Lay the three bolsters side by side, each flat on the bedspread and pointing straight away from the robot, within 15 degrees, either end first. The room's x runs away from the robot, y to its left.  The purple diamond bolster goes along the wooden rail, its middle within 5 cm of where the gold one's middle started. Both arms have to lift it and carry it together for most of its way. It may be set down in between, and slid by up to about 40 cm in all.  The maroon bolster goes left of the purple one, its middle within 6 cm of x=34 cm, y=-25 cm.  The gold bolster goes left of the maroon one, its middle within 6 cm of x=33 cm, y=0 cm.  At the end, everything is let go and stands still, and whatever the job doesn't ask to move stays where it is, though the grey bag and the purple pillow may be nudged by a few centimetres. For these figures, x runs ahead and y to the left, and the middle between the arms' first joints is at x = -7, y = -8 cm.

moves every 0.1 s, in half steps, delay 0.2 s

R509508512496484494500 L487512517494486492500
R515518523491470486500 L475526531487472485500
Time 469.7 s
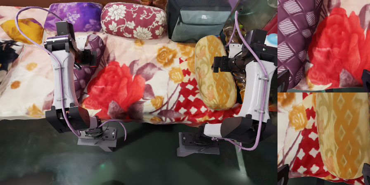C563 R599655362502588547600502494090 L438655370502589545600499497090

R528532543483442477491 L454546558479450473489
R539536558481422471491 L441556577472430465489
R545538566481404469489 L432560589470416463486
R543542562479394469493 L432564591468406465492
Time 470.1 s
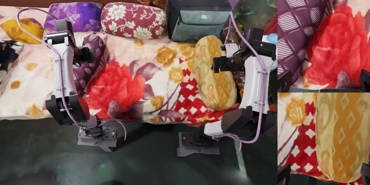C563 R602660366500591541599496509084 L434661376502593537599493512083

R539542558477386471490 L432566585467400469488
R538544554475382475493 L431566579463396476492
R540546552477382477490 L431564573463396482489
R540550546477382481493 L433566565463396486492
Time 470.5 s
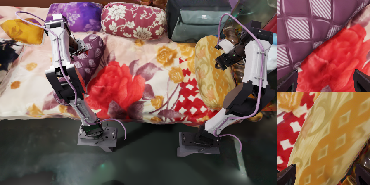C563 R609668379497595530582485555071 L422673394504597522582484555067

R538548540481384483491 L448554538472412489493
R538546536485386485494 L461542514479428489500
R529538521489404488494 L481522487484452493500
R522530509492422492500 L489506482490472496500
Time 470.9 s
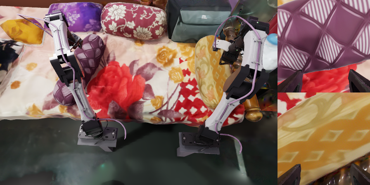C563 R615675391494597522545483587060 L411682410504599515552486584057

R510516494492448496500 L495502482492484498500
R501506486492468500500 L497504484492490498500
R497504482490484502500 L497504484492494498500
R495506480490492504500 L497504484492496498500
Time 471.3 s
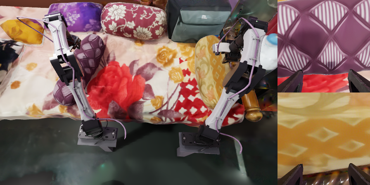C563 R620680397493598519505482598055 L409684411504599512536487592056

R495508482490496504500 L497504486492496500500
R495510480490496504500 L498504490494498500500
R497510482490498504500 L498504494
R497508488492500504500 L500506498
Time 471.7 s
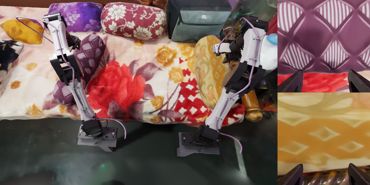C563 R620679396493598518500482598055 L409684409504599510534489593056

R498506492
hold
R498494500
R498494502
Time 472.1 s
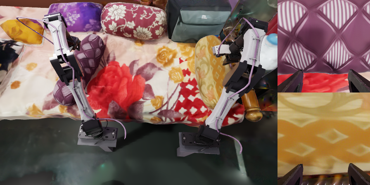C563 R620681394491599513499487599055 L409685408504600508533491594056

R500494502
R500496502
R500496502
R500496502
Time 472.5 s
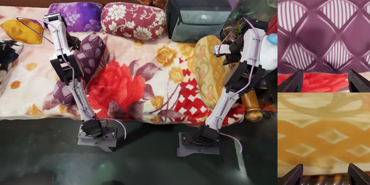C563 R620681394491599513499487599055 L409685408504600508533491594056

R500496502
hold
hold
hold
hold
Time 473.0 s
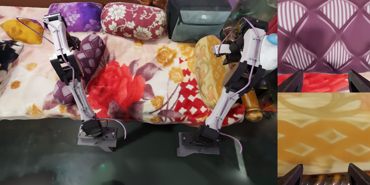C563 R620680394491599514499486599055 L409685408504600508533491594056

R496526498490500500500 L502524498494496502500
R492550496478502499500 L506550496486494505500
R490576498478502499500 L506576496484494505500
R492594496480502499500 L506588498488494505500
R490584496486502499500 L506580504494496504500
R498564506 L502560510
R503532514504500494500 L497524516508498506500
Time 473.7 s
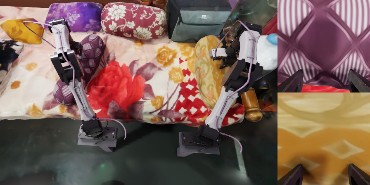C563 R618691393488599503501497600055 L409697406504600499531500595056

R503518514506500494500 L499506514508498504500
R503516512504500494500 L499506512506498504500
R503516512502500494500 L498506510506498504500
R503516512502500494500 L500506510506500504500
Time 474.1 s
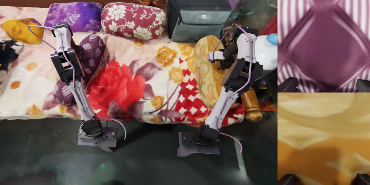C563 R618695392488599502501498600055 L409701406503600498530501595055

R502516510502500494500 L498506510504500504500
R502516510 L498506510
R502514510 L500504510
R502514508 L500504508
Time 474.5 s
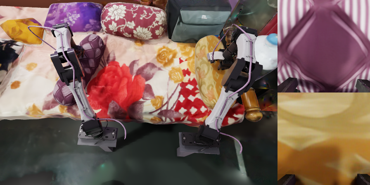C563 R618695392489599502502498600055 L409701406503600499530500595055

R502514508 L500504508
R502514508 L500504508
R502514508 L500504506
R502514508 L500504506
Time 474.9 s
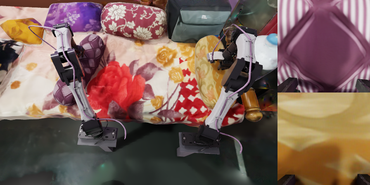C563 R618695392490599502502498600055 L409701407502600499530500595055

R502514508 L500504506
R502514508 L500504504
R502514508 L502504504
R502514508 L502504504
R502514508 L502504502
R502514508 L502504502
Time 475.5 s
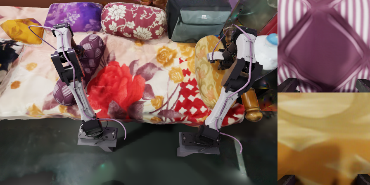C563 R618695392490599502502498600055 L409701407501600500530499595055

R502514508 L502504500
R502514508 L502504500
R502514508 L502504500
R502514508 L502504498
R502514508500498498460 L502504498500500498460
R502514508500498498460 L502504498500500498460
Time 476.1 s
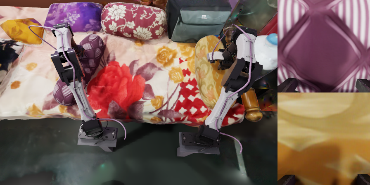C563 R618695392490599502502498600055 L409701408501600501530499595055

R500516506500498500464 L502504490496498498464
R500516496496500502482 L504504498500500496478
R498516496494500502484 L504504496500500496481
R498516494494500502486 L504502496500500496482
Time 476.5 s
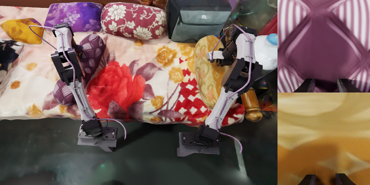C563 R618695394492600505501495600016 L408701408499600501530499595020

R498516494494500502487 L504502496500500496483
R498516494494500502487 L504502496498498496483
R498516494494500502490 L504502496
R498516494494500502490 L504502496
R498516494494500502490 L504502496
R498516494494500502490 L504502496
R498516494494500502490 L504502496
R498516494494500502490 L504502496
R498516494494500502490 L504502496
R498516494494500502490 L504502496
R498516494494500502490 L504502496
R498516494494500502490 L504502496
R498516494494500502490 L504502496
R498516494494500502490 L504502496
R498516494494500502490 L504502496
R498516494494500502490 L504502496
R500516494494500502490 L520486491488496499490
R498516494494500502490 L535470486476494503490
R498492494494500502490 L571464477474490503490
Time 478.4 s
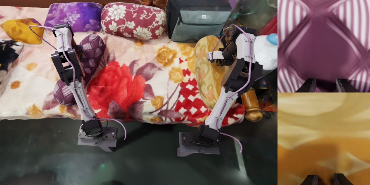C563 R618695394492600505501495600014 L408701408499600501530500595018

R498466494494500502490 L605458467476486501490
R484436499500500502490 L636460456482484499490
R466406497508502502490 L656462443484480495490
R420408494506504502490 L665464433486478491490
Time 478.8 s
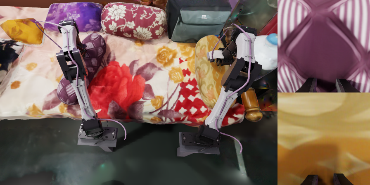C563 R619695395491600504501496600014 L414701409494600493527508596018

R380414497506504502490 L667466431487476489490
R352424498506504504490 L661468431489474488490
R342426499510506504490 L657468433491472488490
R336428499514504507490 L657470433491470486490
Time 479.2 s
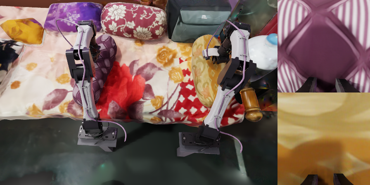C563 R612693396493600500503500600014 L433700406492599490521512597018

R336428499514504507490 L661470433491470482490
R344426497514506509490 L661472433493470482490
R354424496512510509490 L661472435493470482490
R366424498516514507490 L657472437493470482490
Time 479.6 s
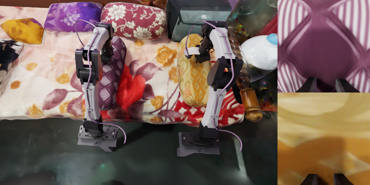C563 R584694398495600497502503600014 L456700400490599490512512599018

R370428504520516505490 L653474439493470480490
R500500500500500500490 L500500500500500500490
R500500500500500500490 L500500500500500500490
R522494501 L478502507498510496490
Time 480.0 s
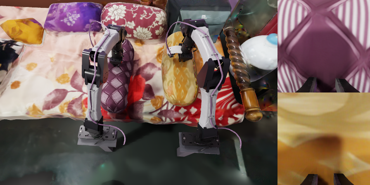C563 R561691398494600500502500600014 L469700397490599490507511599017

R520472501506504496490 L486500501498506498490
R514466501508502496490 L486500501498506500490
R512466499508500496490 L486500501498506500490
R512466499508502498490 L486500501498506500490
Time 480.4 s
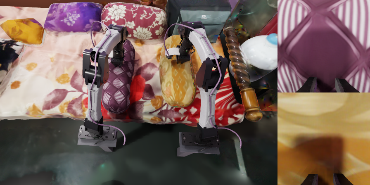C563 R560695398492600497502504600013 L470700396492599490507511599017

R512466499508502498490 L486500501498506500490
R512466499508502498490 L488474499494506500490
R512466499506500498490 L488448499490506500490
R510466500506500498490 L516440491496508502490
R510468500506500498490 L543434472500506502490
R502444500512500501490 L566436447
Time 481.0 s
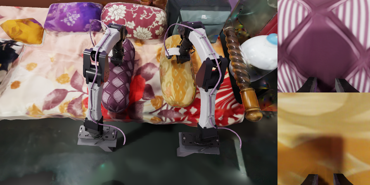C563 R561695398494600497502503600013 L469700399493599488509513599017

R492422498516500505490 L587436436500504502490
R452408500522500505490 L581452436
R416402500526500505490 L577472435498498498490
R376432499524502505490 L558492443500494494490
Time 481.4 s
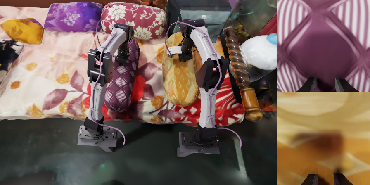C563 R564690399498600500503500600013 L477699398488599490515511598017

R344466493518502507490 L542512452504490492490
R367518488502502508490 L536514458500490490490
R408564496488504507490 L538512464496492492490
R458596506478506505490 L541512468492492492529
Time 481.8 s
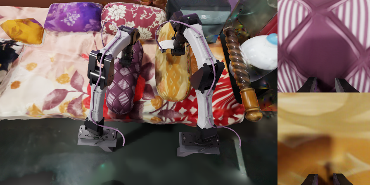C563 R547678399497599515502485599013 L481698395487599496516506599017

R493604516476510501490 L541512466490492492529
R501578520484508501490 L538510464488494493523
R493548518492504504490 L521498467488496497500
R483528515498500506533 L509470476490496498500
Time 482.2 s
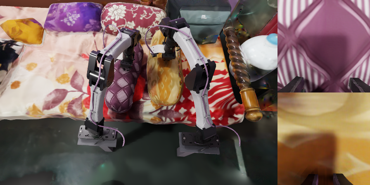C563 R540687397497600506504494600013 L484700394489599498515504599044

R478520511500498506533 L503440480490496500500
R478520511504498506525 L483414473490524494500
R482532503502498504500 L459396468493550486500
R488512499504498500500 L420412457499590474508
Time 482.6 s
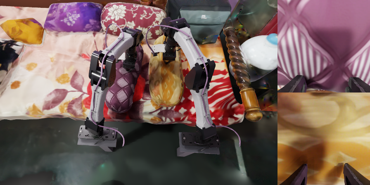C563 R541687399496600508506492599044 L488698393494600494514507599045

R490478502510498500500 L394418447504620462508
R468448499516500503500 L377426441514640455509
R448432492518500507500 L390436459528654447506
R407462476509500514500 L405452468542662442508
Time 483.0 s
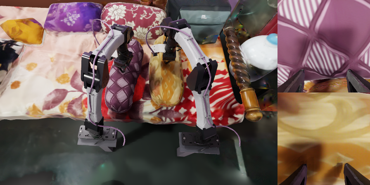C563 R540686400495599513506487599045 L479691386506599488549507587053

R374500467499502520500 L405460468551670438505
R354534462491502524506 L419464472565676435505
R344552467487504527506 L427466477579680432500
R341558477489506528506 L445474478593686432500
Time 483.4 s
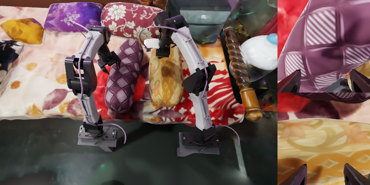C563 R526674397487596524506477597046 L465688380526596485587484547062

R339566487489508530500 L461480480603690429500
R364570492489506525500 L475488483615692429500
R388566497489506521500 L485494489627694426500
R428558505491506512500 L494500492639692426500
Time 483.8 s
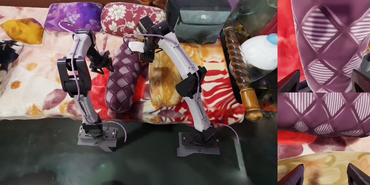C563 R504675391474593524509478597053 L458689377543589487589456487064

R456552508492504506500 L498508494647690424500
R476552511492502502500 L500512496641670428500
R482552509492500500500 L502514498633650432500
R484552507490500498500 L500504498612618445500
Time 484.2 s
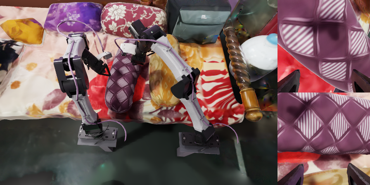C563 R494676390467591524512479597053 L457690375557581488550454427064

R486542507492500500500 L500494500590586458500
R486536507494500500500 L500486502565556471500
R492538502492500496500 L500480502541532484500
R496532500494500496500 L498478502526518493500
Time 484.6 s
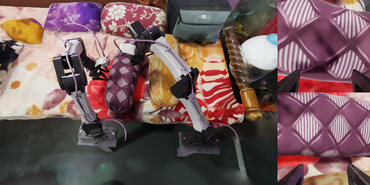C563 R492678391466591523513480597053 L456694374570571488501482402064

R500520500 L496480500516510495500
R504502494 L494482500512506497500
R500484498 L494482500510504498500
R500482500 L494482498506502500500
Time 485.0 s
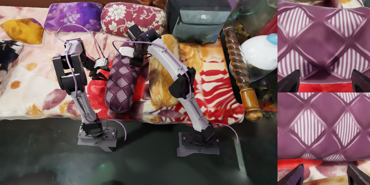C563 R492685391469593519513484598053 L457694375572569489490494401064

R500482500 L496484498
R500482500 L498484500
R502486498 L498488502
R504494496 L498490502
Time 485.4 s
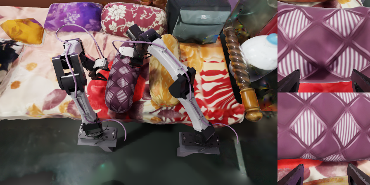C563 R491684391468593520513483598053 L456694374573568489489495401064

R504496496 L498492500
R502492498 L498494500
R502492498
R502492498
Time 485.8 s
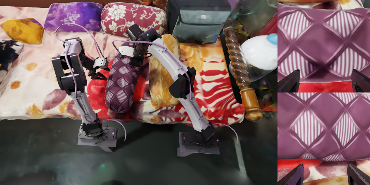C563 R492684391468593520513483598053 L456692375572568489489496401064

R500494500
hold
hold
R500504500
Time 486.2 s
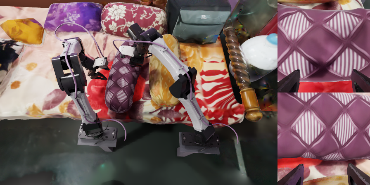C563 R492683391467592521513483598053 L456692375572568490489497401064

R500508500
R500508500
R500508500 L507514520500508508500
R500506500 L516526539501516516500
R500508502 L530548535494514504500
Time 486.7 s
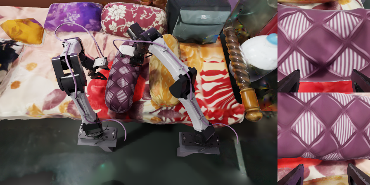C563 R492682391467592521513482598053 L456692375572569490489497401064

R500506500 L545572514481508489500
R500506500 L540576494483504487500
R500506500 L540564492493502488500
R500506502 L530540499502502492500
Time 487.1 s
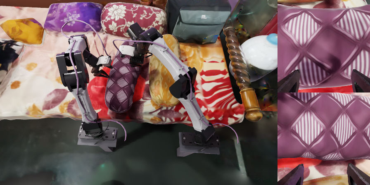C563 R492682391467592521513482598053 L460696379570569485483496402064

R500506502 L524526505502502494500
R500506500 L514516507
R500508502 L510514504
R500512502 L510514504
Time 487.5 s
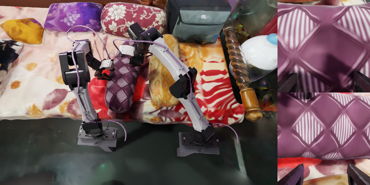C563 R492682391467592521513482598053 L463700378572567483481496402064

R500510502 L510514502
R500510500 L510514502
R500508500 L508514500
L504512498
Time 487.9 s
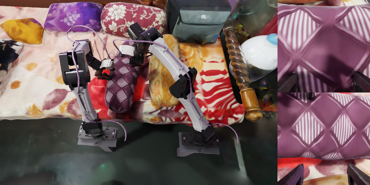C563 R492682391467592521513482598053 L463701379573567484481497402064

R498496502 L500506496
R498494502
R498496502
R498496502
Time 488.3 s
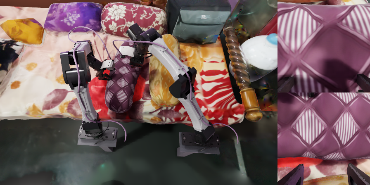C563 R492683390468593520513483598053 L464702379573566483481496402064

R500496502
R500496500
R500496500
R500496500
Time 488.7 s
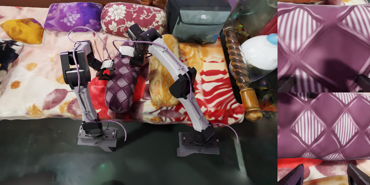C563 R492683391468593520513483598053 L464702379573566483481496402064

R500494500
R500492500
R500492500
R502494500
hold
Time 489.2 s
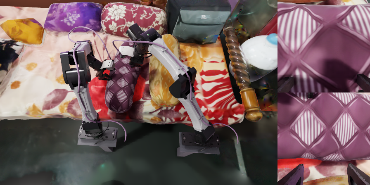C563 R492683391468592521513483598053 L464702379573566483481496402064

R502504496 L500500498500500500460
R502504496 L500500498500500500460
R502504498 L500500498500500502460
L498500506504500502471
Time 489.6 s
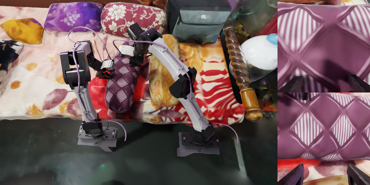C563 R492682391467592521513482598053 L464702378574565483482495402038

L498498506504500502473
L498498506504500502475
L498498506504500502475
R500506500 L498498506504500502475
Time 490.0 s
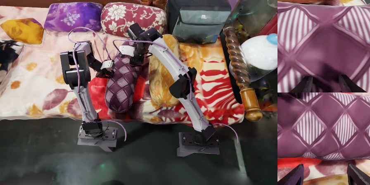C563 R492682391467592521513483598053 L464702378574565482482494402026

R500506500 L498498506
R500506500 L498498506
L498498506
L498498506
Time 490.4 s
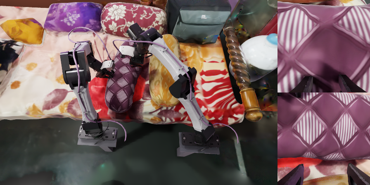C563 R492683391468592520513483598053 L464702378574565482482494402026

L498498506
L498498506
R498496502 L498498504
R500494502 L500498504
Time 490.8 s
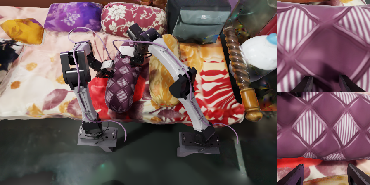C563 R492683391468593520513483598053 L464702378574565482482494402026

R500494500 L498500506
L498500504
L500500504
L500500504
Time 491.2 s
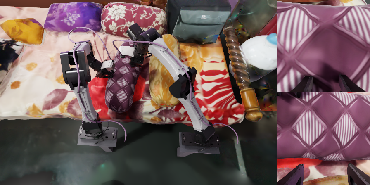C563 R492683391468592520513483598053 L464702378573566482482494402026

L500500504
L510486494504496500490
L521474485502490500490
L544476464502478498490
L564480447498470496490
L566496447496470490490
L564512457491476486490
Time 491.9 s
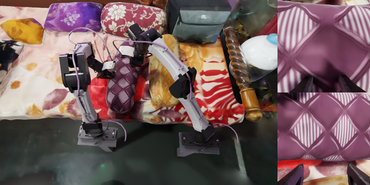C563 R492683391468592520513483598053 L466702375571570489488497401026

L549514478489486482490
L536514488491494484490
L528510491493500488490
L525510487493504488490
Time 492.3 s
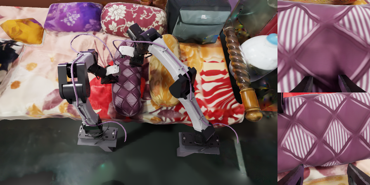C563 R492683391468592520513483598053 L472701370572570499502496400026

L523508487496506490490
L523508487496506490490
L519508487496506490490
L515506487496506492490
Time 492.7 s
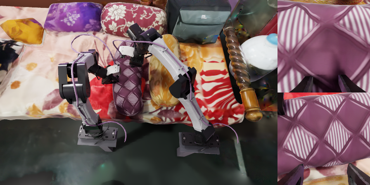C563 R492683391468592520513483598053 L473702370572569499504495400026

L510506490496504494490
L508504490496504494490
L508504490496504494490
L506504490496502496490
L506504490494502496490
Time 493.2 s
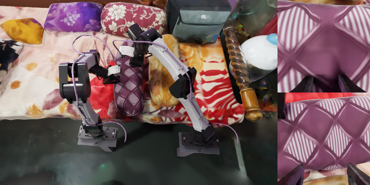C563 R492683391468592520513483598053 L474702370574568499502496400026

L506504490494502496490
L506504490494502496490
L504504490494502498490
L504504490
L504504490
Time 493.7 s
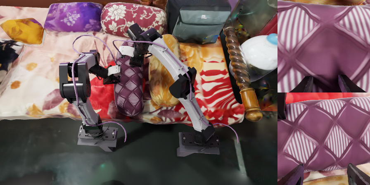C563 R492683391468592520513483598053 L474702370574567499502496400026

L504504490
R505500472496492500500 L504504490
R508500444494486500500 L504504490
R510512415492480504500 L504504490
R498512408497474512500 L504504490
R477538429499476516500 L504504490
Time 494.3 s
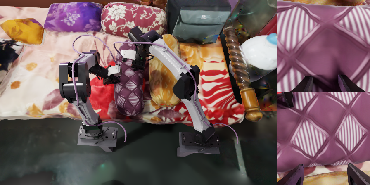C563 R496687385472595514511488599053 L474702370574567499502496400026

R460562458501480516500 L502504490
R458554490503486514500 L502504490
R466534503502492510500 L502504490
R474506509502494510500 L502504490
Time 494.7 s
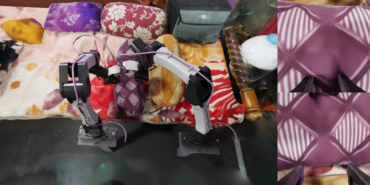C563 R497693372469595508501492600053 L474702370575567499502496400026

R480504507500496508500 L502504490
R486506503498496504500 L502504490
R488506501 L502504490
R490506500 L502504490
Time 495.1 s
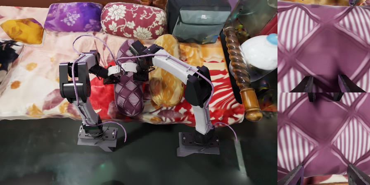C563 R495694372466593509500490600053 L475702370575567499502496400026

R492508500 L502504490
R494508502 L502504490
R498512500 L502504490
R500510500 L502504490
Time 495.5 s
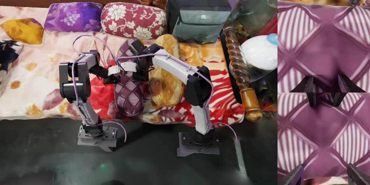C563 R493694372464593509499490599053 L475702370575566499502496400026

R502504498 L502504490
R502500498 L502504490
L502504490
R502500498500500500460 L502504490
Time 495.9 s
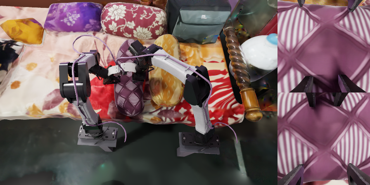C563 R493695373464593508499491600053 L475702370575566499502496400026

R502500498500500500460 L502504490
R500500498500500500466 L502504490
R500500498500500500487 L502504490
L502504490
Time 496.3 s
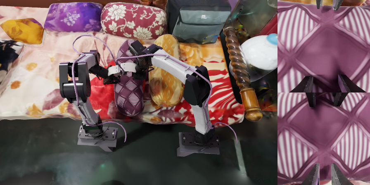C563 R493695373464593508499491600014 L475702370575566499502496400026

L502504490
L502504490
L502504490
L500504490
L500504490
L500504490
L500504490
L500504490
L500504490
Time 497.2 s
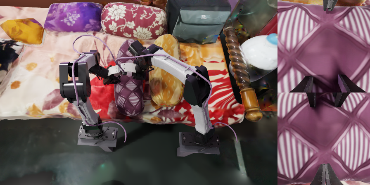C563 R493695372464593508498491600000 L475702370575566499502496400026

L500504490
L500504490
L500504490
L500504490
L500504490
L500504490
L500504490
R501492522498502500540 L500504490
R500484544496506500540 L500504490
R499478566492508500539 L500504490
R505490576488510499515 L500504490
R513522567482510495508 L500504490
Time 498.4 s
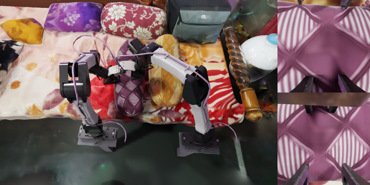C563 R491692376462592509499490599043 L475702370575566499502496400026

R512546554480506491500 L500504490
R505570532480502491500 L500504490
R499584516484500491500 L500504490
R502584498484498491500 L500504490
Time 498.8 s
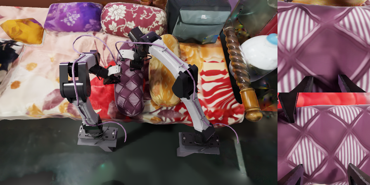C563 R489690390460591511505491599054 L475702370575566499502496400026

R496570500490500494500 L500504490
R494552502494500496500 L500504490
R496542504 L500504490
R498528506 L500504490
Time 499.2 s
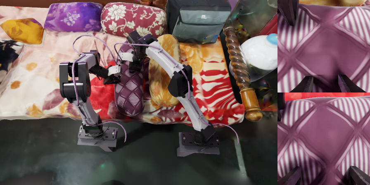C563 R489699390463593505505496600054 L475702370575566498502496400026

R500528506 L498504490
R502526504 L498504490
R502526504 L498504490
R502524502 L498504492
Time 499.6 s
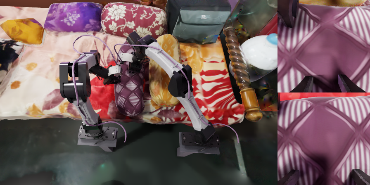C563 R488700391463593506505496600054 L475702370575566498501496400026

R502520502 L498504492
R502520500 L498504492
R500520498 L498504490
R500518498 L498502490
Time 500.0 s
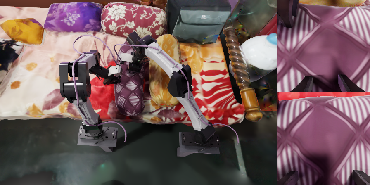C563 R488701391463593505505496600054 L475702370575566498501496400026

R502518498 L498502490
R502516500 L498502490
R502516498 L498502490
R500516498 L498502490
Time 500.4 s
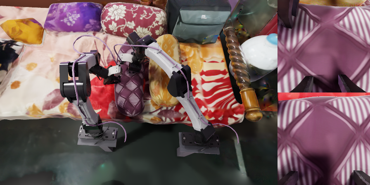C563 R488701391463593505505496600054 L475702370575566498501496400026

R500516498 L498502490
R502516498 L498502490
R502516498 L498502490
R502516498 L498502490
R502516498 L498502490
R502516498 L498502490
R502516498498498498460 L498502490
R502516498498500498460 L498502490
R504516494496500496465 L498502490
R510516496498500494478 L498502490
R510516496498500492481 L498502492
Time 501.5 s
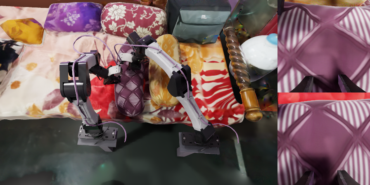C563 R487701392461592505505497600022 L475702370575566498501496400025

R510516496500500492482 L498502490
R512516497500500492482 L498502490
R512516497500500492490 L498502490
R510516498500500492490 L498502490
R510516498500500492490 L498502490
R510516498500500492490 L498502492
R512516497500500490490 L498502492
R510516498500500490490 L498502490
R510516498500500492490 L498502492
R510516498500500492490 L498502492
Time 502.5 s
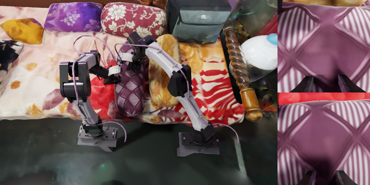C563 R487701392460592504505498600019 L475702370575566498501496400025

R510516498500500492490 L498502490
R510516498500500492490 L498502490
R512516497500500492490 L498502492
R510516498500500492490 L498502492
R510516498500500490490 L498502492
R510516498500500490490 L498502492
R512490491506504492490 L498480490502504502490
R511462487512506491490 L495458488508508502490
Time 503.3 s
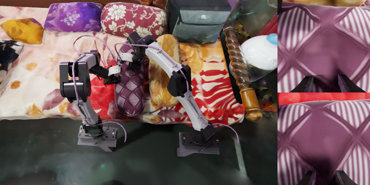C563 R487701392460592504505498600019 L475702370575566498501496400025

R513420479520512491490 L499424488516514501490
R513380473526514493490 L501392488522516501490
R529342471534516493490 L516362491528518501490
R539306478544514496490 L532332501536516492490
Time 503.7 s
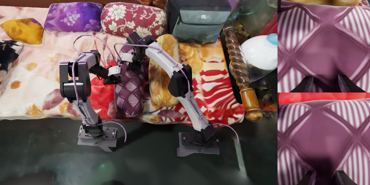C563 R488700389462593504509500600019 L475701368574567495497496400025

R561284485550510500490 L558318507539512484490
R577282487552508502490 L576316507537510480490
R597294482546504502490 L600326502531508477490
R611306481542504502490 L616336501527508475490
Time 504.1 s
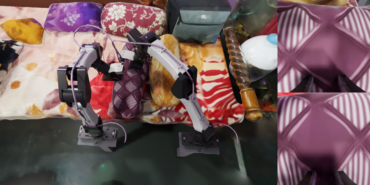C563 R493686385469594512519494598018 L477688366567573492486503401025

R621320483538500504490 L628348500523504473490
R625330482538500506490 L634358500521502473490
R627338484538496506490 L638366502519500471490
R626342488540494508490 L640370506519498471490
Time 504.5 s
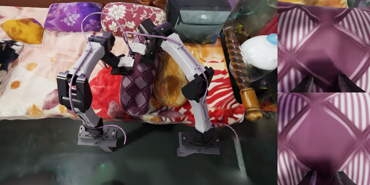C563 R510670381474595518524488596018 L493673364567574492478509403025

R626352492542494508490 L643380512519498471490
R632362496542494506490 L649392516519498471490
R634376498544494504490 L651408515517498469490
R634384498548492502490 L653418513517496467490
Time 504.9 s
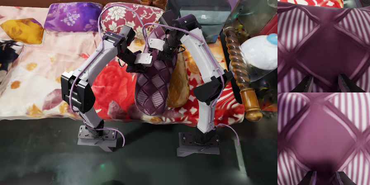C563 R530660378478596518527488596018 L513663360569572490476510404025

R639402484542494498490 L660432503512500461490
R641410482540494494490 L664442499510500460490
R640424486538492492490 L664458503510498458490
R638438488536490490490 L664470505508498456490
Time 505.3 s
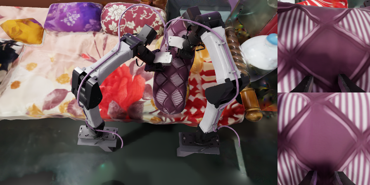C563 R552656378482596521526484595017 L535662361573568494477516404025

R634456492534488489490 L660484507504496456490
R628466502535486486490 L657496513502494458490
R619476519538482488490 L649506527500488460490
R614492535535478484490 L648522540500486464490
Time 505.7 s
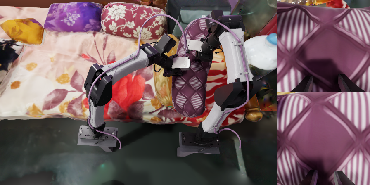C563 R575660376486598517525487596016 L558667359579561494479518404025

R604504553532474489490 L640530554497480470490
R593506570530468491490 L629528566493476476490
R580508585528466497490 L616524579489470482490
R570506591524464501490 L606522583485468485490
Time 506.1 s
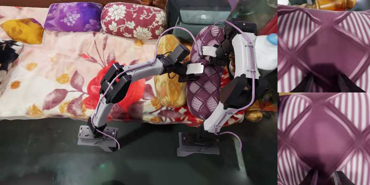C563 R595671378490599512522491597016 L579679360584553493482516403025

R558498590522466503490 L592510584483468487490
R548488584522468505490 L582500581483470487490
R531484569520472505490 L567492567481476487490
R525482559516476505490 L557486558479480485490
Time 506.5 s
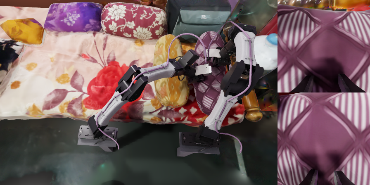C563 R607686387486599504512498599016 L593692368584555498492509401025

R512482546516482503490 L542482542479484483490
R506482536516486501490 L532480537479486481490
R501496528514488499490 L525496533481488481490
R499510526512490499490 L523506531481490481490
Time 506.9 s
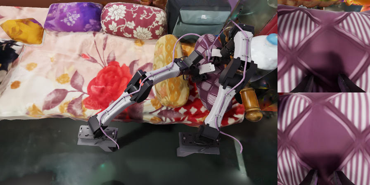C563 R614696395482598498505503600016 L601700374582558501500502400025

R499506524512492499490 L521506529485492481490
R497504522512492499490 L519504529489492480490
R497502522512492499490 L519502527491492482490
R497502520512492499490 L519502527491492482490
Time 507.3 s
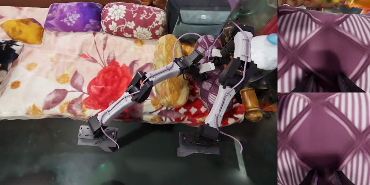C563 R615697396482598498504503600015 L602700375582557499500497400025

R497502520512492499490 L519504527491492482490
R495502520512492499490 L519502527493492484490
R495500520512492499490 L519502527493490484490
R495500520510492500490 L519502527493490484490
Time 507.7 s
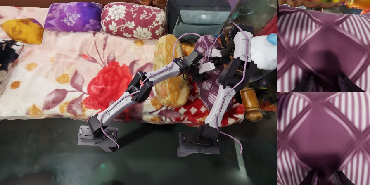C563 R615697396482598498504503600015 L602700375582557498500497400025

R495500520510492500490 L519502527493490484490
R495500520510492500490 L519502527493492484490
R495500520510492500490 L519502527493492484490
R495500520510492500490 L519502527493492484490
R495500518510492502490 L519502525495492484490
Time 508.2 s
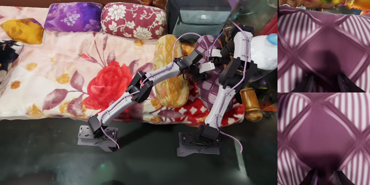C563 R615697396483598498504502600015 L602700375583556498501496400025

R495500518510492502490 L519504525495492484490
R495500518510492500531 L519504525495492484532
R495500518510492502531 L517504525495492484532
R495500516510492502524 L517506525495492486526
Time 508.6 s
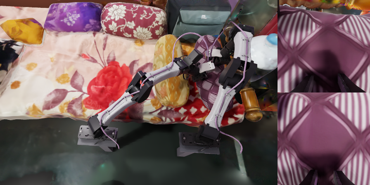C563 R615697397483598499504502600018 L602700375583556498501495400027

R496490504504496500500 L513506531497488488500
R496490498 L507504532498488490500
R498488496 L507504532498488492500
R498490496502500498500 L505504532498488492500
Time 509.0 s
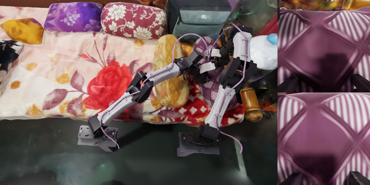C563 R615698400482598503501497600045 L603700374584553496499494400055

R498490496504500498500 L505504532498488494500
R502462496510500500500 L481490533500488494500
R506434496514500499500 L457476534500488494500
R511400477520506499500 L434442541502488494483
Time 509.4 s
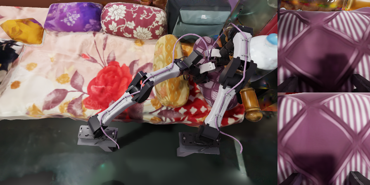C563 R615698400482598504500496600045 L603700374585553496499494400055

R514368459524514497500 L422404551506488494483
R508358412522532495500 L433336565515492485469
R511362375520550495500 L433300565519494483478
R508380354520564495506 L417294576521494485481
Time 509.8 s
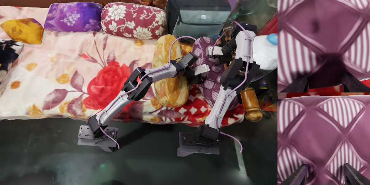C563 R614689399483598511501489599045 L595704374581558496501491400034

R512390363526570495506 L403296580525494487492
R514402373532570497506 L381326581524494495506
R517408379536570496500 L365358578522494503510
R516424403532560499500 L357392574518496509519
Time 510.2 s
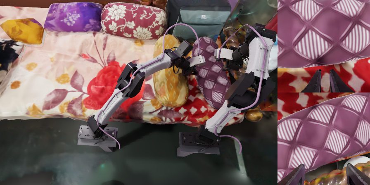C563 R614671376489596524526479594051 L583690379579561496500493400012

R511438425528550501500 L355412566517496513514
R508462464518532503500 L355420564517498515520
R507482484510520506500 L355420560517498515513
R508490496506512504500 L358424558519498511516
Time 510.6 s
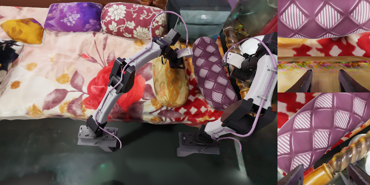C563 R615660360499592539549466581053 L563686387570571496501494400035

R508492498504510502500 L362436554520498509509
R508492496504510502500 L384456545520496505505
R508492496504510502500 L406472538520494499500
R506492496504508500500 L444462537522494495500
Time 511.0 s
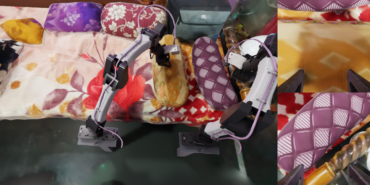C563 R615659359500591541552465578053 L543686392562578493499492400053

R504494498 L472442543526494489500
R500494498 L490426544527494487500
R500494498 L492424544527492487500
R500494498 L492424544525490487500
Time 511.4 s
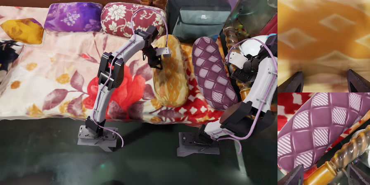C563 R616659359500591541555465576053 L534691391558581491498490401054

L492424544525490487500
L496430538524490489500
L495448532518492491500
L495472524510494496500
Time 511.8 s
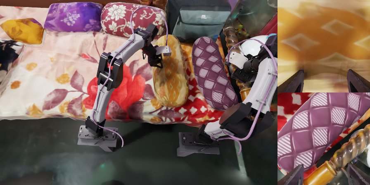C563 R616658359501591542555464575053 L534687393560579495498496400054

L499494514
L500506504
L502510498
L502510498
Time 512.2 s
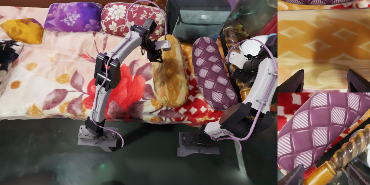C563 R616658359501591542555464575053 L534681396563577503501503400054

L502510498
L502510498
L500512496
L500514496
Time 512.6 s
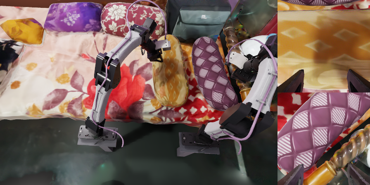C563 R616658359501591542555464575053 L534680397563577503501503400054

L500514496
L500514496
L498512498
L498510498
L498506498
hold
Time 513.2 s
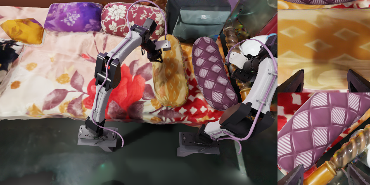C563 R616658359501591542555464575053 L534682397563578503501502400054

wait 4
L514518491500498500500
L527536485
L540550488
L554538498508498496500
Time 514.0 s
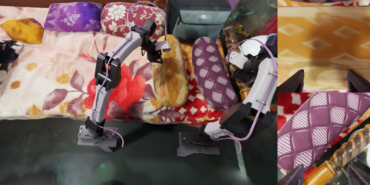C563 R616658359501591542555464575053 L534685396562578501502500400054

L554522510512498493500
L545524516510496494500
L527522517506496496500
L515516515504496498500
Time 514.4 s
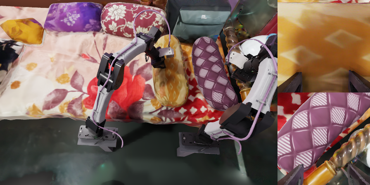C563 R616658359501591542555464575053 L539691393562579500501499400054

L511506512
L508508508
L506508508
L506508506
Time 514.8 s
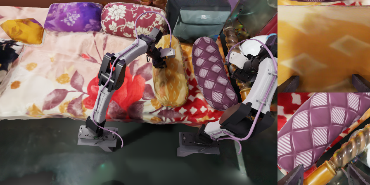C563 R616658359501591542555464575053 L542693394563578502502501400054

L504508504
L504508504
L502508502
L500508502
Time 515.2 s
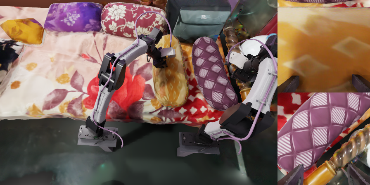C563 R616658359501591542555464575053 L542693395564577503502502400054

L500508502
L498508500
L498506500
L498506500
L498506500
L498506500
L498506500
L498506500
L500504500
L500504500
L500504498
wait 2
L500504498
L500504498
L500504500
L498504500498500502460
L500504500498500500460
L496506500500498502465
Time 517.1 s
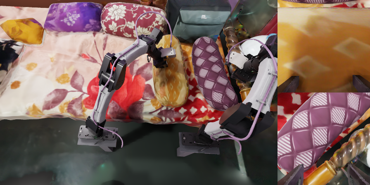C563 R616658359501591542555464575053 L543693395564577503502502400045

L494506496496500504482
L494508496496500504484
L494506496498500504485
L494506496498500504486
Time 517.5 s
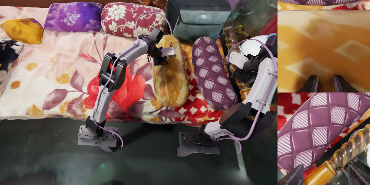C563 R616658359501591542555464575053 L543693395565576504502503400016

L494506496496500504487
L494506496
L494506496
L494506496
L494506496
L494506496
L494506496
L494506496
L494506496
L494506496
L494506496
L494506496
L494506496
L494506496
L494480496
L494454496
L474426495498498502490
L450398494500494500490
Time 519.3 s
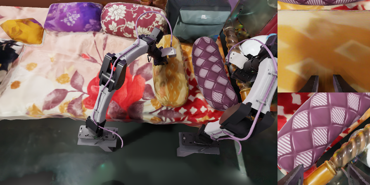C563 R616658359501591542555464575053 L544693395564577503503502400015

L407400486500492498490
L365402486502486496490
L331402483504482494490
L321402488506480494490
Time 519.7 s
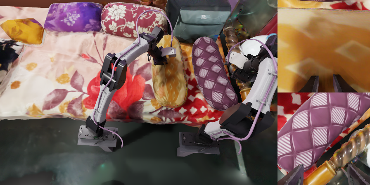C563 R616658359501591542555464575053 L540693394561579501503499400014

L332402493510480490490
L345404491509482488490
L355406484511482485490
L357406482511484483490
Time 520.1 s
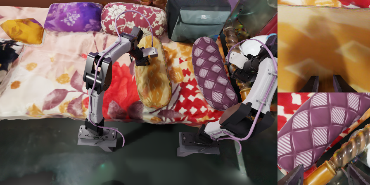C563 R616658359501591542555464575053 L513692393557582504512497401014

L357408480511484483490
L357408480509482484490
L359410476509482484490
L365410470509482482490
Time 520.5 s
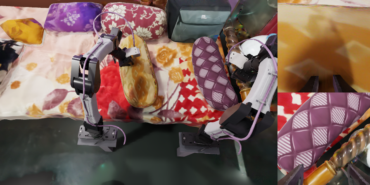C563 R616658359501591542555464575053 L489692393556582510521498402014

L370410466507484482490
L374410461505484480490
L378412459505484480490
L384410463507484478490
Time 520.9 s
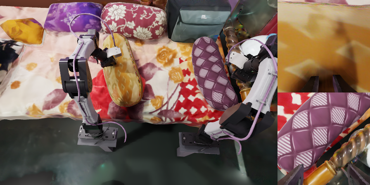C563 R616658359501591542555464575053 L464692393553583516529500404014

L389412469509484478490
L393414479513486477490
L429436487515490479490
L464458492517494479490
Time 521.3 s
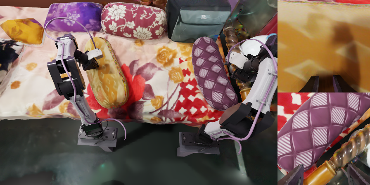C563 R616658359501591542555464575053 L439692388552584518539496408014

L502476492513498481490
L512498493513500483490
L518514495511500485490
L516528495509502488490
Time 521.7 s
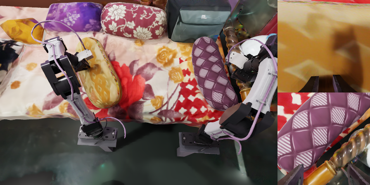C563 R616658359501591542555464575053 L430693388554581522543497410014

L514526493504502492490
L512526491500504494490
L510524490496504496532
L508526490494504498532
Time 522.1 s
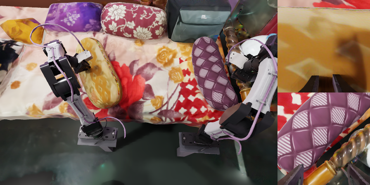C563 R616658359501591542555464575053 L431693388557577528544500410014

L502526490494502500525
L492526498498502508500
L490524500498500508500
L490522500496500508500
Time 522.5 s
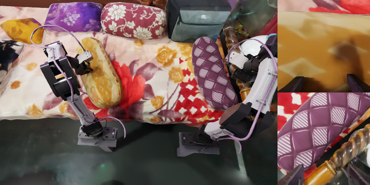C563 R616658359501591542555464575053 L433693387562574527543497410044

L490522498496500508500
L490522498496500508500
L474502493496500508500
L459482486496500508500
L458456496498496506500
L462432508502488502500
L504424546508478496500
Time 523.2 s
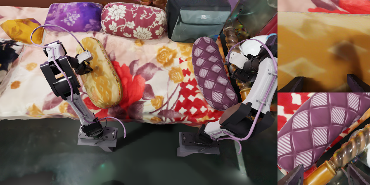C563 R616658359501591542555464575053 L432693387562574526542497409044

L557416578513468483500
L595412604521462477505
L610400631533458475505
L603386648543452474505
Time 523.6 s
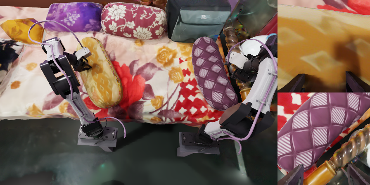C563 R616658359501591542555464575053 L432691392559576527550493413046

L593376660549450472500
L587376668557448473500
L585378664555448474500
L583398651549446474500
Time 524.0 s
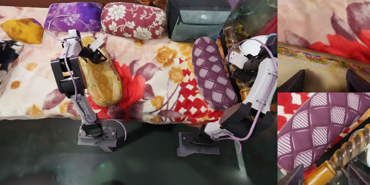C563 R616658359501591542555464575053 L451689409557570543564494424051

L579406649549446474500
L570436645547444474500
L566456641543444474500
L560460636545444476500
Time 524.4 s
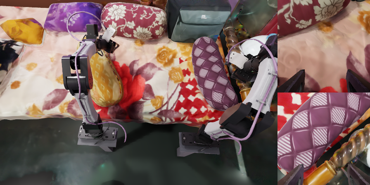C563 R616658359501591542555464575053 L468686430550557565579500439051

L558450636549444476500
L554430640555444478500
L554414640559446479500
L539402618555454482500
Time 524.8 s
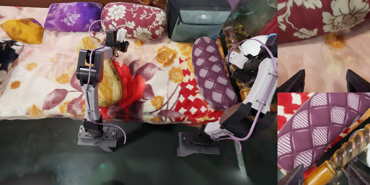C563 R616658359501591542555464575053 L482699447535550579591500459051

L524402595549460482500
L501396562539472484500
L490392540533482487500
L487392527528490489500
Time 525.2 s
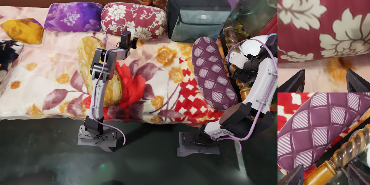C563 R616658359501591542555464575053 L492703462520537591597503478051

L493396522526496489500
L495400522524498491500
L495400520522498491500
L499410516520500491500
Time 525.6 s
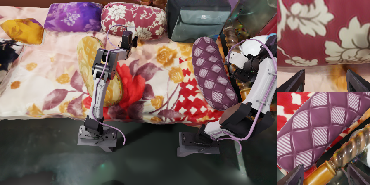C563 R616658359501591542555464575053 L491702464515533593599502483051

L498430508516500493500
L496448502510500496500
L496458502508500498500
L496468500
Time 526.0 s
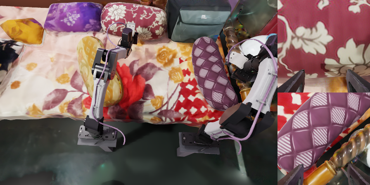C563 R616658359501591542555464575053 L491695466515526595599500484051

L500484500
hold
L502508500
L502510500
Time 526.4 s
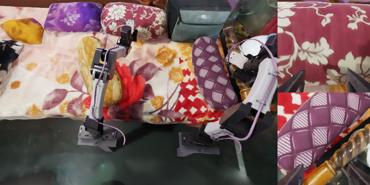C563 R616658359501591542555464575053 L491689466515522596599500484051

L502510500
L502508500
L502508500
L500508500
L502508500
L502510500
L500508500
L500510498
L500510498
L500510498
L503508520496502500500
L504506540
L507508566498502498500
L503532574492502498500
L503564570486502501500
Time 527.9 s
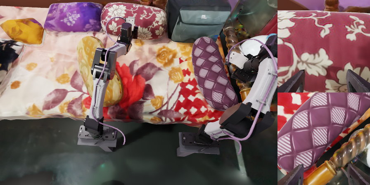C563 R616658359501591542555464575053 L492684471516519597599499484051

L505580560482502503500
L506582546482502503500
L508574536482502503500
L505564520484502501500
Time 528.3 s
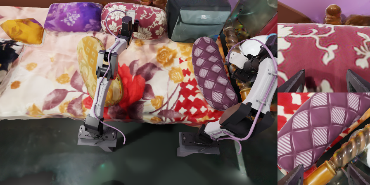C563 R616658359501591542555464575053 L493683483516516597599499484051

L500558508486502501500
L498556500486500501500
L498550500488500501500
L498546500490500500500
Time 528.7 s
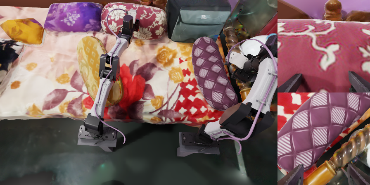C563 R616658359501591542555464575053 L494686486517519597599499483051

L498542502492500500500
L498538502
L498528502
L498522500
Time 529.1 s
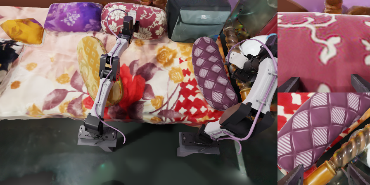C563 R616658359501591542555464575053 L494688486517522596599498483051

L498522500
L498522500
L498522500
L498520498
L498520498
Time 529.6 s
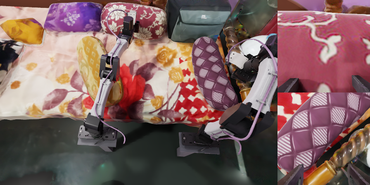C563 R616658359501591542555464575053 L494689486517522596599498483051

L498520498
L498520498
L498520498
L498518498
L498518498
L498518498
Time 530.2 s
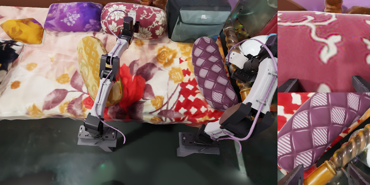C563 R616658359501591542555464575053 L494689486517521596599498483051

L498518498
L498518498
L498518498
L498516498
L498516498
L498516498
L498512498
L498512498
L498512498
L498512498
L498512498
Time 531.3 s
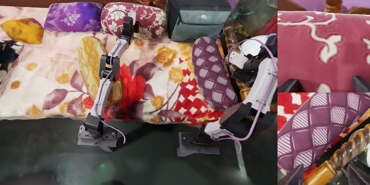C563 R616658359501591542555464575053 L494689486517520596599498483051

L498512498
L498512498
L498512498
L498512498
L498512498
L498512498496500500460
L498512498496500500460
L504514496496502502467
L508514496494500502484
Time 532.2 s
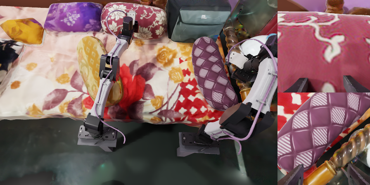C563 R616658359501591542555464575053 L493689487517520597599497483026

L508514496494500502486
L508514496494500502488
L508514496494500502489
L508514496494500502489
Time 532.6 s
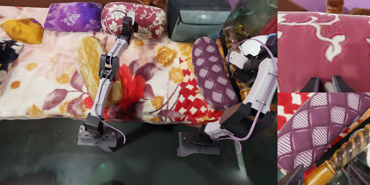C563 R616658359501591542555464575053 L493689487517519597599497483013

L508514496494500502490
L508512496494500502490
L508512496494500502490
L508512496494500502490
L506512496
L502512498
L502512498
L502512498
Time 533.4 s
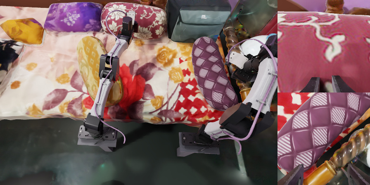C563 R616658359501591542555464575053 L493689487517520597599497483012

L502512498
L502512498
L502512498
L502512498
L502512498
L502512498
L493506484496508502490
L483500471496516504490
L476490453496526504490
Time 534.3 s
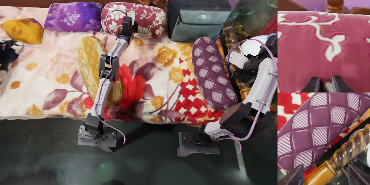C563 R616658359501591542555464575053 L493689487517520596599498483012

L468484449498530504490
L462486446500536504490
L458486444502538502490
L460486446502542500490
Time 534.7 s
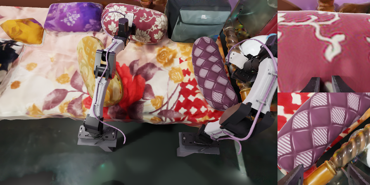C563 R616658359501591542555464575053 L491689479529522593595499470011

L460486448502542500490
L470488453502542498490
L476486455500540498490
L494484456496540498490
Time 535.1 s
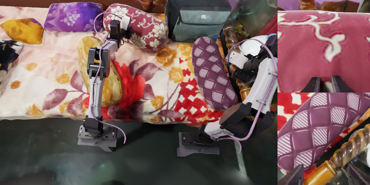C563 R616658359501591542555464575053 L489688470550522584586501449011

L510480454494542500490
L530478449490544502490
L551474440488548505490
L571470427488552507490
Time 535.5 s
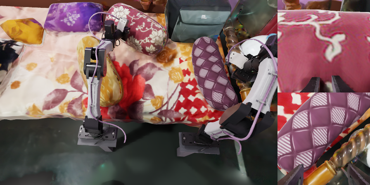C563 R616658359501591542555464575053 L487689466563523574576502435011

L584468416490554504490
L600466402490558504490
L615462389492562502490
L625458376492562500490
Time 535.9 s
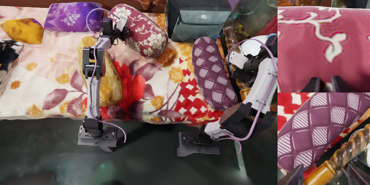C563 R616658359501591542555464575053 L487689463568529567570502428012

L632454366494562498490
L634452358496560494490
L634446356496560492490
L632442354496558490490
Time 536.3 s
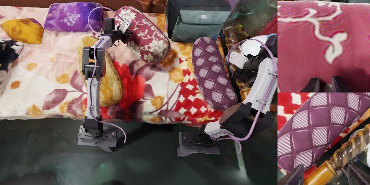C563 R616658359501591542555464575053 L493690454573538556560503420012

L630438354498558490490
L624436352499556488490
L620434355501554486490
L616432355503554484490
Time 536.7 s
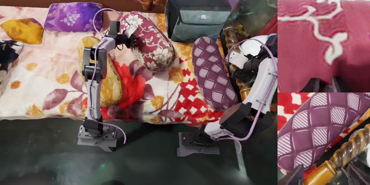C563 R616658359501591542555464575053 L502690441577544545550501413012

L612430357505552482490
L610428357509554482490
L612424357511556479490
L616422357513558477490
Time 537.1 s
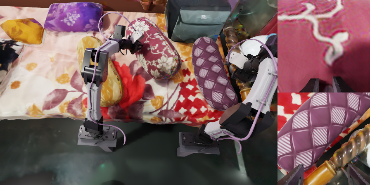C563 R616658359501591542555464575053 L509691427580548536542497409013

L620424357513560477490
L626426354513564475490
L630426354515568475490
L630428358515572475490
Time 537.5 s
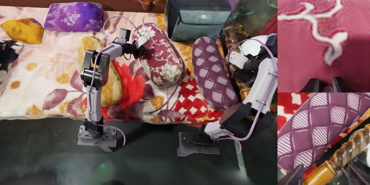C563 R616658359501591542555464575053 L517691416583549527533495406013

L626430360513572475490
L622430371513572475490
L617432379513570473490
L604434395513564471490
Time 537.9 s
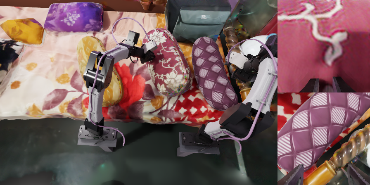C563 R616658359501591542555464575053 L529691404586549512517494402013

L592436406511558472490
L575438419511550472490
L565438427511544472490
L559438431511538472490
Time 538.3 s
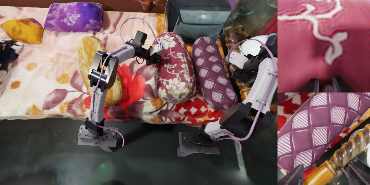C563 R616658359501591542555464575053 L537690398587549499503494400013

L557438433511538472490
L557438433511536473490
L557438433511536473490
L553440436509536474490
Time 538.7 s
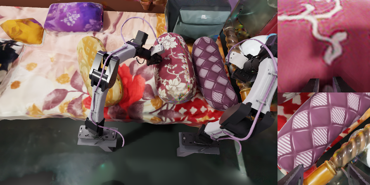C563 R616658359501591542555464575053 L537690397587549497500494400013

L548440444509532474490
L538442454509528474490
L529440471509522474490
L517442485507514476490
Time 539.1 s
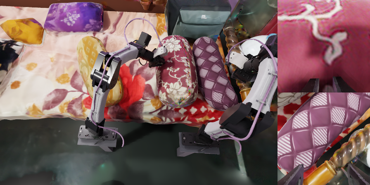C563 R616658359501591542555464575053 L541690391587548490492494400013

L510442498505510478490
L508444502505508478490
L508444502505508478490
L508444500505508478490
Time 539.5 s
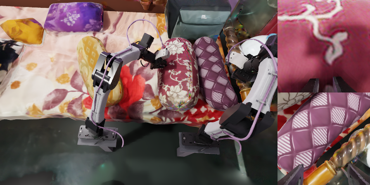C563 R616658359501591542555464575053 L543690388587548487488495401013

L508446500505508478490
L508446500505508480490
L508448500505508480490
L506448500505508482490
L506450500505508482490
L506452498505508484490
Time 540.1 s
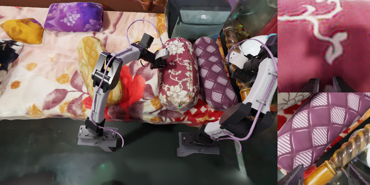C563 R616658359501591542555464575053 L543690388588546487488494401013

L504456498505508484490
L502460498505508488490
L502464496503506488490
L502466496504506490490
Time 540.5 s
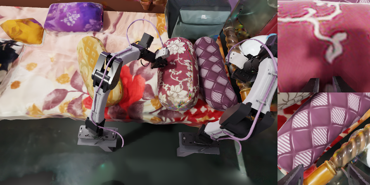C563 R616658359501591542555464575053 L544688389589544486487495401013

L504468496504506490490
L504470494504506492490
L504472494504506492490
L502476494504506492490
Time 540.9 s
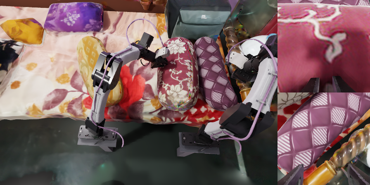C563 R616658359501591542555464575053 L544687389589543486486495401013

L502478494504506494490
L502478492504506494490
L502480492504506494490
L502482492504506494490
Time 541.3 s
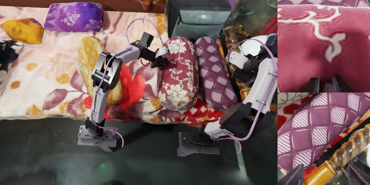C563 R616658359501591542555464575053 L544687389589542486486495401013

L502482492502506494490
L502482492502506494490
L502484494502504494490
L502486494502504494490
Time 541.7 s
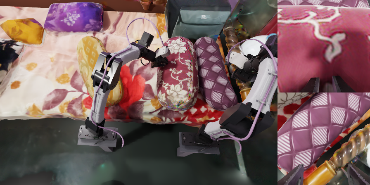C563 R616658359501591542555464575053 L544686389589542485486496401013

L502488494500504494490
L502492494498504494490
L504494494496504494490
L504494494496504494490
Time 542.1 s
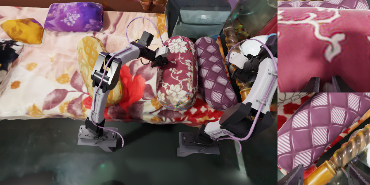C563 R616658359501591542555464575053 L544685389590542486485498401012

L504496494496504496490
L502504498498502498534
L500510500500500500534
L498520500496498504525
L486600505479486529500
L465670520458478548500
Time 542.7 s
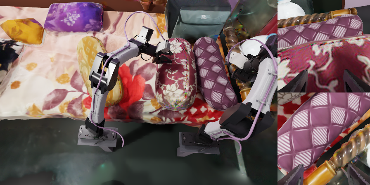C563 R616658359501591542555464575053 L546667388595527483478515404044

L445694530449472558500
L409678534447466566500
L378660537447460572500
L343662531450450586500
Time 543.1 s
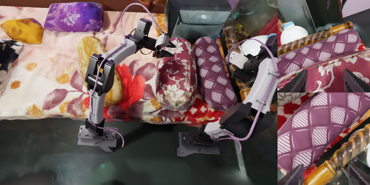C563 R616658359501591542555464575053 L544656387596520480475526407045

L323678520448442598500
L308706512441438611500
L298726509433436617500
L288736505427436619506
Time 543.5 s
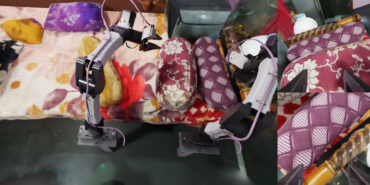C563 R616658359501591542555464575053 L525647391596529497488529405045

L280736494421436620506
L271726482417440618505
L266714468415442616500
L260704458409446614500
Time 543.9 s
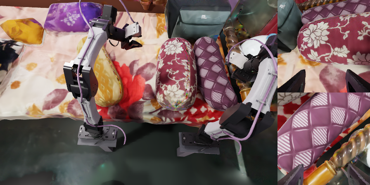C563 R616658359501591542555464575053 L501651398583552521508526404050

L257702447403448610500
L259702440398452601500
L263712434392456593500
L275720428393466577500
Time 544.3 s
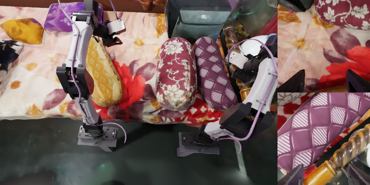C563 R616658359501591542555464575053 L477651402561570537524528407051

L290716421399476564500
L324702414404484550500
L356690412408490540500
L402676412409494534500
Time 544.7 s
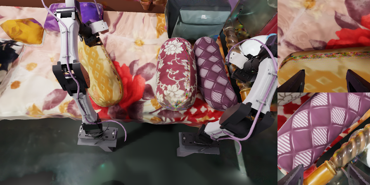C563 R616658359501591542555464575053 L447657406535584541538527411051

L432670409409496528500
L450668408409496524500
L454666408409494524500
L454666408409492522500
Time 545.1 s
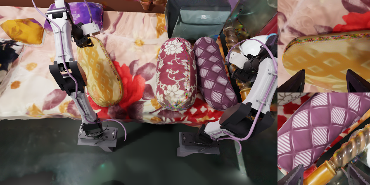C563 R616658359501591542555464575053 L437659406530586541538529412051

L456666408407490522500
L456660410411490522500
L460638414419492522500
L462604420433494521500
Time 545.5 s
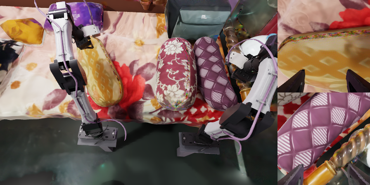C563 R616658359501591542555464575053 L436665405529589535537523410051

L467568431449496520500
L473542437461496518500
L478524447469498515500
L482514457477498513500
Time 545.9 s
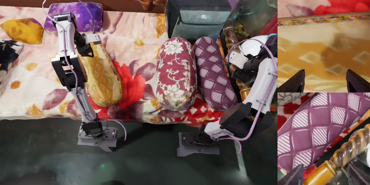C563 R616658359501591542555464575053 L434677401526595517538506408051

L487510467482498511500
L491504478488498507500
L495500486492498504500
L500500494
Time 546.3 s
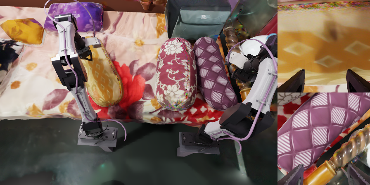C563 R616658359501591542555464575053 L432679396520598508538499408051

hold
L502496506
L502496506
L502496506
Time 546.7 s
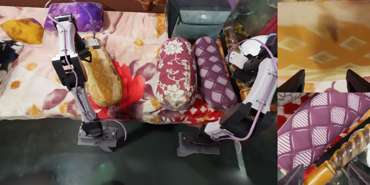C563 R616658359501591542555464575053 L431680394519598504539496408051

L502498506
L502498504
L502498504
L502500502
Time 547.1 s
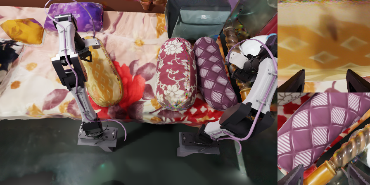C563 R616658359501591542555464575053 L431680395519598505539497408051

L502500502
hold
L520512491502492498500
L537524480500482498500
L541544482500484498500
L532542497508486500500
L517534513514490501500
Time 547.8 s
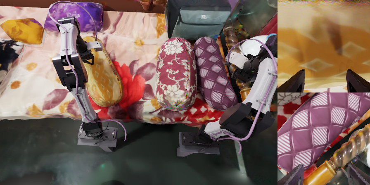C563 R616658359501591542555464575053 L435685392519598500542492410051

L507532516514492501500
L503512518514496501500
L501496514514498501500
L500496510510498500500
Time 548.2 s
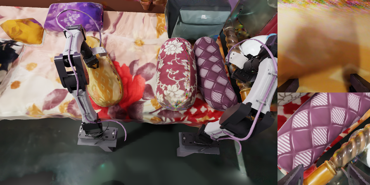C563 R616658359501591542555464575053 L438692391520598500545491411051

L500496504508498500500
L500494502506498500500
L500494500
L500494500
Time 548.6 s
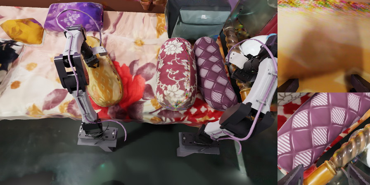C563 R616658359501591542555464575053 L438693393519598504546495411051

L500494500
L500494500
L500494498
L500494498
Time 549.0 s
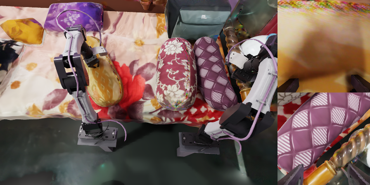C563 R616658359501591542555464575053 L438693393519598506547496412051

L500496496
hold
hold
hold
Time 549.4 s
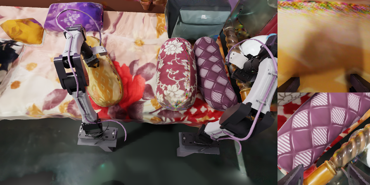C563 R616658359501591542555464575053 L438692393519598507547497412051

hold
L500500498498500500460
L500500498498500500460
L500500498498500500467
L502500496498500500483
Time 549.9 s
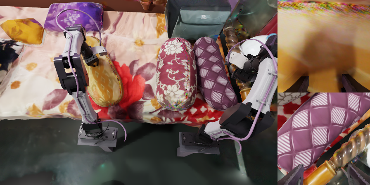C563 R616658359501591542555464575053 L438692393519598507547497412026

L502500496498500500485
L500500496498500500487
L500500496498500500488
L500500496498500500488
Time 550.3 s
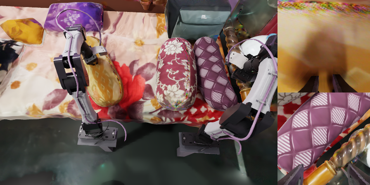C563 R616658359501591542555464575053 L438692393519598507546498411014

L500500496
L500500496
L500500496
L500500496
L500500496
L500500496
L500500496
hold
hold
L502500496
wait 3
L500474496
L502448496
L536432496498508500490
L570424505504516500490
L613442519512528499490
L641460530518534495490
L650474535520536493490
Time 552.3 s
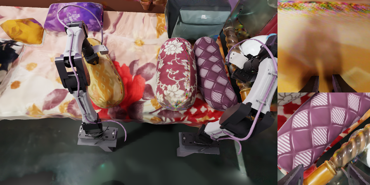C563 R616658359501591542555464575053 L443686389517598498544491410014

L648480538522534493490
L644480542522532491490
L646478544524532491490
L650476545524532489490
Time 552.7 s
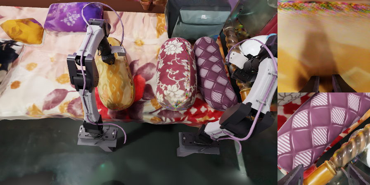C563 R616658359501591542555464575053 L463685388516598493526489404013

L652476543524532489490
L636492538521528487490
L618508533519524487490
L575524529517514487490
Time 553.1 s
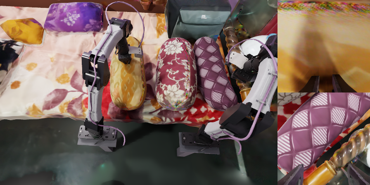C563 R616658359501591542555464575053 L488686390515599492505491401013

L546532534519506487490
L530544537517504487490
L523552533515502487490
L522546535514502489490
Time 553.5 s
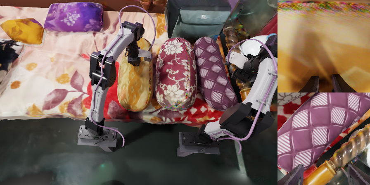C563 R616658359501591542555464575053 L498691389515599493497493400014

L524542535512502493490
L528540535510502494533
L525540533508502496533
L525538533508502496524
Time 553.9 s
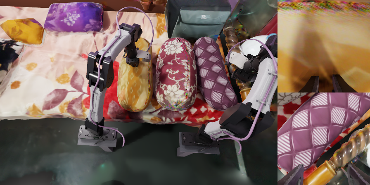C563 R616658359501591542555464575053 L497692389517598495498495400017

L525534533510502494500
L521524531510502494500
L515522527510502496500
L515520527510502496500
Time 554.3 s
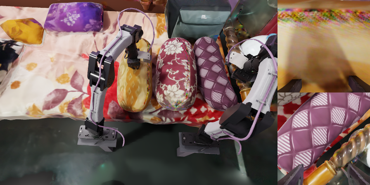C563 R616658359501591542555464575053 L498694389518598494498495400045

L515520527510502496500
L509492528510502496500
L505466528510502496500
L485432523512498497500
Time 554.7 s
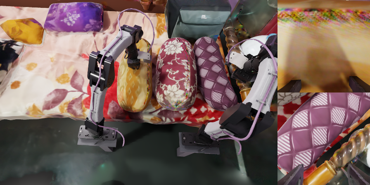C563 R616658359501591542555464575053 L498694389518598494498495400045

L460402510514494499500
L415390480520482505500
L374386457528472509500
L347380443536462510505
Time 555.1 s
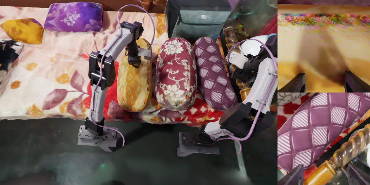C563 R616658359501591542555464575053 L498690392519598497499497400045

L346380451546458510505
L352392460550456508505
L354406462548454508500
L358412466546456508500
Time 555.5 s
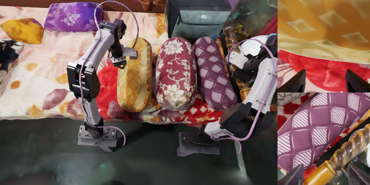C563 R616658359501591542555464575053 L476675380513599510516508402050

L364412466546456506500
L391424475540466504500
L415438480534474505500
L452456494524488505500
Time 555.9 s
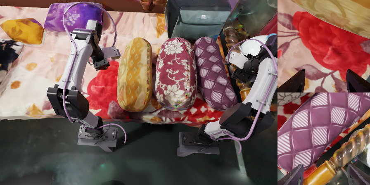C563 R616658359501591542555464575053 L455665372506595530539525411051

L474470503518496505500
L486474509514500505500
L488474509514500505500
L488474509514500505500
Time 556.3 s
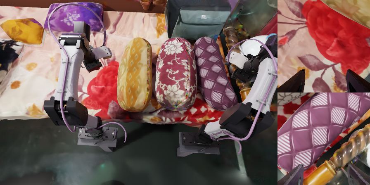C563 R616658359501591542555464575053 L448662369504593536546530416051

L488474509514500505500
L488474509514498503500
L490478506512498503500
L494482504510500502500
L498488504
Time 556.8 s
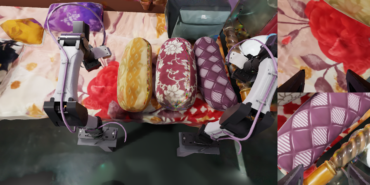C563 R616658359501591542555464575053 L447660370502592538545533417051

L500494502
L500496502
hold
hold
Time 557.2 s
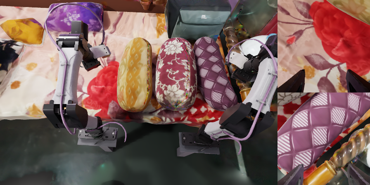C563 R616658359501591542555464575053 L446659370502591542545536418051

hold
hold
hold
hold
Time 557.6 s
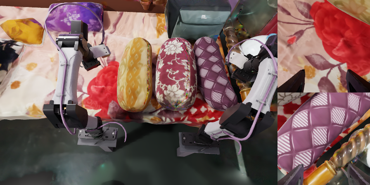C563 R616658359501591542555464575053 L446658371502591542545537419051

hold
hold
hold
hold
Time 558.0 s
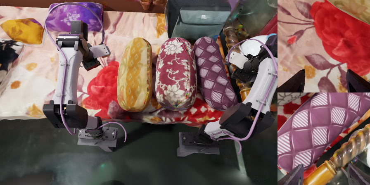C563 R616658359501591542555464575053 L446658371502591542545537419051

hold
hold
hold
hold
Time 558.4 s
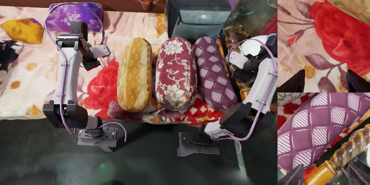C563 R616658359501591542555464575053 L446658371502591542545537419051

hold
hold
hold
hold
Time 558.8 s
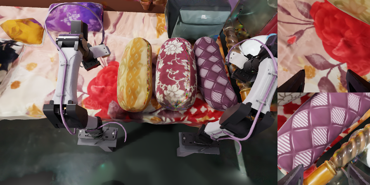C563 R616658359501591542555464575053 L446658371502591542545537419051

done
